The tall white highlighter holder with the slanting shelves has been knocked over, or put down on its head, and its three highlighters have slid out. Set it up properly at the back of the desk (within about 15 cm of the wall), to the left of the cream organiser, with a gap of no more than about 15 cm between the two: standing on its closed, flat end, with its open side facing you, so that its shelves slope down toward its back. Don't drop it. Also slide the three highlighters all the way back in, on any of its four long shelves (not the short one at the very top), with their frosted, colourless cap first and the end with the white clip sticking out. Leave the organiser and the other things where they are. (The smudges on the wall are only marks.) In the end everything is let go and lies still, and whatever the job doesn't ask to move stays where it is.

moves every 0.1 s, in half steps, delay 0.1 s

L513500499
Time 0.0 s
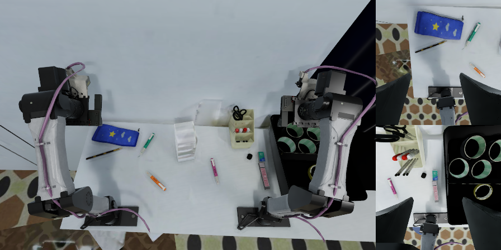C560 R596664345501587549600500497087 L416663347499587549600502499087

L525500498501500502500
L558500494503496503500
L582498490508492503500
L609492486517488504500
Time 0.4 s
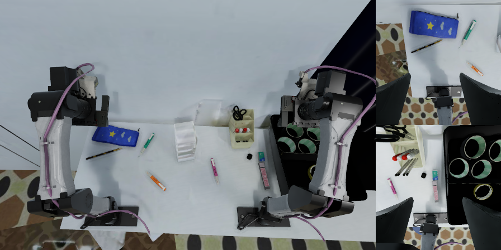C560 R596664345501587549600500497087 L426665347501588547600503493087

L622488482521482504500
L631490481525478503500
L628494486528472499500
L625496490532470498500
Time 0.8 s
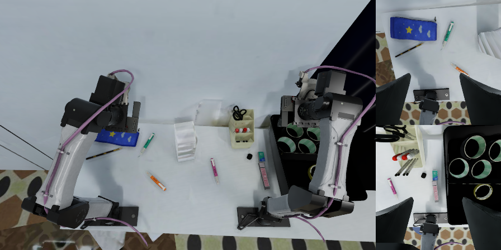C560 R596664345501587549600500497087 L449665343501584554599506490087

L623498495536468498500
L627504500540466497500
L629506503543466495500
L628506506548468491500
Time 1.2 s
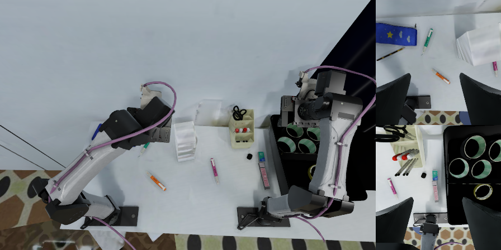C560 R596664345501587549600500497087 L477668338497575566600508495087

L629500508551468488500
L614502514551470488500
L602502521550472486500
L562506531540476486500
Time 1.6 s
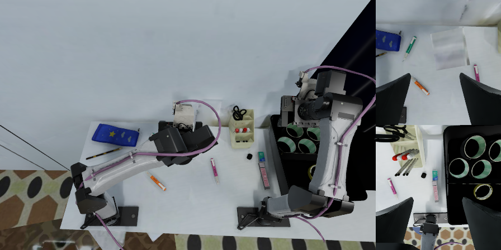C560 R596664345501587549600500497087 L496673336492563578600509503087

L532508537530482488500
L505504534520486492500
L492512527513490499500
L489508522509492501500
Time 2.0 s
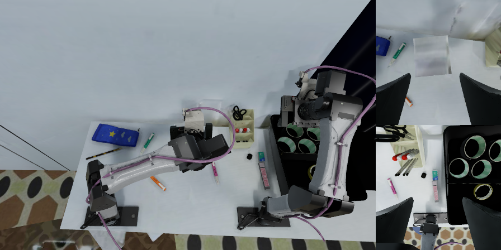C560 R596664345501587549600500497087 L504677339491554584600502510087

L488500518507494501500
L489494515509494501500
L488492513507496501500
L488492513507496501500
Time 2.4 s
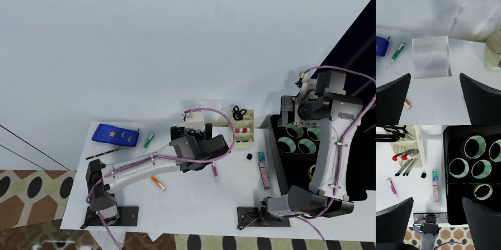C560 R596664345501587549600500497087 L504678340490553584599502511087

L488490513507496501500
L489490509506496500500
L492490506
L494492502
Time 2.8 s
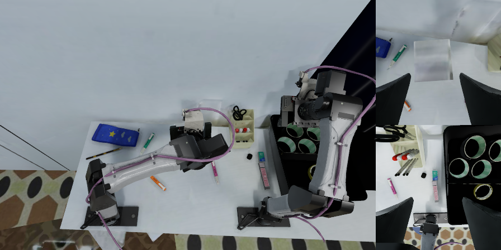C560 R596664345501587549600500497087 L503678341488551585599502512087

L496490502
L497492499
L497494499
hold
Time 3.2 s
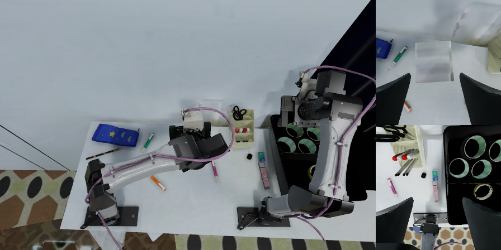C560 R596664345501587549600500497087 L503677342488550586599502513087

hold
hold
hold
L500500506498496501500
L496500512498492501500
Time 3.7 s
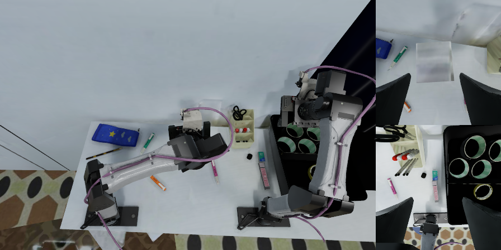C560 R596664345501587549600500497087 L502677342488550586599501513087

L498498516500490500500
L506498519499490498500
L509510518500492500500
L511518515
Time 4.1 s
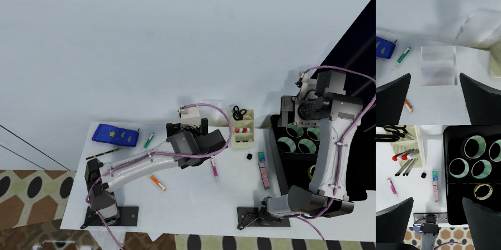C560 R596664345501587549600500497087 L500676344485551585599502517087

L510524513
L511528515
L505534513
L503534512498500505500
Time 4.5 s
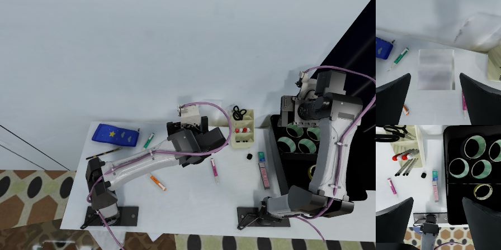C560 R596664345501587549600500497087 L501677346484550585598499519087

L502528506496502506500
L501520502497502508500
L504512500
L504512500
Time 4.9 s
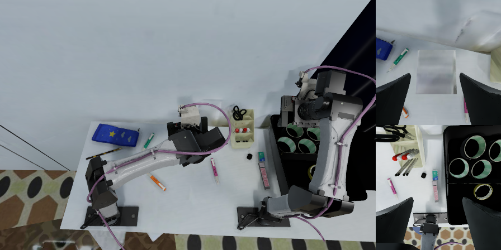C560 R596664345501587549600500497087 L501680347484550585598501519087

L504512500
L504512500
L504512500
L504512500
L504510500
L504510500
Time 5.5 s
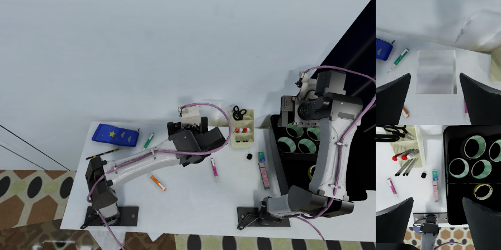C560 R596664345501587549600500497087 L501680347484550585598501518087

L504508498
hold
hold
hold
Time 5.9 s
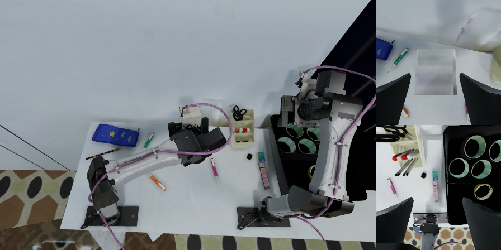C560 R596664345501587549600500497087 L501681347483550585598502518087

L501506502
L500510504
L498512505
L496514506
L497514508
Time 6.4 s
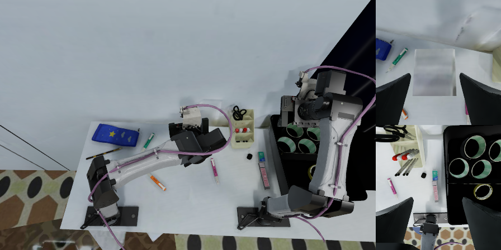C560 R596664345501587549600500497087 L501683348483550585598502518087

L496510506
L494510507
L495510509
L494510507
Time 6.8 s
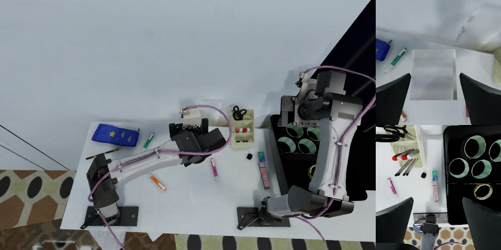C560 R596664345501587549600500497087 L501685349483550585598502518087

L494508507
L494508507
L494506507
L494506507
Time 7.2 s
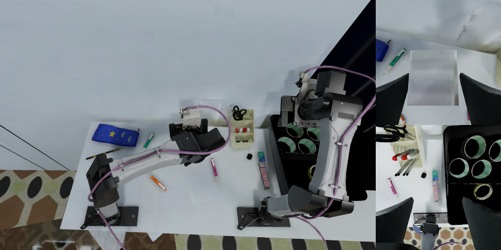C560 R596664345501587549600500497087 L501688350483550585598503518087

L494506507
L493504505
L494504507
L496504506
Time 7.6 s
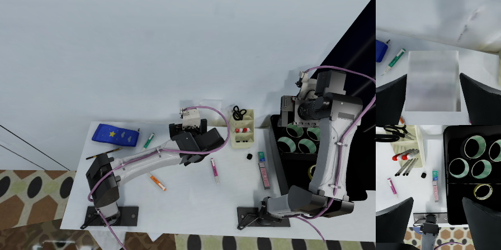C560 R596664345501587549600500497087 L501690351483550585598503518087

L494504507
L494500502
L496496502
L496492502
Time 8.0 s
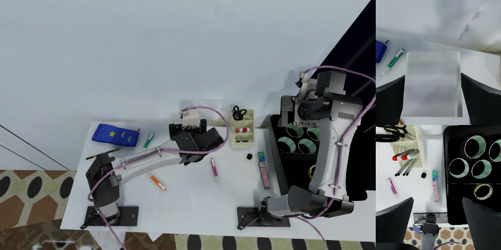C560 R596664345501587549600500497087 L501692352483550585598503518087

L498492501
L496492502500500496460
L498492501500500496460
L497492499501500497460
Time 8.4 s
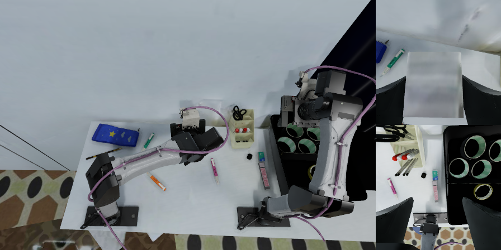C560 R596664345501587549600500497087 L501692352483550585598503518078

L497492499501500497460
L497492499501500497460
L497492499
L497492499
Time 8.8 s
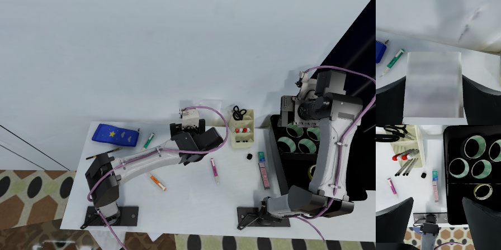C560 R596664345501587549600500497087 L501692352483550585598503518078

L499492498
L500492500
L500492500
L500492500
L500494500
L500494500
L498494501
L498496501
L501496502
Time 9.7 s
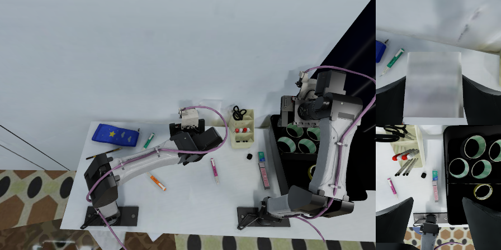C560 R596664345501587549600500497087 L500691352484551585598502518078

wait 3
L503492503501500497490
L506486504
L506470504502500495490
L508454503502500495490
L506452493490502487490
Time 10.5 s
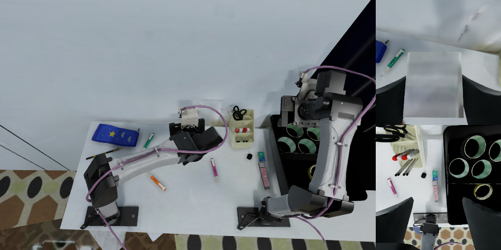C560 R596664345501587549600500497087 L500690352484551585598502518078

L504460483476506478490
L503486471456508466490
L505506459439508458490
L509528449430504455490
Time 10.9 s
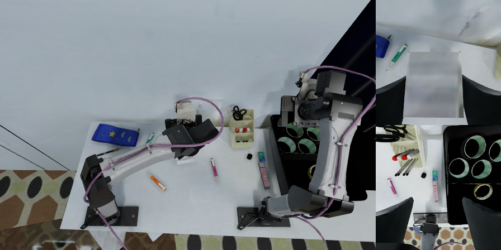C560 R596664345501587549600500497087 L497685349487562577599499517079

L518544439423502454490
L522554433419500455490
L525558429417496456490
L524566426414494459490
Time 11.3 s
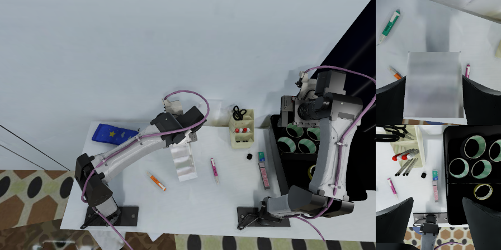C560 R596664345501587549600500497087 L494693342500589546597488522079

L521576420410492465490
L519590414404492472490
L519598414401492476490
L519598414401492476490
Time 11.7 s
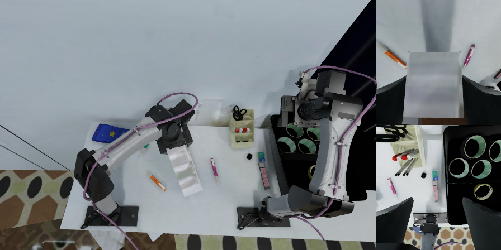C560 R596664345501587549600500497087 L493704334510599510594488533079

L517592415402490477490
L518580421411492478490
L518572428421494481490
L520562442439494482490
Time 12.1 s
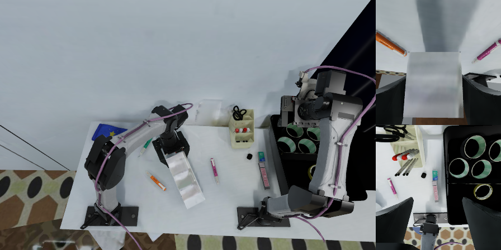C560 R596664345501587549600500497087 L492717326514596476592497540079

L521556457455494484490
L520546470468494485490
L518538475474494489490
L512526478477494490490
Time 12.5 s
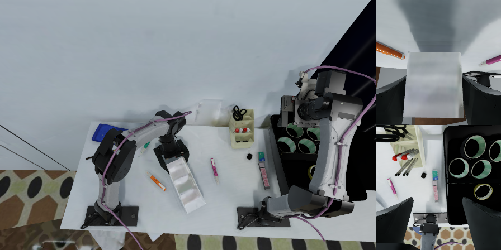C560 R596664345501587549600500497087 L493725322517591462591500541079

L512516478477496492490
L511510480478496494490
L514510481480494493490
L514508481480494493490
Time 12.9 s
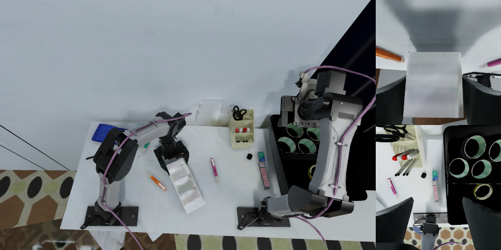C560 R596664345501587549600500497087 L493727321517591461591500541078

L514506481480494493490
L513504484482494492490
L510500487486496493490
L507496491491496495490
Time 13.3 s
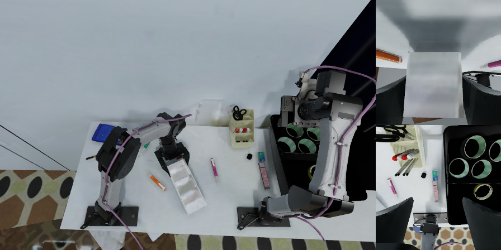C560 R596664345501587549600500497087 L494728320520588456591501542078

L504496494
L500498496
L499500498
hold
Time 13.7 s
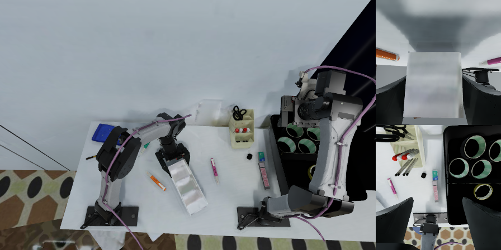C560 R596664345501587549600500497087 L495728319522586454590500543078

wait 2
L500506500
L501514502
L501516502
L501518502
L501518502
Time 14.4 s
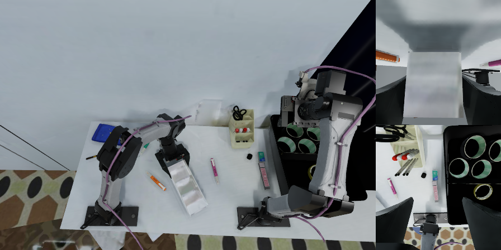C560 R596664345501587549600500497087 L494730319521586454590501543079

L502518504
L502512504
L502508504
L501508502502500499514
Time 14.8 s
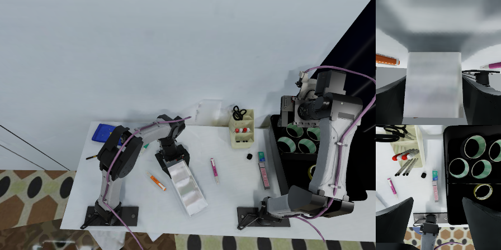C560 R596664345501587549600500497087 L494731319521586454590501543079

L502510504502500499510
L501508502500500500508
L500508504
L498508505
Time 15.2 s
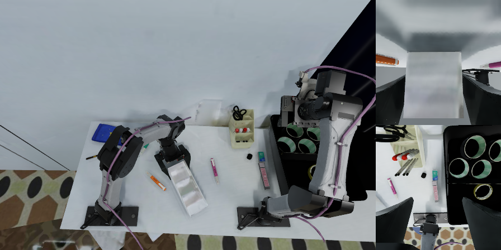C560 R596664345501587549600500497087 L495731318522585452590501543087

L498506505
L497504503
L497504503
L497504503
L497504503
hold
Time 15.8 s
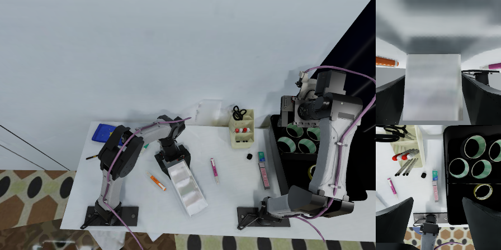C560 R596664345501587549600500497087 L495731319522585453590501543087

hold
hold
hold
L502494510504500498500
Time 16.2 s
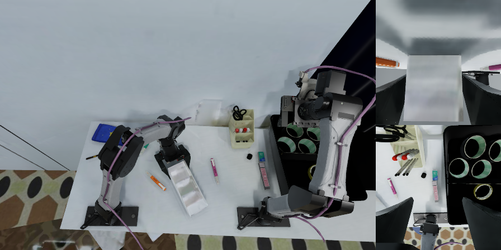C560 R596664345501587549600500497087 L494732319521586453590501543087

L503490518505500496500
L497480529507500495500
L494470539507500495500
L487466542505502496500
L482468540504504498500
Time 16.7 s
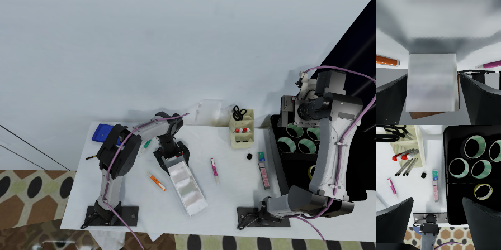C560 R596664345501587549600500497087 L493729324523586455589499545087

L481470538506504498500
L481470538507504497500
L487448538523506499500
L493428535540508503500
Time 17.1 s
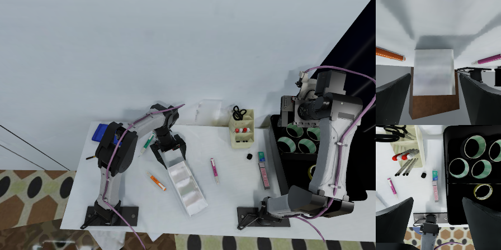C560 R596664345501587549600500497087 L490725329523587457589498545087

L512396504554512515500
L530362477566516523500
L552372431562512529500
L558404403554502532500
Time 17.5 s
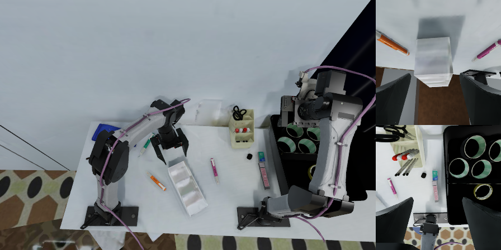C560 R596664345501587549600500497087 L492712328513596477593497537087

L555440387546488533500
L556458384544480528500
L557464386546474518500
L559464385547472509500
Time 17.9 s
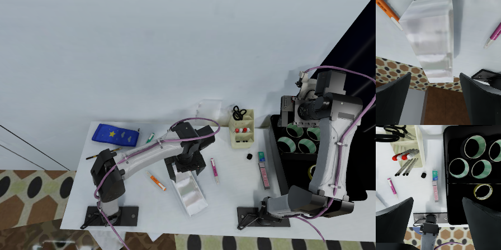C560 R596664345501587549600500497087 L502705306493600497595508531087

L552472399544472502500
L549484415540472499500
L532508450530474500500
L520526479523478499500
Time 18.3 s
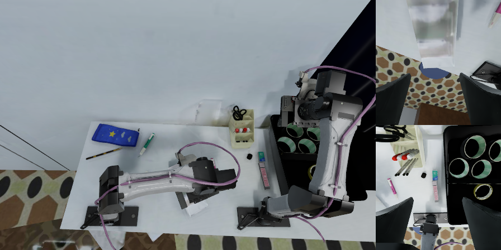C560 R596664345501587549600500497087 L510702287488598515592505538087

L506528500516486498500
L497530508511492500500
L492518506507496501500
L492506501
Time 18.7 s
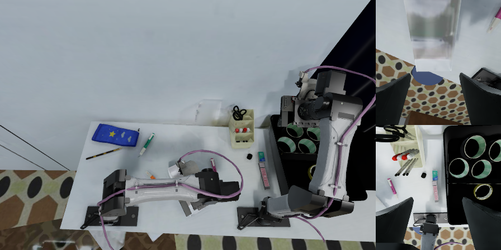C560 R596664345501587549600500497087 L512708286487597521589502546087

L495498498
L497496497
L497496497
L497496497
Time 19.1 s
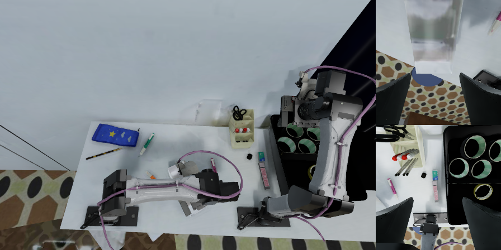C560 R596664345501587549600500497087 L512708286486597521589502546087

L496496500
L497494499
L498494496
L498494496
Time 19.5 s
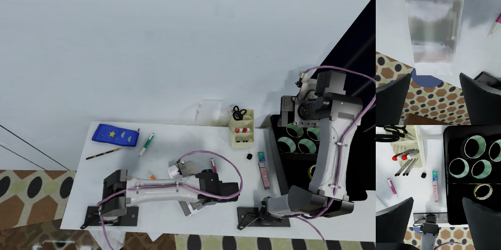C560 R596664345501587549600500497087 L511709286486596522588502547087

L499494498
L500492500
L500492500
L500494500
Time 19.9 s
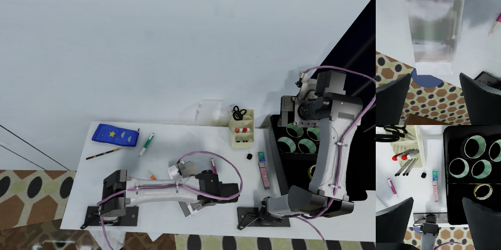C560 R596664345501587549600500497087 L511708286486596523589502546087

hold
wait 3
L498506501
L494510502497502499500
L493516505
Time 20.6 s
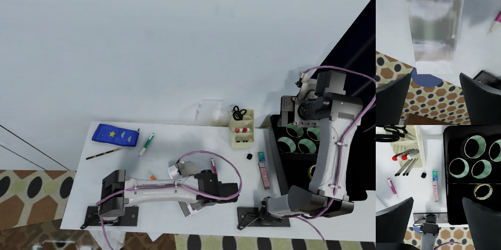C560 R596664345501587549600500497087 L511708286487596523589501546087

L493518505
L493520503
L493522505
L494520507
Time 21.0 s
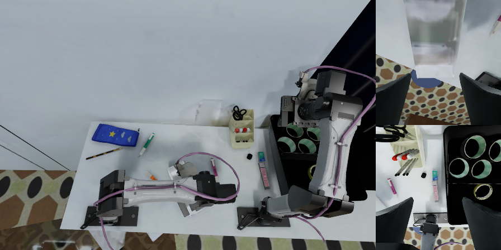C560 R596664345501587549600500497087 L510712286488597523589501545087

L495518509
L495512509
L494506507
L496502506
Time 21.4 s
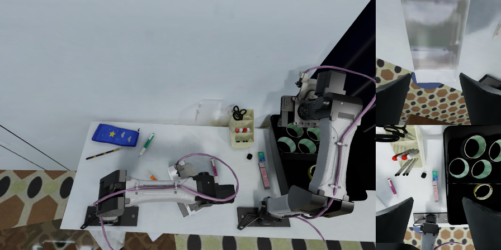C560 R596664345501587549600500497087 L510714286487597523589501545087

L498500505
L499500507
L499502507
L500502504
hold
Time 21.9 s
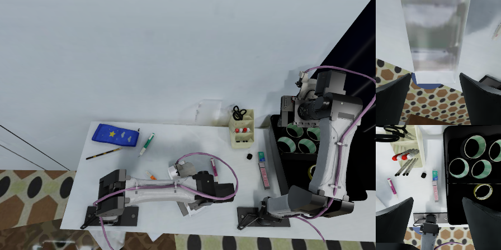C560 R596664345501587549600500497087 L510714287487597523589501545087

hold
hold
L497506499
L498512501
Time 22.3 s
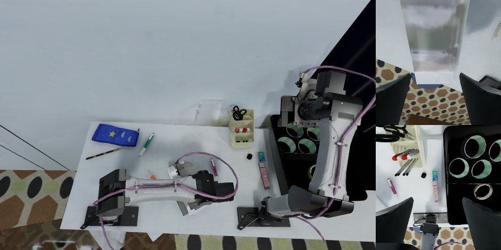C560 R596664345501587549600500497087 L510714287487597522589501545087

L497514503
L497514503
L497514503
L497512503
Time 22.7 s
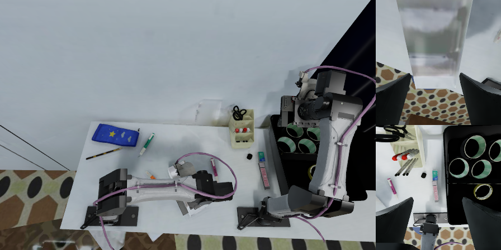C560 R596664345501587549600500497087 L510717288487597522589502545087

L497512503
L497512503
L497512503
L497512503
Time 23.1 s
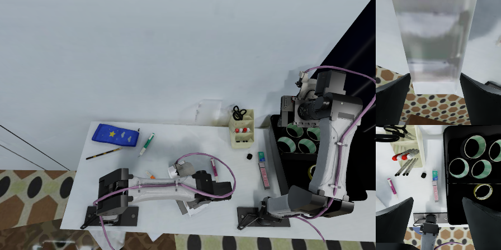C560 R596664345501587549600500497087 L509719288487597522589502545087

L497514503
L497512503
L497512503
L497514503
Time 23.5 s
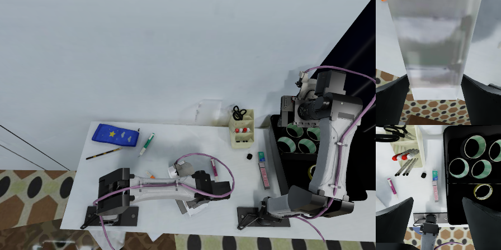C560 R596664345501587549600500497087 L509721289487597522589501545087

L497514503
L497514503
L498514505
L497514503
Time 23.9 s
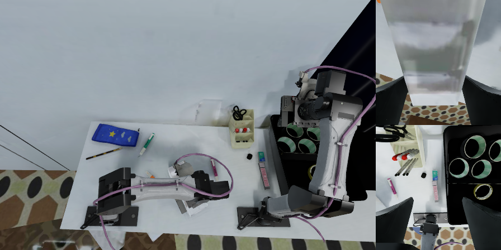C560 R596664345501587549600500497087 L509724290488597522589501545087

L496510502
L498506501
hold
hold
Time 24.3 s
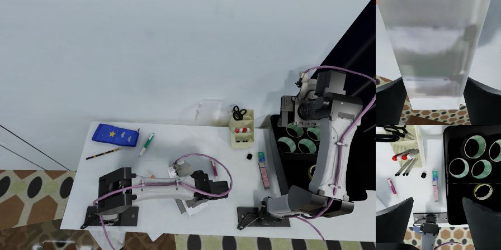C560 R596664345501587549600500497087 L508725290488597522589501545087

L500502500501500502460
L500502500501500502460
L500502500501500502460
L500502500501500502460
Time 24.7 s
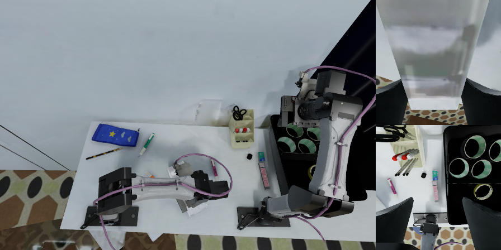C560 R596664345501587549600500497087 L508725290488597522589501545078

L500502500500500500460
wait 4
L505496502
L512490502501500497490
L514468503500500494490
L515448505499500492490
L516416517486494477490
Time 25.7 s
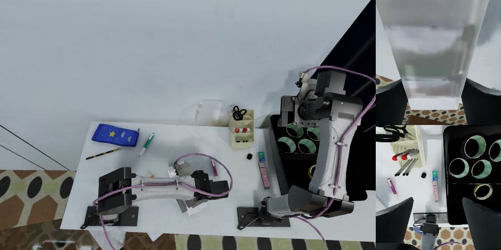C560 R596664345501587549600500497087 L508724290487597521589502545078

L517394532476490462490
L516380539464488448490
L516378534456488440490
L515392526449490439490
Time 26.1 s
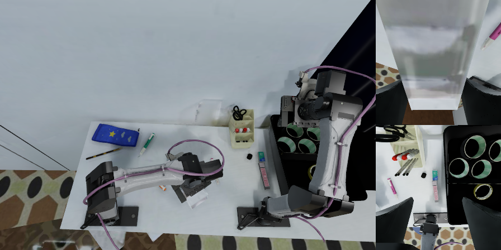C560 R596664345501587549600500497087 L508710298505600506583493555078

L517404521446492438490
L515416515444494437490
L512422508441496435490
L510430504437496437490
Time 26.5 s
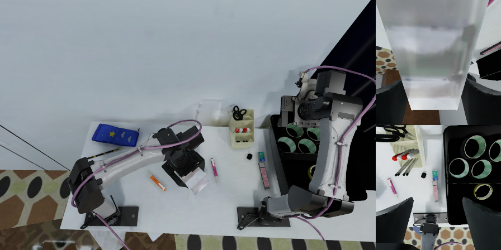C560 R596664345501587549600500497087 L509700306530594486574486566078

L510432504437496435490
L513438505436496433490
L512444508434496434490
L513456510433498437490
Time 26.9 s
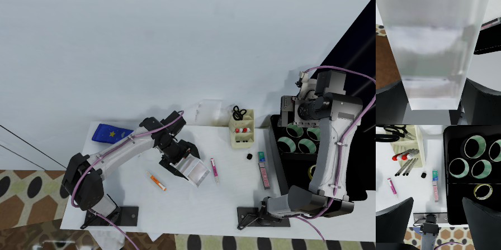C560 R596664345501587548600500497087 L509695311556575466564487576078

L512464513432498439490
L509470511438498443490
L507472512444496447490
L505482507458498457490
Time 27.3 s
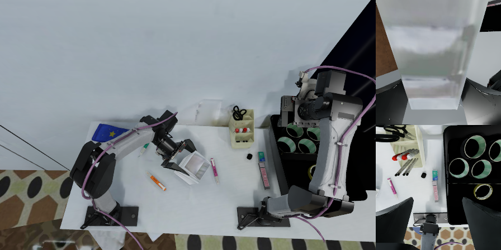C560 R596664345501587548600500497087 L510696315574544449558498582078

L503494503469498465490
L504500500479500474490
L502502499484500481490
L503494501486500486490
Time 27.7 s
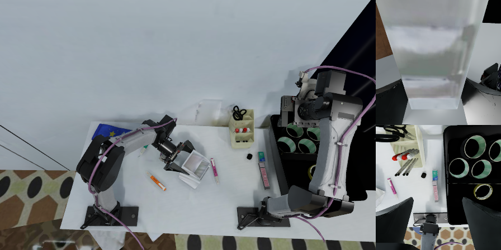C560 R596664345501587548600500497087 L511698315578532446557500582078

L500492500489500489490
L501490502492500490490
L500490500492500490490
L500490500492500490490
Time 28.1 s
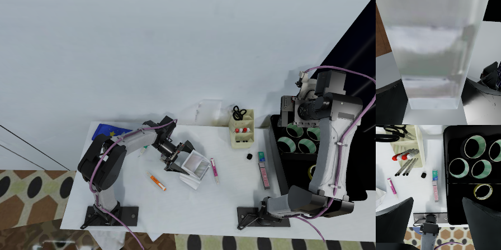C560 R596664345501587548600500497087 L511699315578531446557500582078

L501490502492500490490
L501490502493500492490
L500488500495500493490
L500490500
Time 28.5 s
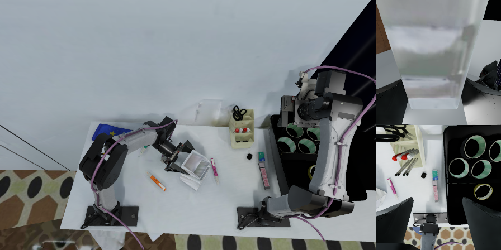C560 R596664345501587548600500497087 L511698315579528445557501582078

L500492500
L500496500
hold
hold
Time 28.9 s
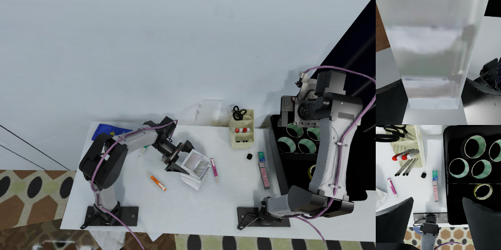C560 R596664345501587548600500497087 L511697315579526445557501582078

hold
L500506500
L500512500
L500518500
L500520500
L500520500
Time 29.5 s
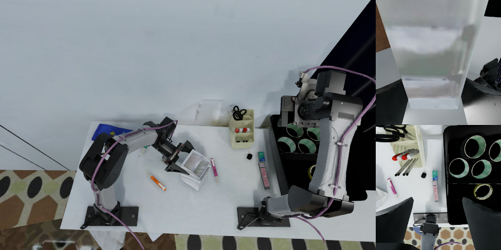C560 R596664345501587548600500497087 L511698315579526445557500582078

L500518500
L500516500
L500514500
L500514500500500504514
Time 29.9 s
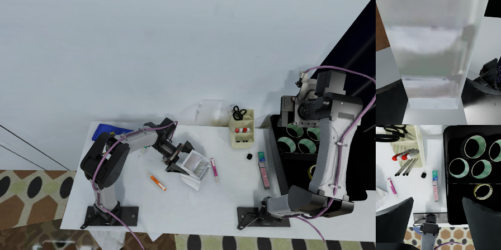C560 R596664345501587548600500497087 L511699315580524445557500582078

L500514500502500504510
L500514500502500504509
L500516500
L499516498
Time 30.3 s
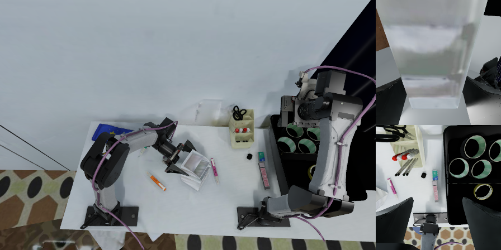C560 R596664345501587548600500497087 L511699315580524445557500582086

L499514498
L500512500
L500508500
L500506500
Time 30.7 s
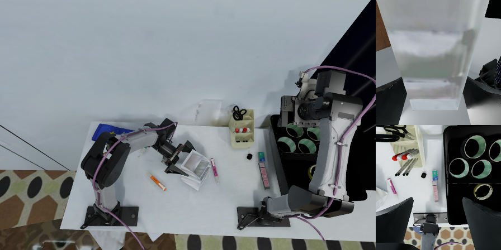C560 R596664345501587548600500497087 L511701315580525445557501582086

hold
hold
hold
hold
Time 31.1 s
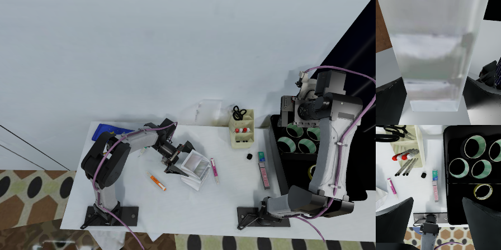C560 R596664345501587548600500497087 L510701315579526445557501582086

hold
R490502496500496500500 L500492504501500497500
R480502489500494500500 L500486511505500496500
R453506474503484501500 L490484517507500495500
R427506459506476500500 L482480525507500495500
R399504442513464501500 L474480532510500494500
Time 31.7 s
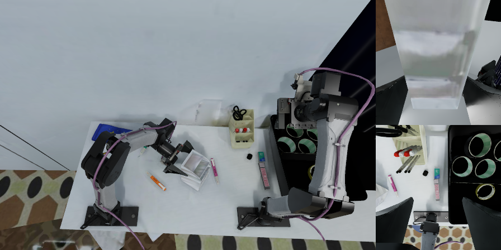C560 R592666343498588547600500503087 L509700316579526445556503583086

R384506433514458503500 L471480534514502492500
R377512427514454507500 L466482533518502491500
R375516428512454508500 L465484531521504489500
R377520427513452510500 L453482534531502492500
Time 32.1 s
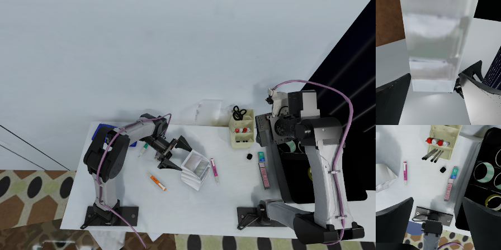C560 R571667332483584551595501530087 L503698320580525445555507583086

R379522426513452512500 L442478537543502493500
R384524427512452513500 L422472536563502500500
R384524427511452511500 L410464533578506507500
R388528431510456509500 L405454526587510512500
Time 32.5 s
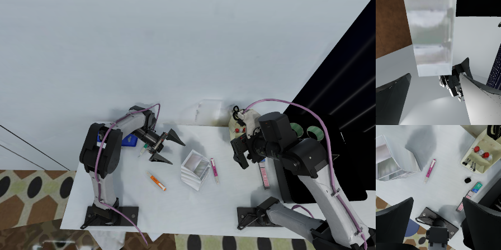C560 R546671318457577547576502565087 L491696328581536454553489584086

R392532436510460509500 L408454523589514516500
R409536453509470507500 L419466518576514516500
R424536466508478503500 L430474514565514517500
R447536487506490500500 L447480509549512514500
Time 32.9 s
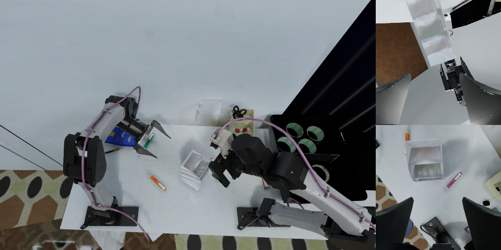C560 R527676309442572539557501582087 L478691333576556469557463573086

R460538503504496498500 L461480505539510512500
R475538512 L477480501527508508500
R481532512 L487480499519506505500
R490522508 L493480499514504503500
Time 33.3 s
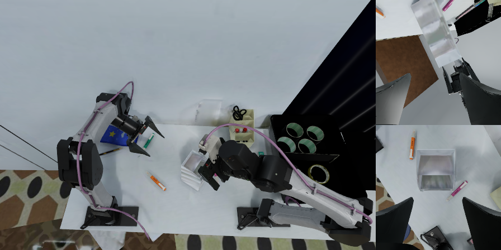C560 R521681310441571539555500583087 L473691333573563473562458566086

R497514503 L496478500513502501500
R501508502 L496476502513502499500
R501506502 L498476501511502500500
R501504502 L498480501511500500500
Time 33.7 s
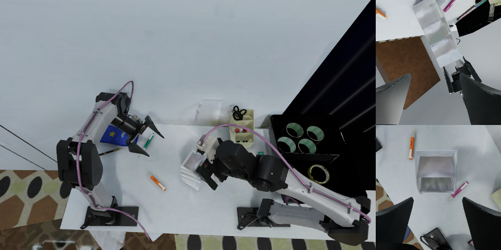C560 R521682310441571538555500583087 L473689334572564474562456565086

R499504503 L498490501506500500500
R501504502 L498496501
hold
hold
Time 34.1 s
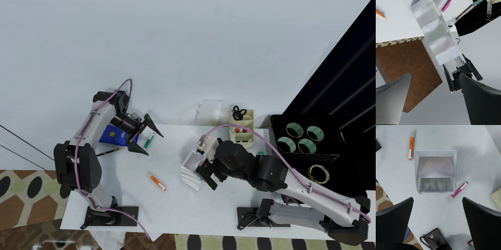C560 R521683310442571539555500583087 L473688333572565476562454563086

hold
hold
R495502498
R492506497
R490508496
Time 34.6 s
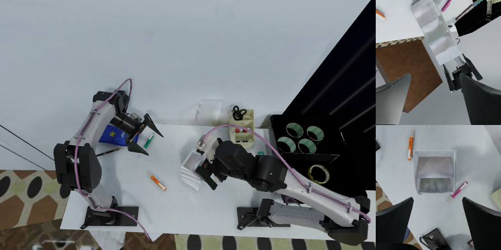C560 R520683310442571539555499583087 L473688334572565476562454563086

R491510495
R489512500
R488516503
R487518505
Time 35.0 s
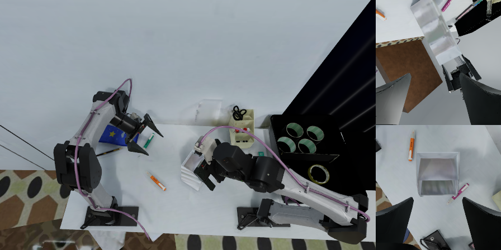C560 R518684310441571540555499583087 L473688333572565476562454563086

R489518505
R489516505
R489516505
R494512502
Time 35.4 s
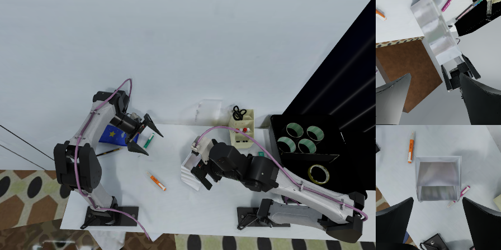C560 R516687311441571540555499583087 L473688333572565476562454563086

R498508501
hold
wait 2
R497506503
R493510505
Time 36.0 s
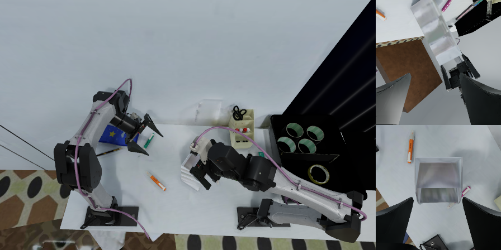C560 R516688312442571539555499583087 L473688334572565476562454563086

R491512504
R491514504
R492514506
R493512505
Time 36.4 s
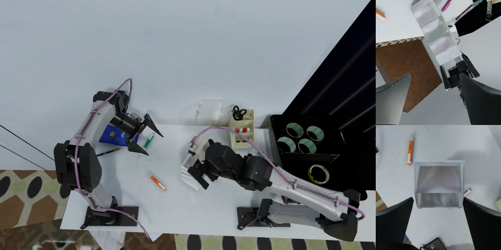C560 R514690312442571539555499583087 L473688334572565476562454563086

R493512505
R493512505
R493512505
R493512505
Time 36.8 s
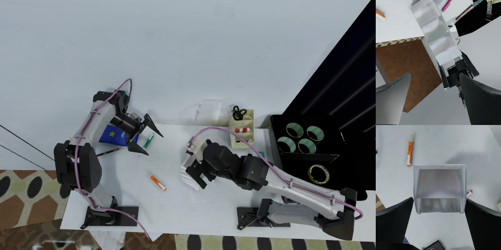C560 R513691313442571539555499583087 L473688334572565476562454563086

R492514506
R494514507
R494514507
R494514507
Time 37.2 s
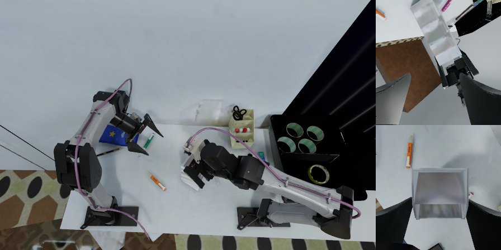C560 R511693314442571540555499583087 L473688334572565476562454563086

R494512507
R494514507
R492514507
R494514507
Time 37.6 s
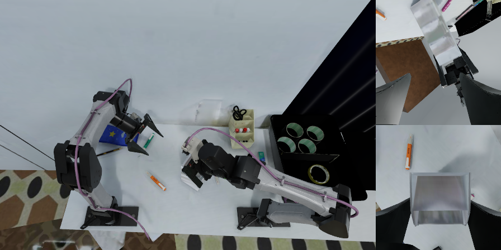C560 R510695315442571540556499583087 L473688334572565476562454563086

R498510505
R499504503
hold
hold
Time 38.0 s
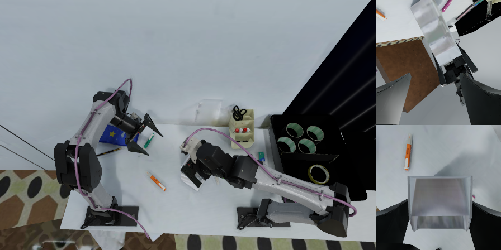C560 R509697315442571540556499583087 L473688334572565476562454563086

R501500502499498503460
R501500502499498503460
R502500499498498501460
R502500499500498500460
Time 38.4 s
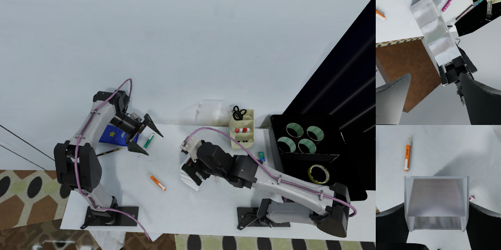C560 R509697316442571540556500583078 L473688334572565476562454563086

R501500497500498500460
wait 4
R498492501
R496486502502500504490
R493474503
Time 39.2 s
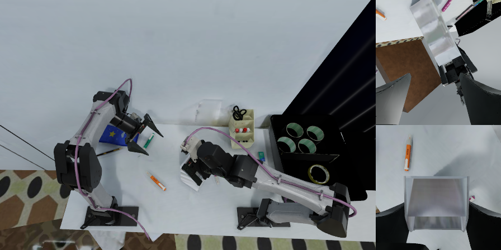C560 R509697316442571539556500583078 L473688334572565476562454563086

R493464503502500506490
R497444514503508507490
R500426526504516509490
R510422561506538510490
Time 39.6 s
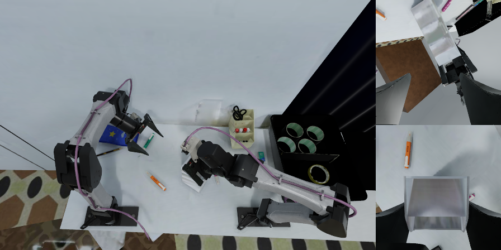C560 R511696315443573538556500583078 L473688334572565476562454563086

R517426590506558510490
R533446612504576505490
R540456620504584505490
R544458623507588506490
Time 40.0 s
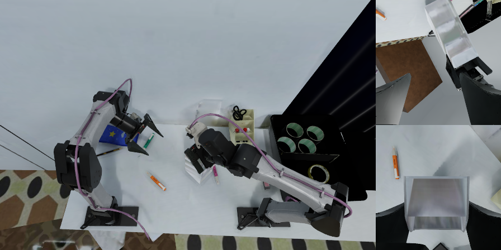C560 R515690327454574550574500567078 L473688334572565476562454563086

R546458624509590507490
R548462623511588506490
R549466620511588506490
R546472607513578505490
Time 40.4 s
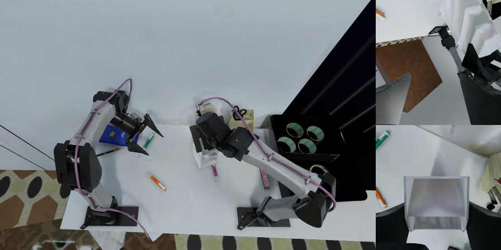C560 R522690344480576562595499532078 L473688334572565476562454563086

R539476596515570505490
R526488569515552505490
R517498551515538505490
R509502533515526505490
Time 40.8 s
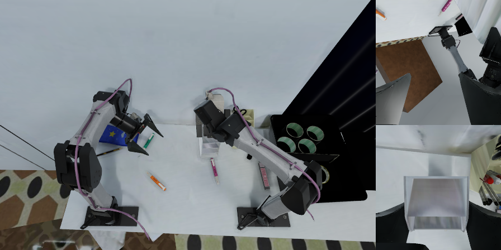C560 R528692355499575566600497504078 L473688334572565476562454563086

R508508525514518503490
R511508517510514498490
R512496514507512497490
R509486518510512498490
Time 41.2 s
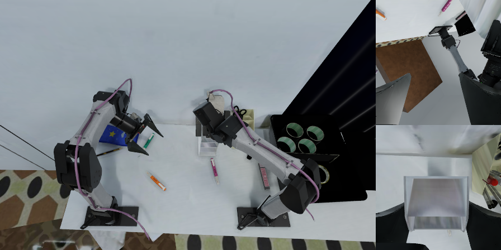C560 R528695356501574567600499500078 L473688334572565476562454563086

R509486518511512500490
R509484518511512500490
R509486516510512498490
R508486514508510499490
R505488511506508500490
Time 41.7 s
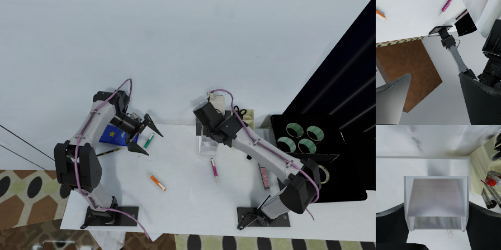C560 R529694358504572569600498497078 L473688334572565476562454563086

R499490509
R497492508
R496490506
R494490502
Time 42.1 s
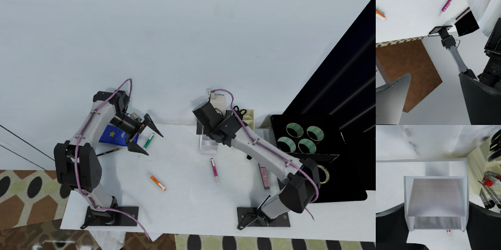C560 R529694359506571570600498494078 L473688334572565476562454563086

R496492502
hold
hold
hold
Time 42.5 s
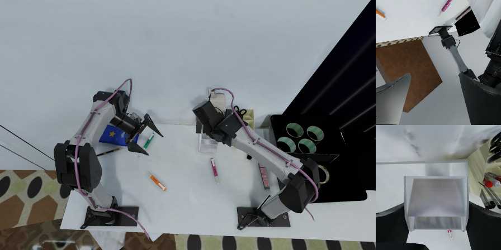C560 R529693359505571571600499494078 L473688334572565476562454563086

hold
R499508498
R499514498
R499518498
R501524497
R502530495
R506536493
R507534491494500496490
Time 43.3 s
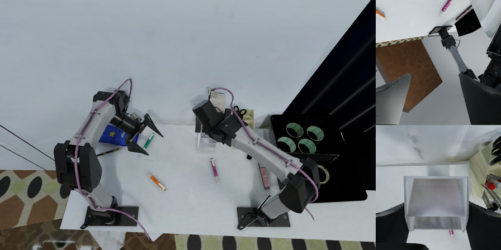C560 R528693360504570572600501494078 L473688334572565476562454563086

R507530491494500496490
R507526491496500495514
R507526491496500495510
R507526491494500496509
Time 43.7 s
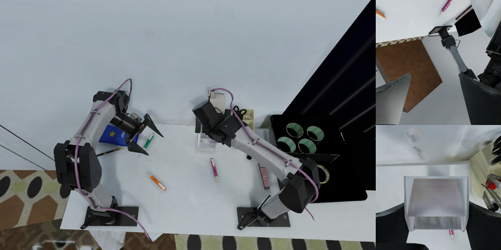C560 R528694360504570572600500494082 L473688334572565476562454563086

R505524491494498496500
R501516493
R502512495
R500508496
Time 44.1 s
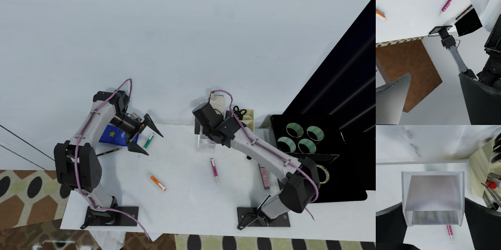C560 R529696359505570571600499494086 L473688334572565476562454563086

R501504497
hold
hold
hold
hold
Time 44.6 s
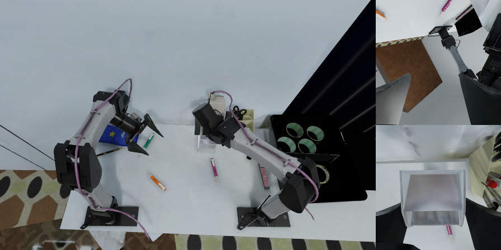C560 R529697359505571570600499494086 L473688334572565476562454563086

hold
R496494502501500502500 L492498501505502502500
R492486501503500503500 L484494504513502505500
R486476493 L461486510529506512500
R482466482 L443480513545510520500
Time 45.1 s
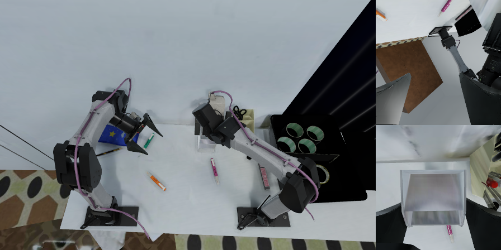C560 R529697359505571570600499494086 L472688334572566477563453562086

R481452475 L419470514562514529500
R479438474509502507500 L405462511572518538500
R480430473510502509500 L394460511575522545500
R485424474513504510500 L389462513573524552500
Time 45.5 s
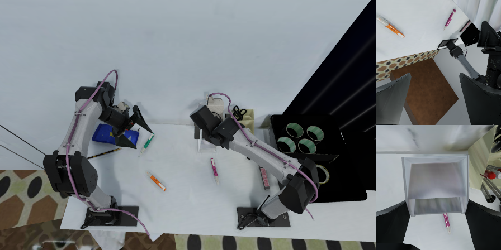C560 R528695353507575566600494496087 L458681339561579498573445542086

R474416478516492507500 L385464515567526559500
R461410484518478501500 L381464514563524563500
R442414491518458491492 L382460512557522565500
R431420496516440481492 L383458509551520568500
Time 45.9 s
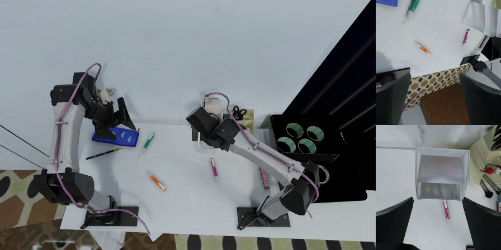C560 R523687349501573569600494505084 L441675343540589521589457517086

R421442507515428472480 L395460508543518562500
R412468512510422466484 L406464508535514555500
R403494516505416465476 L428470508526510543500
R395504519502412469484 L446476505521506535500
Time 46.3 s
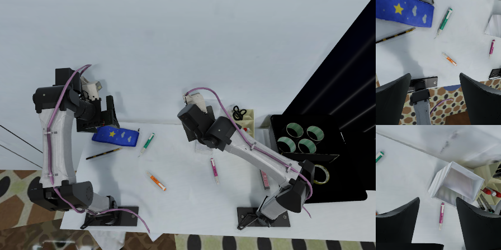C560 R513683351489570570592481533061 L430670344522591534597476504086

R392516521502408473474 L466480501514504524500
R386524523502406478482 L476482499511500517500
R386536523501404480474 L482484499509498511500
R382544524500404485484 L486486497508498510500
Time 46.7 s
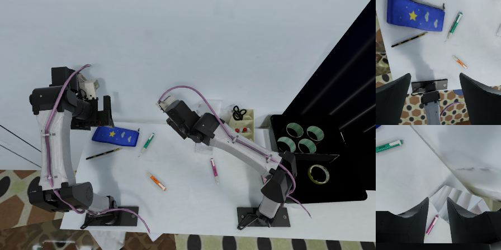C560 R498689355471575560566471569028 L426669345515592537599484500086

R383550526504404488476 L488486496508498510500
R385552530505404491484 L490486496509498507500
R384556528508404494500 L490486497509498505500
R381558527512404497500 L495492498
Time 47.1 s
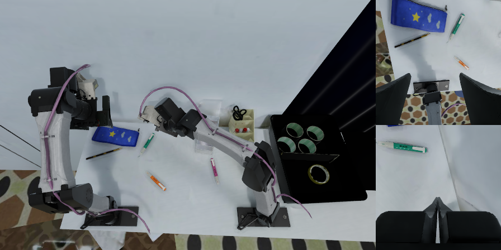C560 R482702360455579541527468591000 L424668345512591540599487501086

R378562524519404499500
R375566523522406502500
R384562517525416503500
R392558512525426503500
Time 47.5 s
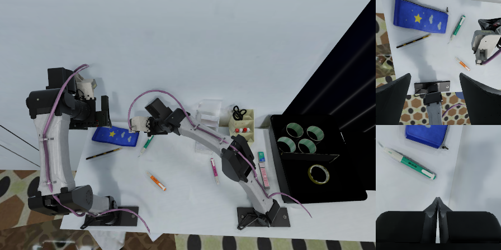C560 R466717366445580522484463592000 L424667345511590541599487501086

R419544503521446504500
R441536498515462505500
R458524493509474507500
R464518491507482508500
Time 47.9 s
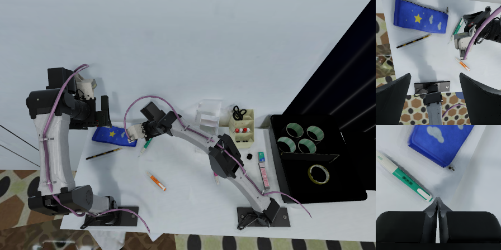C560 R458729369441580515462457582000 L424667345511590541599487501086

R471508488503488507500
R482512482499490503500
R484510481498492501500
R484510481498492501500
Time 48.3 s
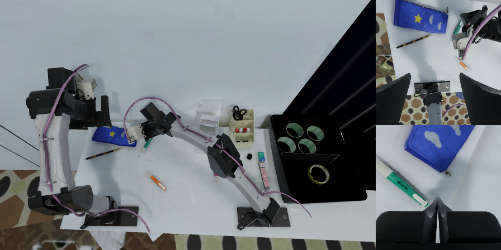C560 R456729370439578516461454580000 L424667345511590541599487501086

R484508481498494501500
R484510481498494501500
R484510483498494501500
R488508487
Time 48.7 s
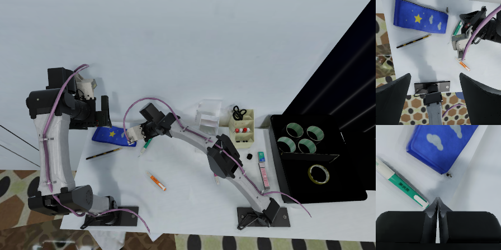C560 R455729369439578514460454579000 L424667345511590541599487501086

R493502494
R496496502
R497494503
R499494503
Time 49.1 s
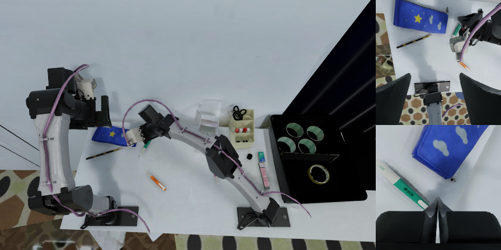C560 R454730367439578513459455579000 L424667345511590541599487501086

R499494503
R499494503
R499494503
R499494503
R499494503
R499494503
R499494503
R499496503
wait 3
R492504497501498502500
R487512495500496500500
R489524494
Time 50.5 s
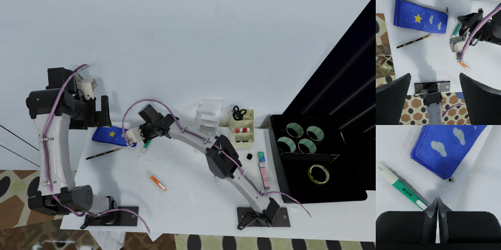C560 R453730368438577513459454578000 L424667345511590541599487501086

R492538490
R496542491
R502544488
R507544486494498496500
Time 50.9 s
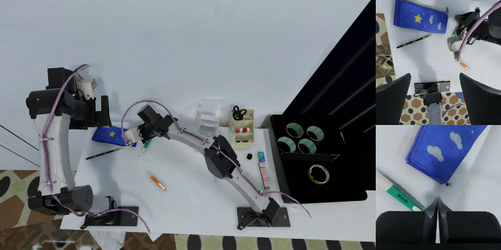C560 R451731369436576514459451577000 L424667345511590541599487501086

R510542483493498494500
R511536480493498494500
R513532479495498493500
R522528469495498493500
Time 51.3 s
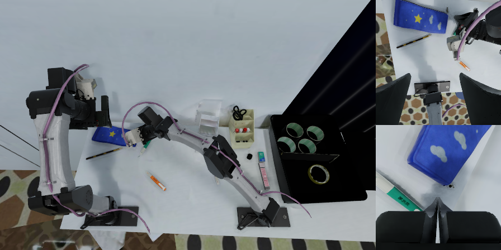C560 R451734368436576513459452577000 L424667345511590541599487501086

R527518461
R534510451
R542510444493500494500
R543510441493502494500
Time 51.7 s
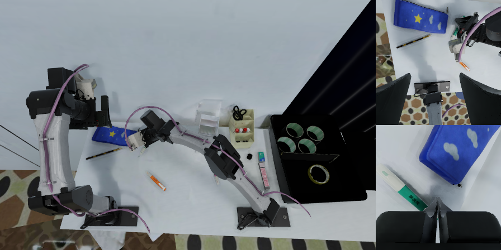C560 R454736364436575513458450576000 L424667345511590541599487501086

R546510442493502494500
R547510442493504494500
R548510444493504492500
R548510444493504492500
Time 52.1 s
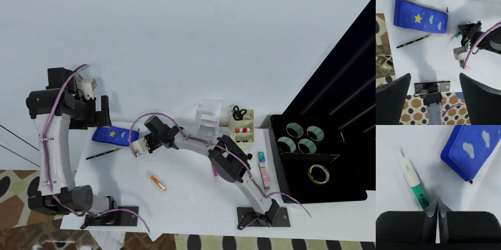C560 R458736358435575513457450575000 L424667345511590541599487501086

R549510445493506494500
R545510451493506494500
R541510457493506494500
R533508469493506494500
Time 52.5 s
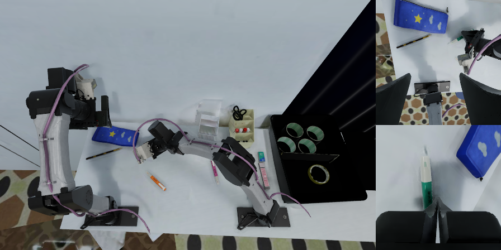C560 R463736353435575512457450575000 L424667345511590541599487501086

R527508476493506494500
R519498484494506496500
R514486488495506498500
R518468486490506497500
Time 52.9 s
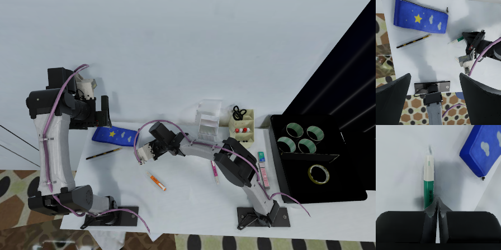C560 R463736352435575512457451575000 L424667345511590541599487501086

R521450487483506496500
R530442488461504499536
R530432494444502506536
R532432504435502511540
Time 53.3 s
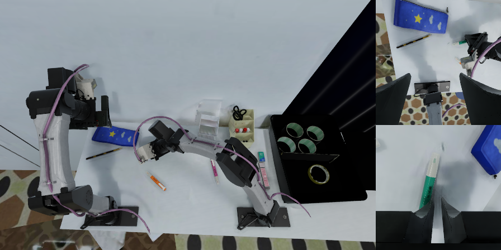C560 R468733348442581501453465581024 L424667345511590541599487501086

R532450504432502513519
R526488489437500511511
R518510480445498509500
R507520480464498506500
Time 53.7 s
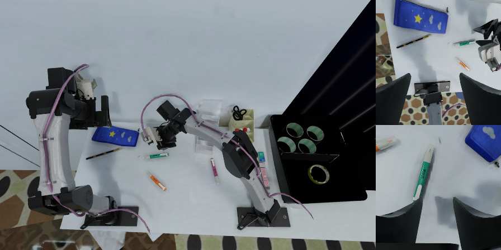C560 R474726350439576478455491589053 L424667345511590541599487501086

R502522488479500506500
R501514493489500505500
R505508496490502502500
R509510496491502499500
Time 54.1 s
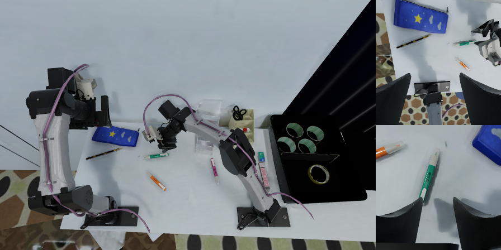C560 R473728348437572470454497589053 L424667345511590541599487501086

R510512498493502499500
R510510498493504499500
R512508497493504499500
R510510498493504499500
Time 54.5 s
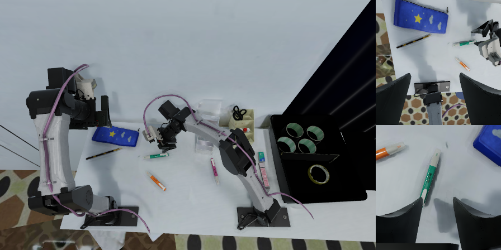C560 R473728348437571469454498589053 L424667345511590541599487501086

R510510498495502498500
R509510496495502498500
R508510494495502498500
R508510494
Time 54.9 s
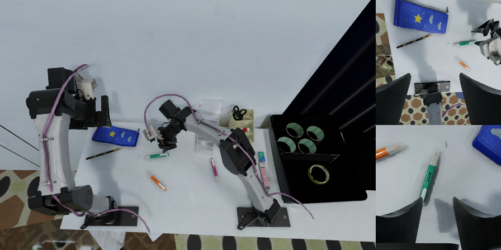C560 R473728348437571468454499589053 L424667345511590541599487501086

R506506498
hold
hold
hold
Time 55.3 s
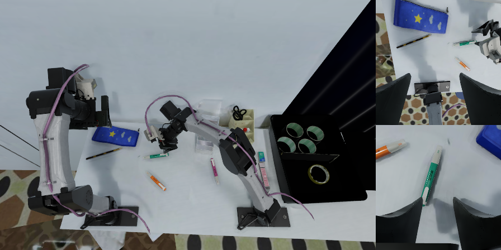C560 R474729348437571468455501589053 L424667345511590541599487501086

hold
R501498497501504497500
R502498495502506495500
R504496490503514492500
R506488489508520488500
R514480481511534480500
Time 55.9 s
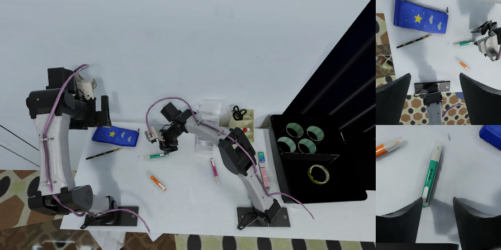C560 R475732347437571469459503591053 L424667345511590541599487501086

R518482471513542473500
R518482469511542474500
R515482479512538476500
R507482497512528487500
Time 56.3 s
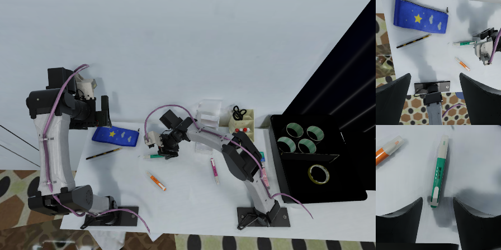C560 R478734341443580482478506597053 L424667345511590541599487501086

R502484506512516493500
R498488505510508498500
R497494503511504500500
R498500501510502498500
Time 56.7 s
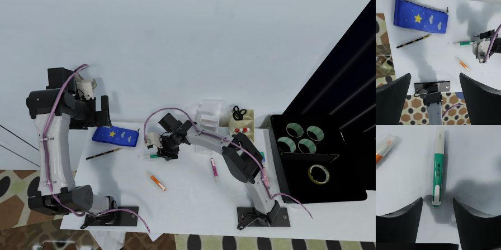C560 R478735342443581488484504599053 L424667345511590541599487501086

R499504498507502497500
R501508497507500495500
R503514497507500495500
R503512497507500495500
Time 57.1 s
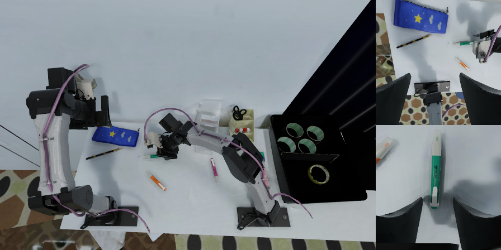C560 R478735343442581489485503599053 L424667345511590541599487501086

R506512493506500493500
R508512493505500491500
R506512493503500492500
R506512493503500492460
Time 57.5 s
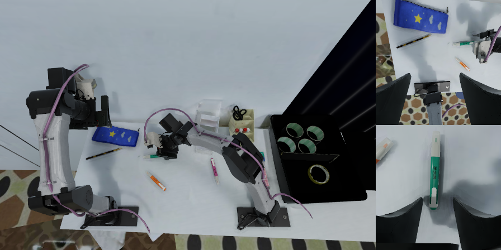C560 R478735343441580489485502599053 L424667345511590541599487501086

R506512493503500492460
R507512491503500492464
R506510489501500493486
R505510487500500494489
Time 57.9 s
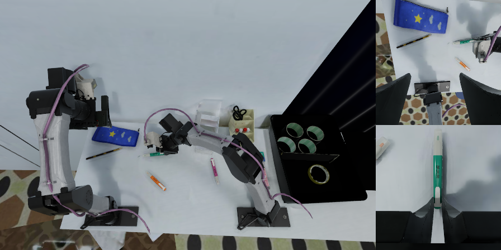C560 R478735344442581491485500599012 L424667345511590541599487501086

R505510487500498494489
R505510487500498494489
R505510487500498494490
R505510487
R505510487
R505510487
R505510487
R505510487
R505510487
R505510487
R498496494501500497490
R492480501503500501490
R496454502498508501490
R499428503495516504490
R509400496486536503490
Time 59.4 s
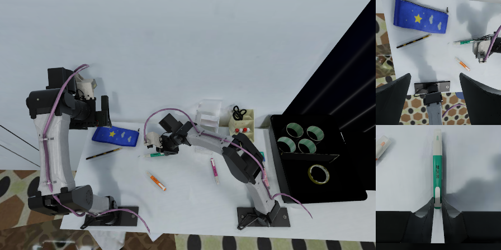C560 R479735342444582489488505599013 L424667345511590541599487501086

R518376491481552506490
R525358488477564507490
R531358481475572508490
R543378474469576504490
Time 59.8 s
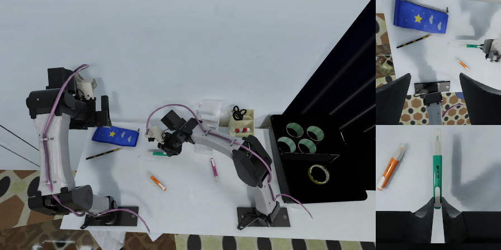C560 R484720337444582493514518597013 L424667345511590541599487501086

R551394472466578501490
R555400475463580500490
R553398476466582501490
R553398476468582502490
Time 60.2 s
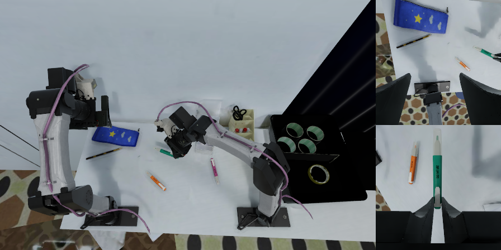C560 R492710331446584497546533583013 L424667345511590541599487501086

R552400474469582504490
R554402474469582504490
R555406475469582504490
R555410475469582504490
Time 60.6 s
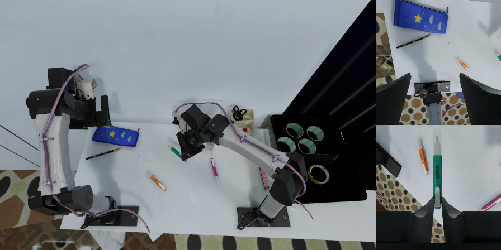C560 R500697324448586502574543551013 L424667345511590541599487501086

R555414475470582506490
R554418478470582506490
R554420478471584508490
R551426483471582508490
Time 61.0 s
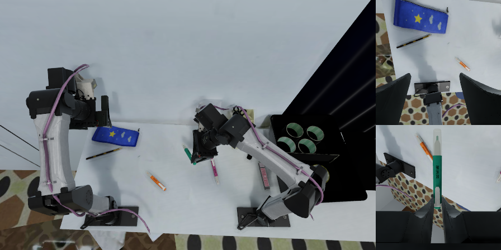C560 R509686318451587505587548510013 L424667345511590541599487501086

R553430487473582507490
R546442496477574507490
R539450506481566508490
R530470520490548506490
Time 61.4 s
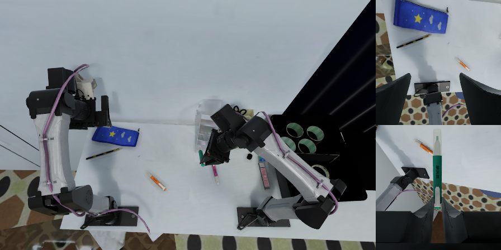C560 R517679314454588508583546469013 L424667345511590541599487501086

R523488530495534504490
R517498532501518502490
R513502531503510503490
R506496526506504504490
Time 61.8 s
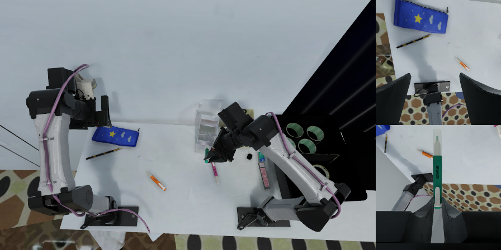C560 R521679318456589511576544452013 L424667345511590541599487501086

R504496516506502504490
R502492510506500504490
R501490508505500502490
R501488508506500504490
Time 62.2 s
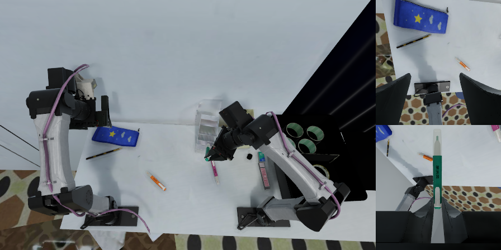C560 R521680319456589511575544451013 L424667345511590541599487501086

R501488508506500504490
R501488508506500504490
R502488504505498502490
R501488502
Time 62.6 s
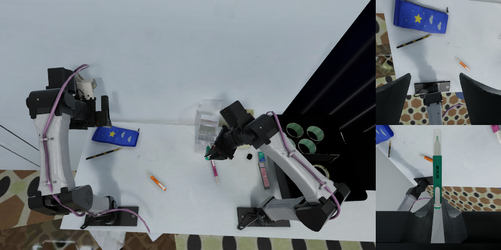C560 R522680320456589512575544451013 L424667345511590541599487501086

R498488501
R498488501
R499488503
R498490501
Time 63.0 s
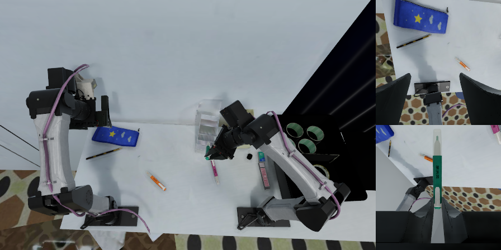C560 R521679320455589513575545452013 L424667345511590541599487501086

R500494500
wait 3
R500502506
R499508513500504500490
R498512520
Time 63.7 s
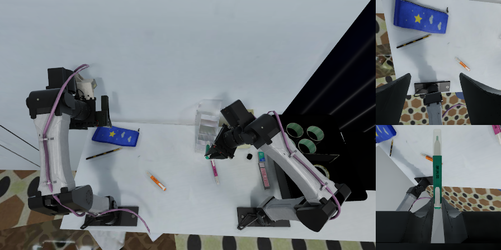C560 R521678321454588514575546452013 L424667345511590541599487501086

R497518525
R500530532
R501542540
R504552542494500496490
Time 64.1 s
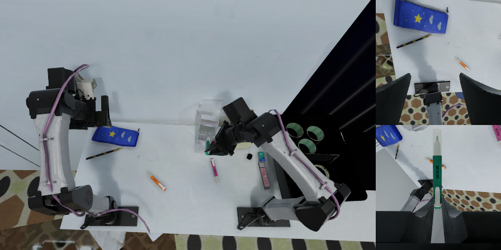C560 R522678325453587518573549452013 L424667345511590541599487501086

R505560539491500495490
R509568537491500493490
R509572537491498493490
R511574537491498493490
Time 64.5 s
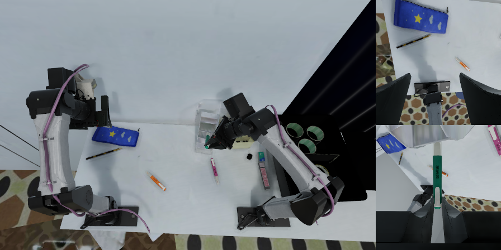C560 R522682333453586519572550452013 L424667345511590541599487501086

R511574537489498494490
R510570529489498494490
R507564523490496496490
R507558517490496496490
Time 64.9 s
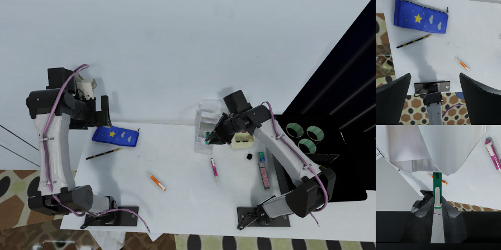C560 R523689340453586519572550452013 L424667345511590541599487501086

R506554515490498496490
R505548507490498496515
R504542498490498496515
R505538496490500496513
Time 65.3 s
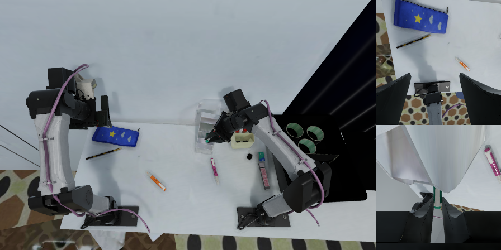C560 R524691343453586519572550453026 L424667345511590541599487501086

R504538494490500496500
R504538494490500496500
R503538492490500496500
R502530495490500496500
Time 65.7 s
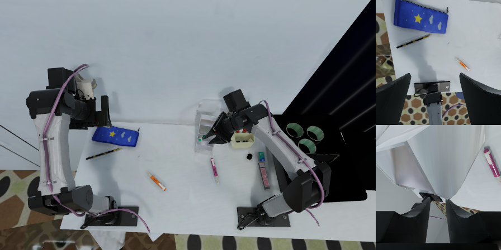C560 R524694342454587517573548452026 L424667345511590541599487501086

R501518497495500498500
R499508498
hold
hold
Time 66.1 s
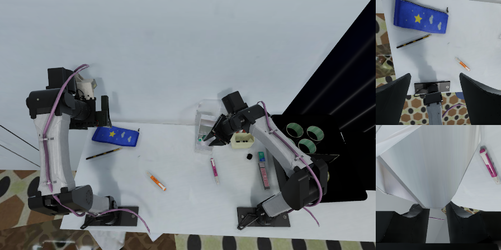C560 R524696342455588515574546451026 L424667345511590541599487501086

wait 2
R498484496 L503504497499504503500
R497470493503500501500 L508506494499508503500
R500450478 L521516487497522508500
R501428471506500504500 L530522479499534513500
R534410477519494499500 L549532467499554520500
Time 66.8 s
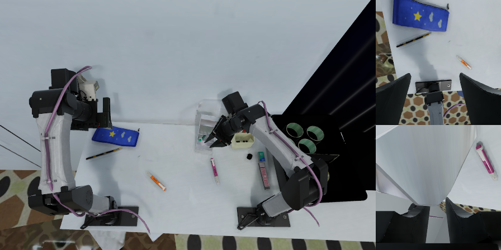C560 R526696340456589512574543449026 L425670344511592538599489497086

R566402486529488492500 L557536455501566523500
R603410503540480481500 L561540449501574523495
R633420519547474472500 L561544449501578523495
R648430524548470463500 L560546452501580523491
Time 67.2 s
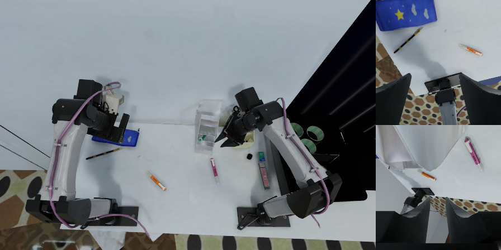C560 R539683337461590518579543457026 L437679336515594529591499458082

R655436525550466458500 L558548452500582522494
R657438524548464452500 L556548453500582522491
R660438521544464450500 L556548453501582519493
R652440518541466447500 L556548453501582517490
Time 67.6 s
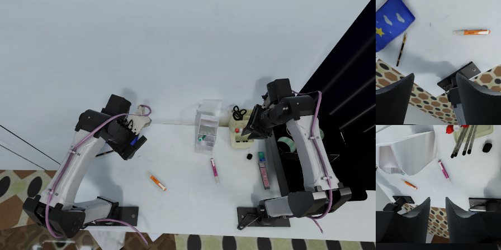C560 R564675341475592531591534474026 L449689328516597519563505422071

R645446516534468447500 L556548451502580516494
R623454510528472452500 L556550451502580514491
R604458507522478459500 L556550451502582514493
R573468505515482468500 L555552454500582515492
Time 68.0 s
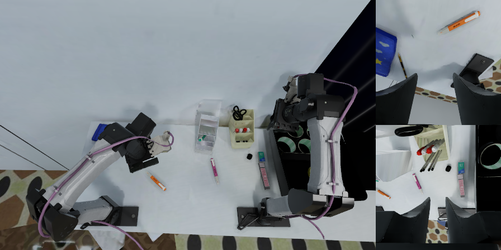C560 R584669344490590543598516489026 L459699320514598511523507403059

R553472502511486474500 L555554454500582515495
R531480502506492482500 L555560454498580516500
R520482501504496488500 L554564452498582516500
R513486501503498492500 L552566453498582516500
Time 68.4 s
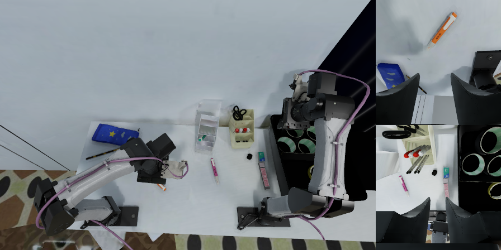C560 R589667344494589545599509495026 L468708313511599505484507402055

R513488499504500494500 L550568454498580516500
R510488498502502495500 L543568458496572517500
R508488499502502495500 L537566463498566516500
R506488500 L524562475498548512500
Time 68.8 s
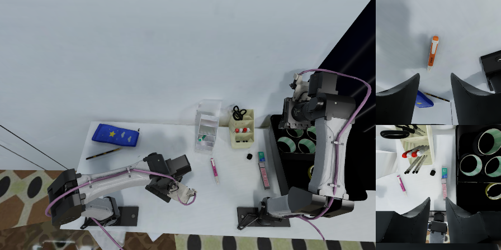C560 R590666344495589546600507496026 L478721305502600500442502418055

R504494498 L512558482499534507500
L503548490498518505500
L499538492498512505500
L500522494499508503500
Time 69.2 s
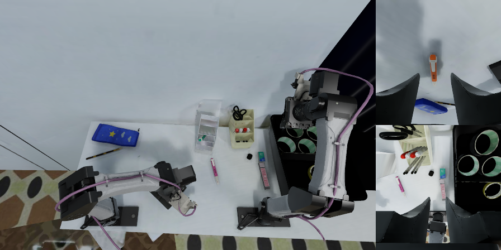C560 R591665344497589546600506495026 L480729303500600500433500426055

L500512494
L500504494
L500502494
L500502494
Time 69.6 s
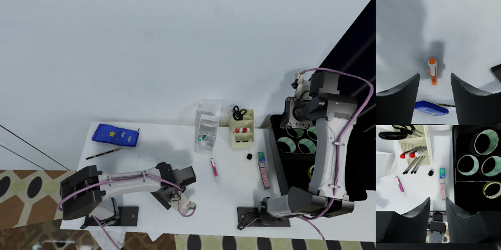C560 R591665344497589546600506495026 L480731303499600500432499427055

L500502494
L500502496
hold
hold
hold
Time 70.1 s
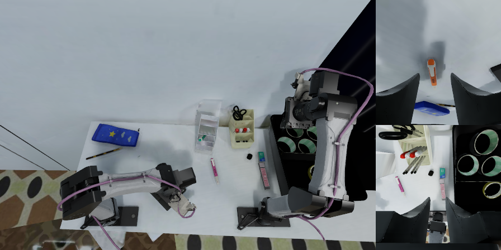C560 R591665344497589546600506495026 L479731303499600500431499428055

hold
L504504505500496500500
L505510513500492500500
L505520513498492501500
L501528508
L496528506
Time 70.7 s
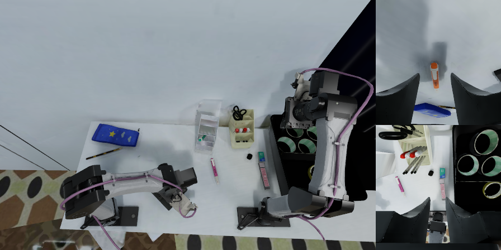C560 R591665344497589546600506495026 L481733303500600500431500428055

L491528504
L493524503
L493520503
L494514502
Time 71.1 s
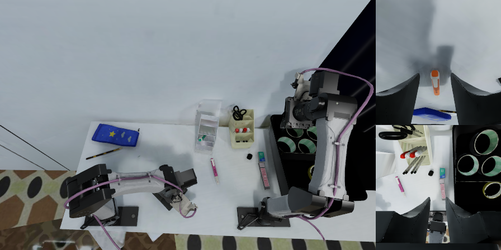C560 R591665344497589546600506495026 L481737303500600500431500428055

L495508504
L495506504
L495506504
L495506504499496503460
L495506504499496503460
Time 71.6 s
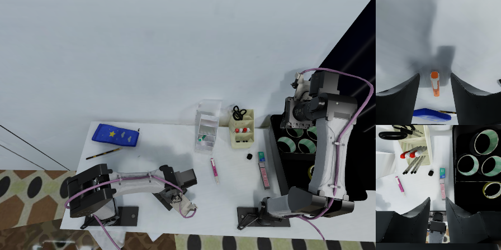C560 R591665344497589546600506495026 L481737303500600500431500428045

L494506502498496501464
L495506504498496501485
L497506503498496501489
L497506503498496501489
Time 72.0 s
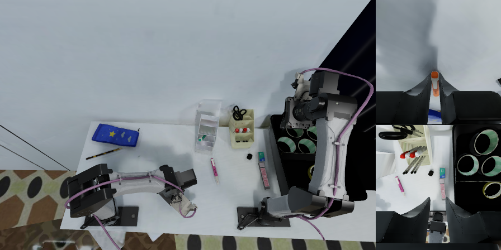C560 R591665344497589546600506495026 L481737303499600500431499427012

L497506503498496501489
L497506503
L497506503
L497506503
L497506503
L497506503
L497506503
L497506503
L497506503
L505500507499498498490
L512492508
L515468505500500494490
L520444502501502491490
L544406506499510470490
L567378509498516449490
L584358511494522433490
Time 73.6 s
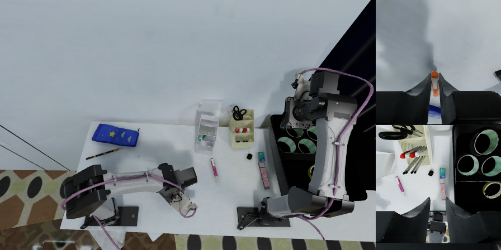C560 R591665344497589546600506495026 L483730303504600500430502429012

L585354508492528428490
L587358506491530426490
L585358502490532424490
L590352502489532420490
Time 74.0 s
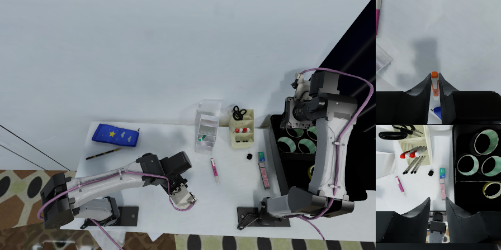C560 R591665344497589546600506495026 L495710306538592496428527436012

L589348500489532420490
L588344499488534418490
L585340497488534418490
L579340498485536420490
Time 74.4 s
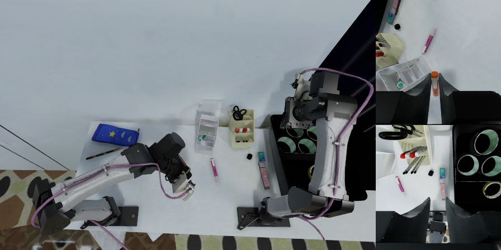C560 R591665344497589546600506495026 L510688311573567485439555444012

L573344498484538424490
L564368502482538436490
L554394504482536447490
L534434510483528464490
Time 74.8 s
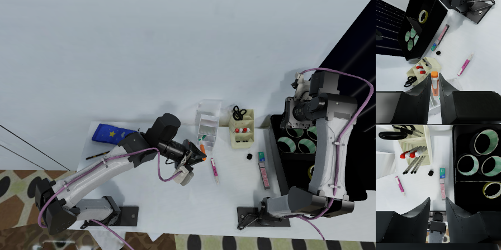C560 R591665344497589546600506495026 L521670315588539473453572449012

L519464514485520478490
L510482513488514487490
L506484515494510492490
L503476507497506493490
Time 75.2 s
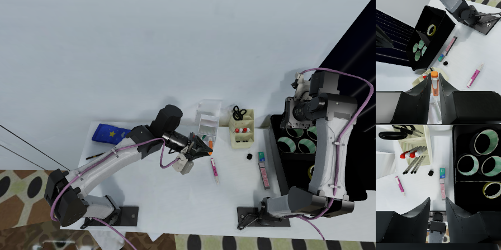C560 R591665344497589546600506495026 L525669319589528464456573447012

L502470504501506491490
L500468500501504491490
L501468502501504493490
L499472503501504493490
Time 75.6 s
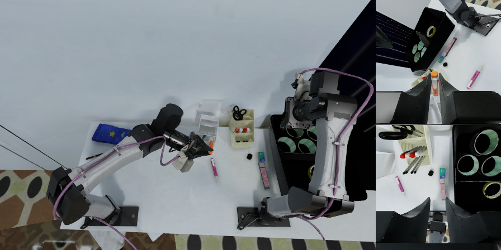C560 R591665344497589546600506495026 L525669319589527463456573448012

L499472503501502493490
L500480500
L500486500
L500488500
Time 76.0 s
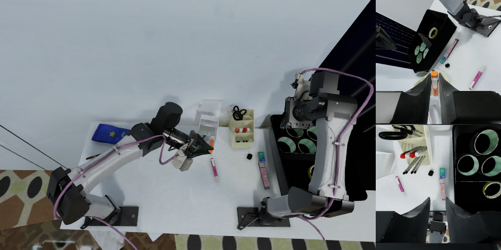C560 R591665344497589546600506495026 L525667319589525462457574448012

L500492500
hold
hold
hold
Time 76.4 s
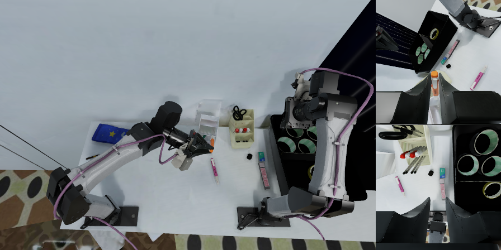C560 R591665344497589546600506495026 L525666319589524462458574448012

hold
L500502506
L502506514
L503512523
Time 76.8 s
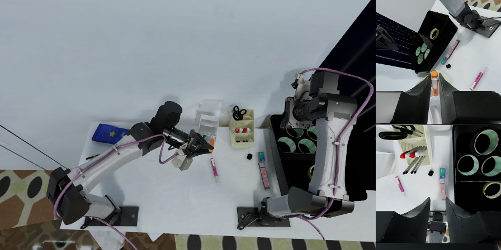C560 R591665344497589546600506495026 L525666320590524462458574448012

L507518527
L510532535
L510538541
L511544543
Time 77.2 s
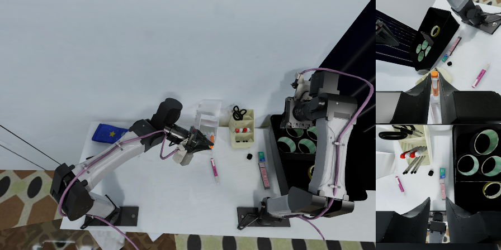C560 R591665344497589546600506495026 L526668324590524463458574447012

L511544543
L511544543
L512544545
L511542539
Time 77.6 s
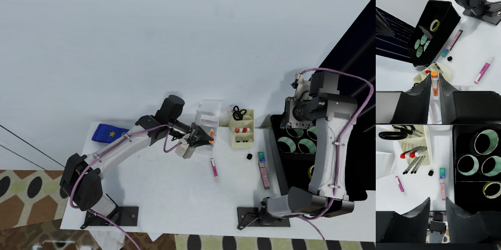C560 R591665344497589546600506495026 L527675332590524463458573446012

L509538533
L508530525
L507526523
L506520515502502499516
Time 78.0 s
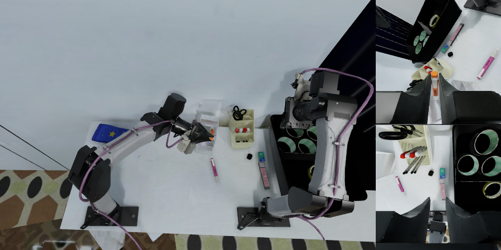C560 R591665344497589546600506495026 L529680337590524463458574447012

L503514507502502499516
L503510503502502499513
L503510503
L503510501
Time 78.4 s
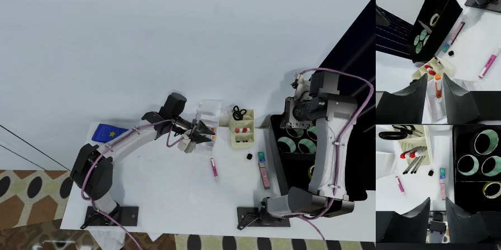C560 R591665344497589546600506495026 L529680338590524463459574447027

L501512502
L501512502
L501510502
L500506500
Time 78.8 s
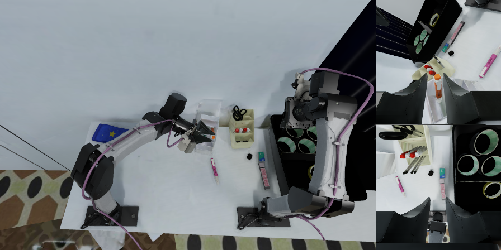C560 R591665344497589546600506495026 L529681339590524463458575448027

hold
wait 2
L487498490497500503500
L477494481
L466480471500500504500
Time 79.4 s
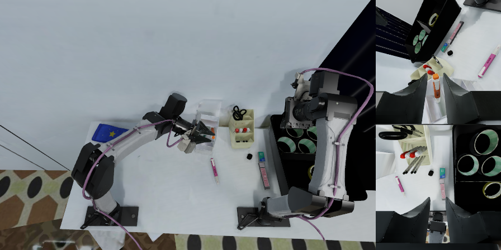C560 R591665344497589546600506495026 L529682338589525462457573447027

L463464461504500505500
L479482459519500520505
L499512466534500536505
L523540482548504549510
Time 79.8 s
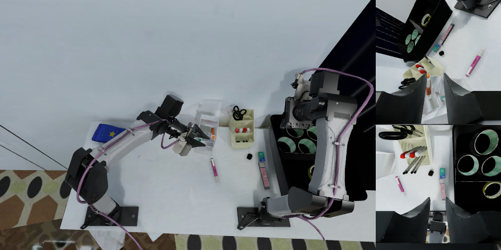C560 R591665344497589546600506495026 L523681333586532461451568445030

L534558488555508560508
L534582503556510568512
L529596512554510573508
L523598519552510574512
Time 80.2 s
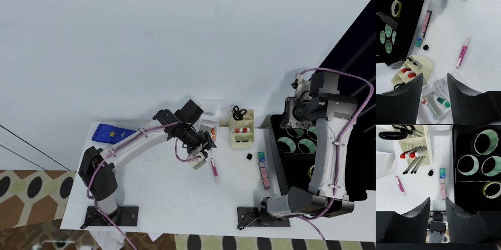C560 R591665344497589546600506495026 L530692327564568465424554465046

L520594522550510575508
L517600525549508577505
L517604530546506576500
L511606537541502568500
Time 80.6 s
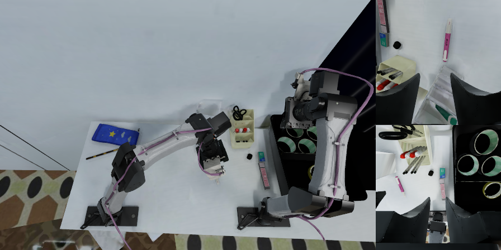C560 R591665344497589546600506495026 L535709327529593476405524480054

L505604543535498559500
L497584540527496541500
L494568533521496526500
L492544518514498514500
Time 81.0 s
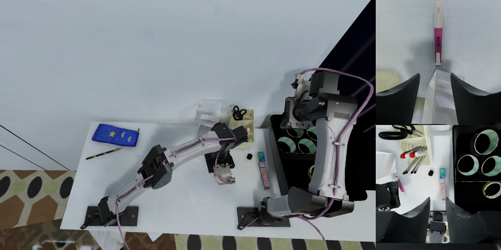C560 R591665344497589546600506495026 L536725332506599485402503482054

L497532508509498507500
L491526499506498508500
L487520495505498511500
L490514496504500509500
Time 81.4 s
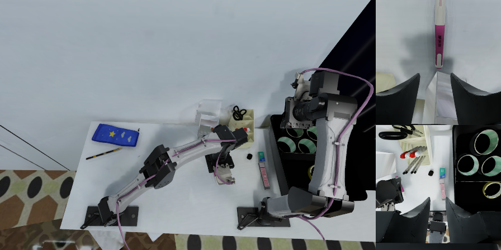C560 R591665344497589546600506495026 L537729334505599489402503481054

L490514496504500509500
L490514496504500509500
L490514496504500509500
L491514493503500507500
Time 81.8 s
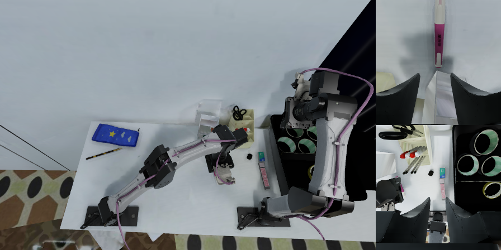C560 R591665344497589546600506495026 L536729334504599490402502481054

L493512492500500506500
L496506495
hold
hold
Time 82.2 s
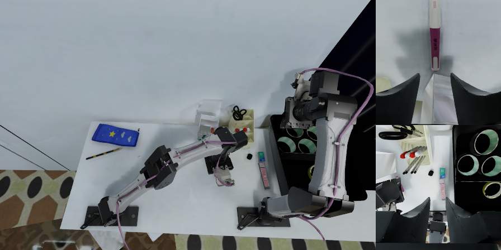C560 R591665344497589546600506495026 L535730333501600491402499481054

hold
L500506496
L501516491500502500500
L503522492
L504520494
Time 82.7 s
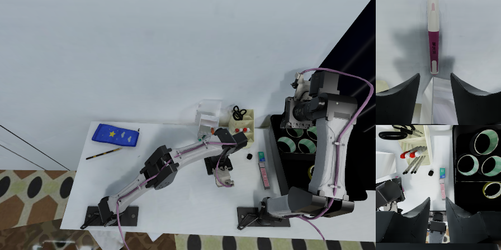C560 R591665344497589546600506495026 L535734332500600490402498482054

L504514498
L500512500
L503508501
L503506501
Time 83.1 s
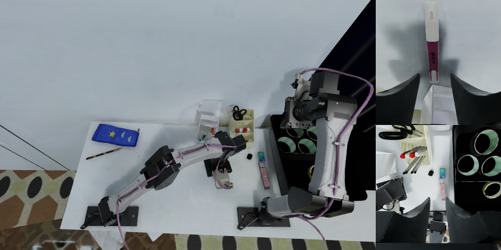C560 R591665344497589546600506495026 L535737332499600490402498482054

L503506501
L500506500
L500506500499500498460
L500506500499500498460
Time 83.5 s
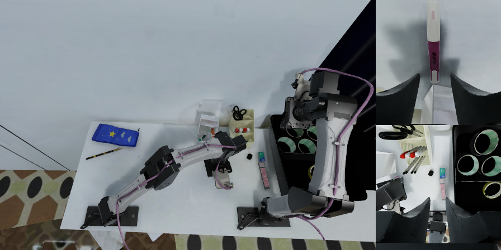C560 R591665344497589546600506495026 L536737333502600492402500482037

L494504496498500501464
L497504497498500501485
L497504497498502501489
L497504497497502499489
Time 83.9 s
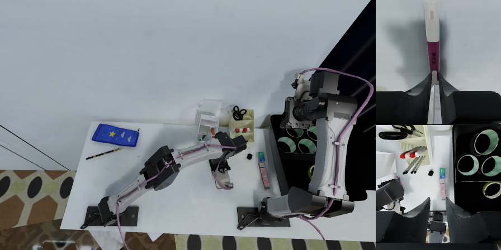C560 R591665344497589546600506495026 L536737333501600492402499482013

L497504497498500501489
L497504497
L497504497
L497504497
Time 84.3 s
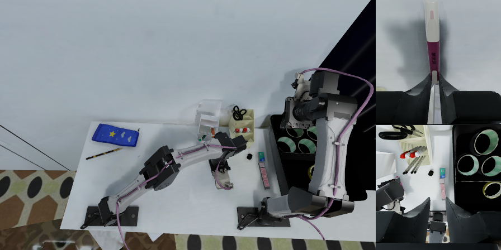C560 R591665344497589546600506495026 L536737333501600492402500482013

L497504497
L497504497
L497504497
L497504497
L497504497
L497504499
L504494500499500498490
L510484504500500496490
L513460499501494491490
L512436493500486489490
L513412479494464481490
L520390470490446470490
L520376464483432464490
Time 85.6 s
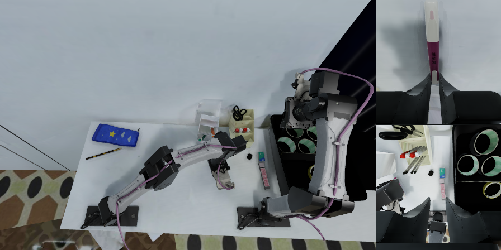C560 R591665344497589546600506495026 L534735331500599490404498472013

L514372460476424462490
L508386462470420465490
L502400462463420468490
L496406469458420472490
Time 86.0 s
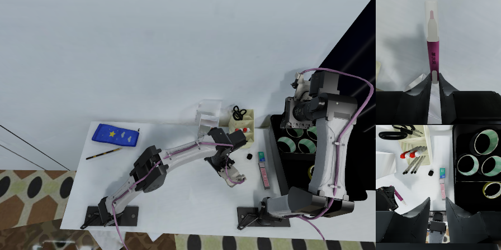C560 R591665344497589546600506495026 L535721324521596483423505437012

L493404477456418472490
L494402479454420473490
L493402477451422475490
L493402477447424476490
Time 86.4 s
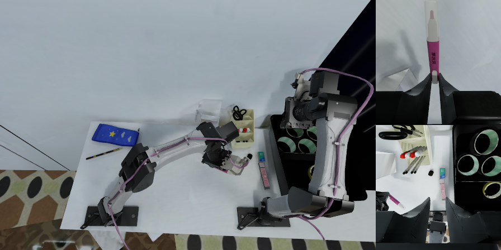C560 R591665344497589546600506495026 L533714322535590476450496413012

L492402480445426477490
L492402480443430478490
L491400478440432479490
L489398479438434480490
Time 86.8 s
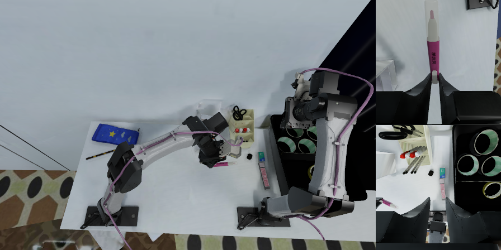C560 R591665344497589546600506495026 L530707320551581471485475404012

L488398481436436481490
L486398482433440480490
L486398482432442480490
L484398481428446482490
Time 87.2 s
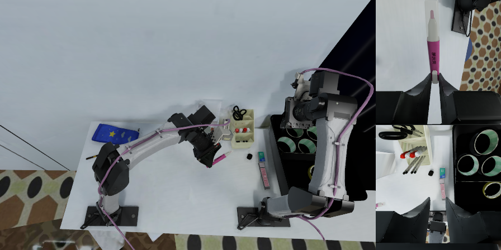C560 R591665344497589546600506495026 L528699319566568468514447416012

L482396482426448483490
L481396484424452484490
L478396488422454484490
L476398488420458485490
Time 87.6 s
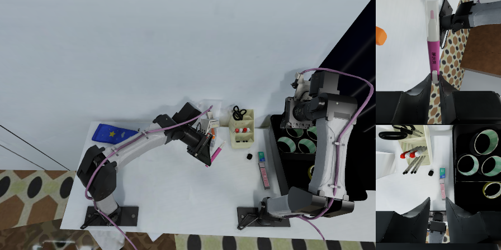C560 R591665344497589546600506495026 L526690318579552468530421446012

L474400489419462488490
L475404491420466489490
L474406494423468491490
L472412496423470492490
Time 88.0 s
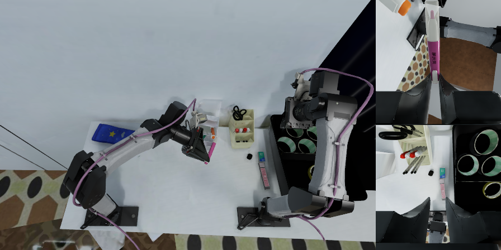C560 R591665344497589546600506495026 L523682318589536471533407486012

L471416499423472492490
L472422505424472494490
L471426510423474497490
L474436515429478496490
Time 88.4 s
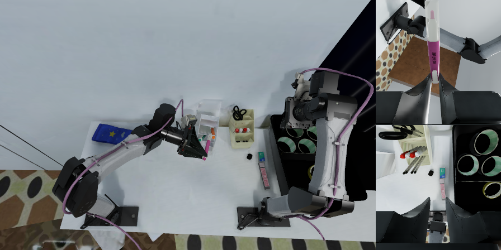C560 R591665344497589546600506495026 L520674319595522476528409530012

L477442518436480496490
L484460524452486498490
L488472529464490497490
L493482531483494496490
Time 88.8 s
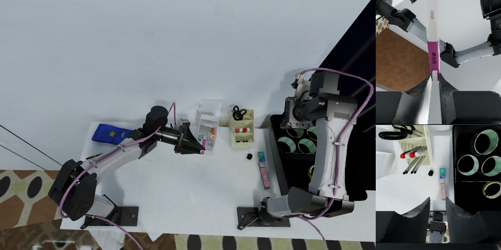C560 R591665344497589546600506495026 L518671323597515480524420555012

L497496529490498497490
L498498520
L496486512
L494476507504500494490
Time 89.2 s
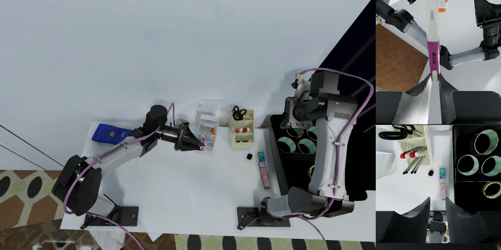C560 R591665344497589546600506495026 L518674326597516480524424561012

L494476507506500493490
L494476507505500496490
L496480506
L499480503
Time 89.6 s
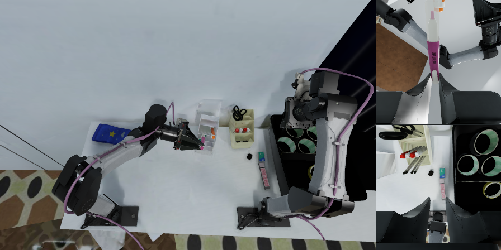C560 R591665344497589546600506495026 L518673326597515480524424561012

L499478503507500495490
L501484502505500496490
L500488500
L500490500
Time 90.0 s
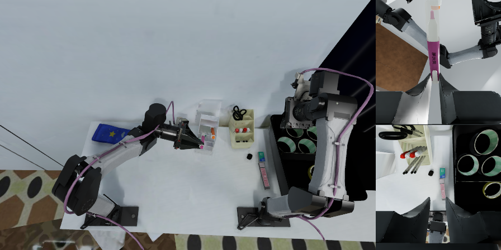C560 R591665344497589546600506495026 L518672327597514480523423560012

L500492500
L500494500
L499496498
hold
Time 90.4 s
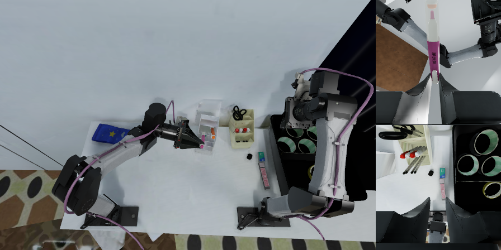C560 R591665344497589546600506495026 L518671327597514480523423559012

hold
hold
hold
hold
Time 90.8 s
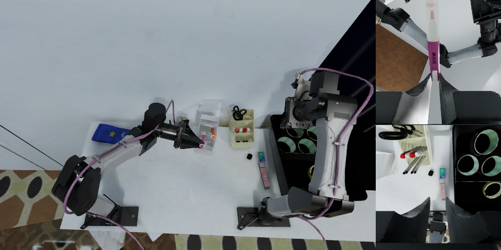C560 R591665344497589546600506495026 L518671327597513481522422559012

hold
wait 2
L500508506
L501512513
L503520523
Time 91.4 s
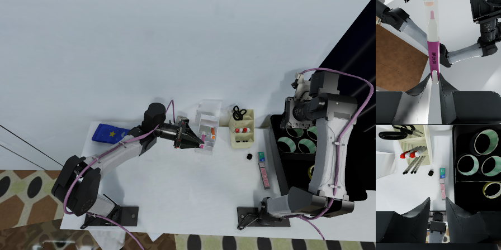C560 R591665344497589546600506495026 L518670327597513481522422558012

L506530530
L510540539
L512546545
L512548549
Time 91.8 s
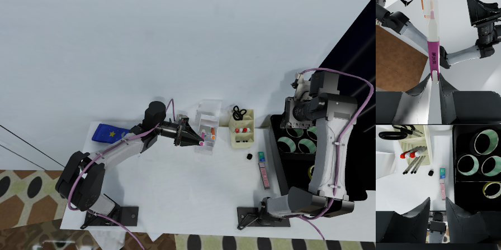C560 R591665344497589546600506495026 L518674332597513481521422559012

L512550549
L511552547
L511552547
L510548541
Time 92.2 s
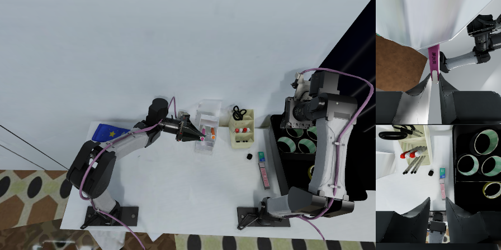C560 R591665344497589546600506495026 L519679338597513482521422559012

L510544535
L507538527
L506536526
L506530519501502502516
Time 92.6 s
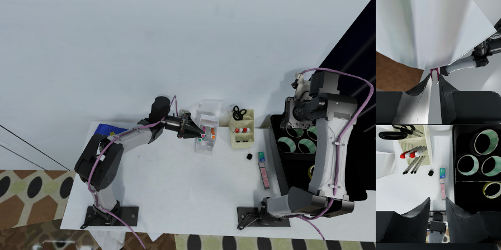C560 R591665344497589546600506495026 L520684343597513481521422559012

L503524514501502502516
L503520507501502502513
L503522507
L503524507
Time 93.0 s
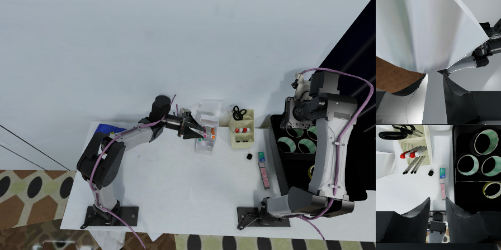C560 R591665344497589546600506495026 L521684344597512481521421558027

L503522507
L502520506
L502512504
L501504502
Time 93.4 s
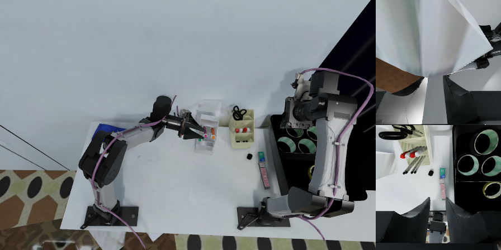C560 R591665344497589546600506495026 L521686345597513481522422559027

hold
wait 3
L493506494496500502500
L489508489
L476496478
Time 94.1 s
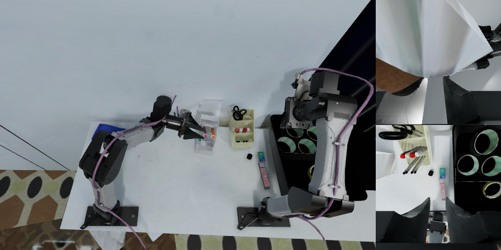C560 R591665344497589546600506495026 L521686345597513481522422559027

L463484463
L463458446
L470432437507502495500
L481432428508502494500
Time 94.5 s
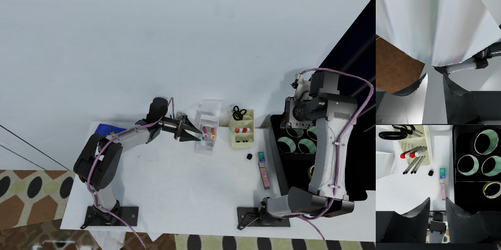C560 R591665344497589546600506495026 L516683341597514481523424560027

L488448423
L492470434
L498482447
L501494465495498504500
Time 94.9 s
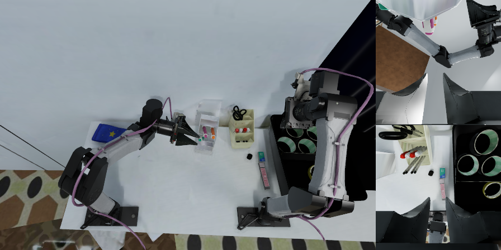C560 R591665344497589546600506495026 L514675332597512480522421557027

L502500478495496504500
L501502482
L501502482
L501500482
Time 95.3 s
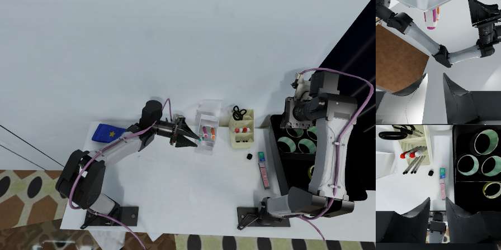C560 R591665344497589546600506495026 L514675332597513480522422558027

L501500482
L501498487
L502500495
hold
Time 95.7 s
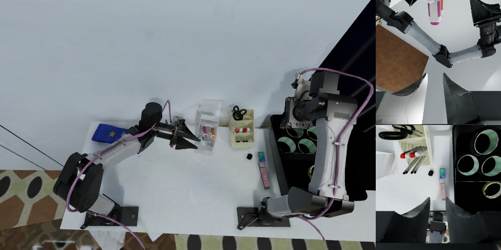C560 R591665344497589546600506495026 L514675329597514481522423559027

hold
hold
hold
hold
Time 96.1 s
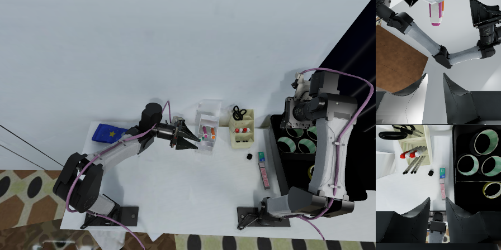C560 R591665344497589546600506495026 L514675329597514482522423560027

hold
hold
hold
hold
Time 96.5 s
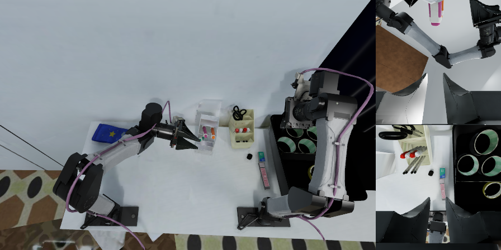C560 R591665344497589546600506495026 L514675329597514481522423559027

hold
hold
hold
hold
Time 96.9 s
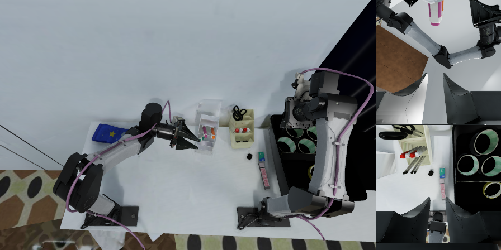C560 R591665344497589546600506495026 L514675329597514482522423559027

hold
hold
hold
hold
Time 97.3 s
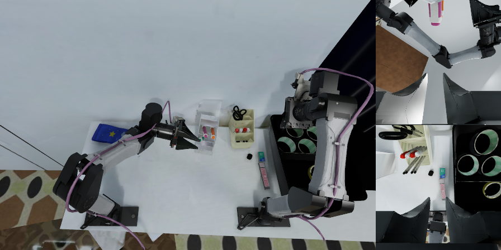C560 R591665344497589546600506495026 L514675329597514482522423559027

done
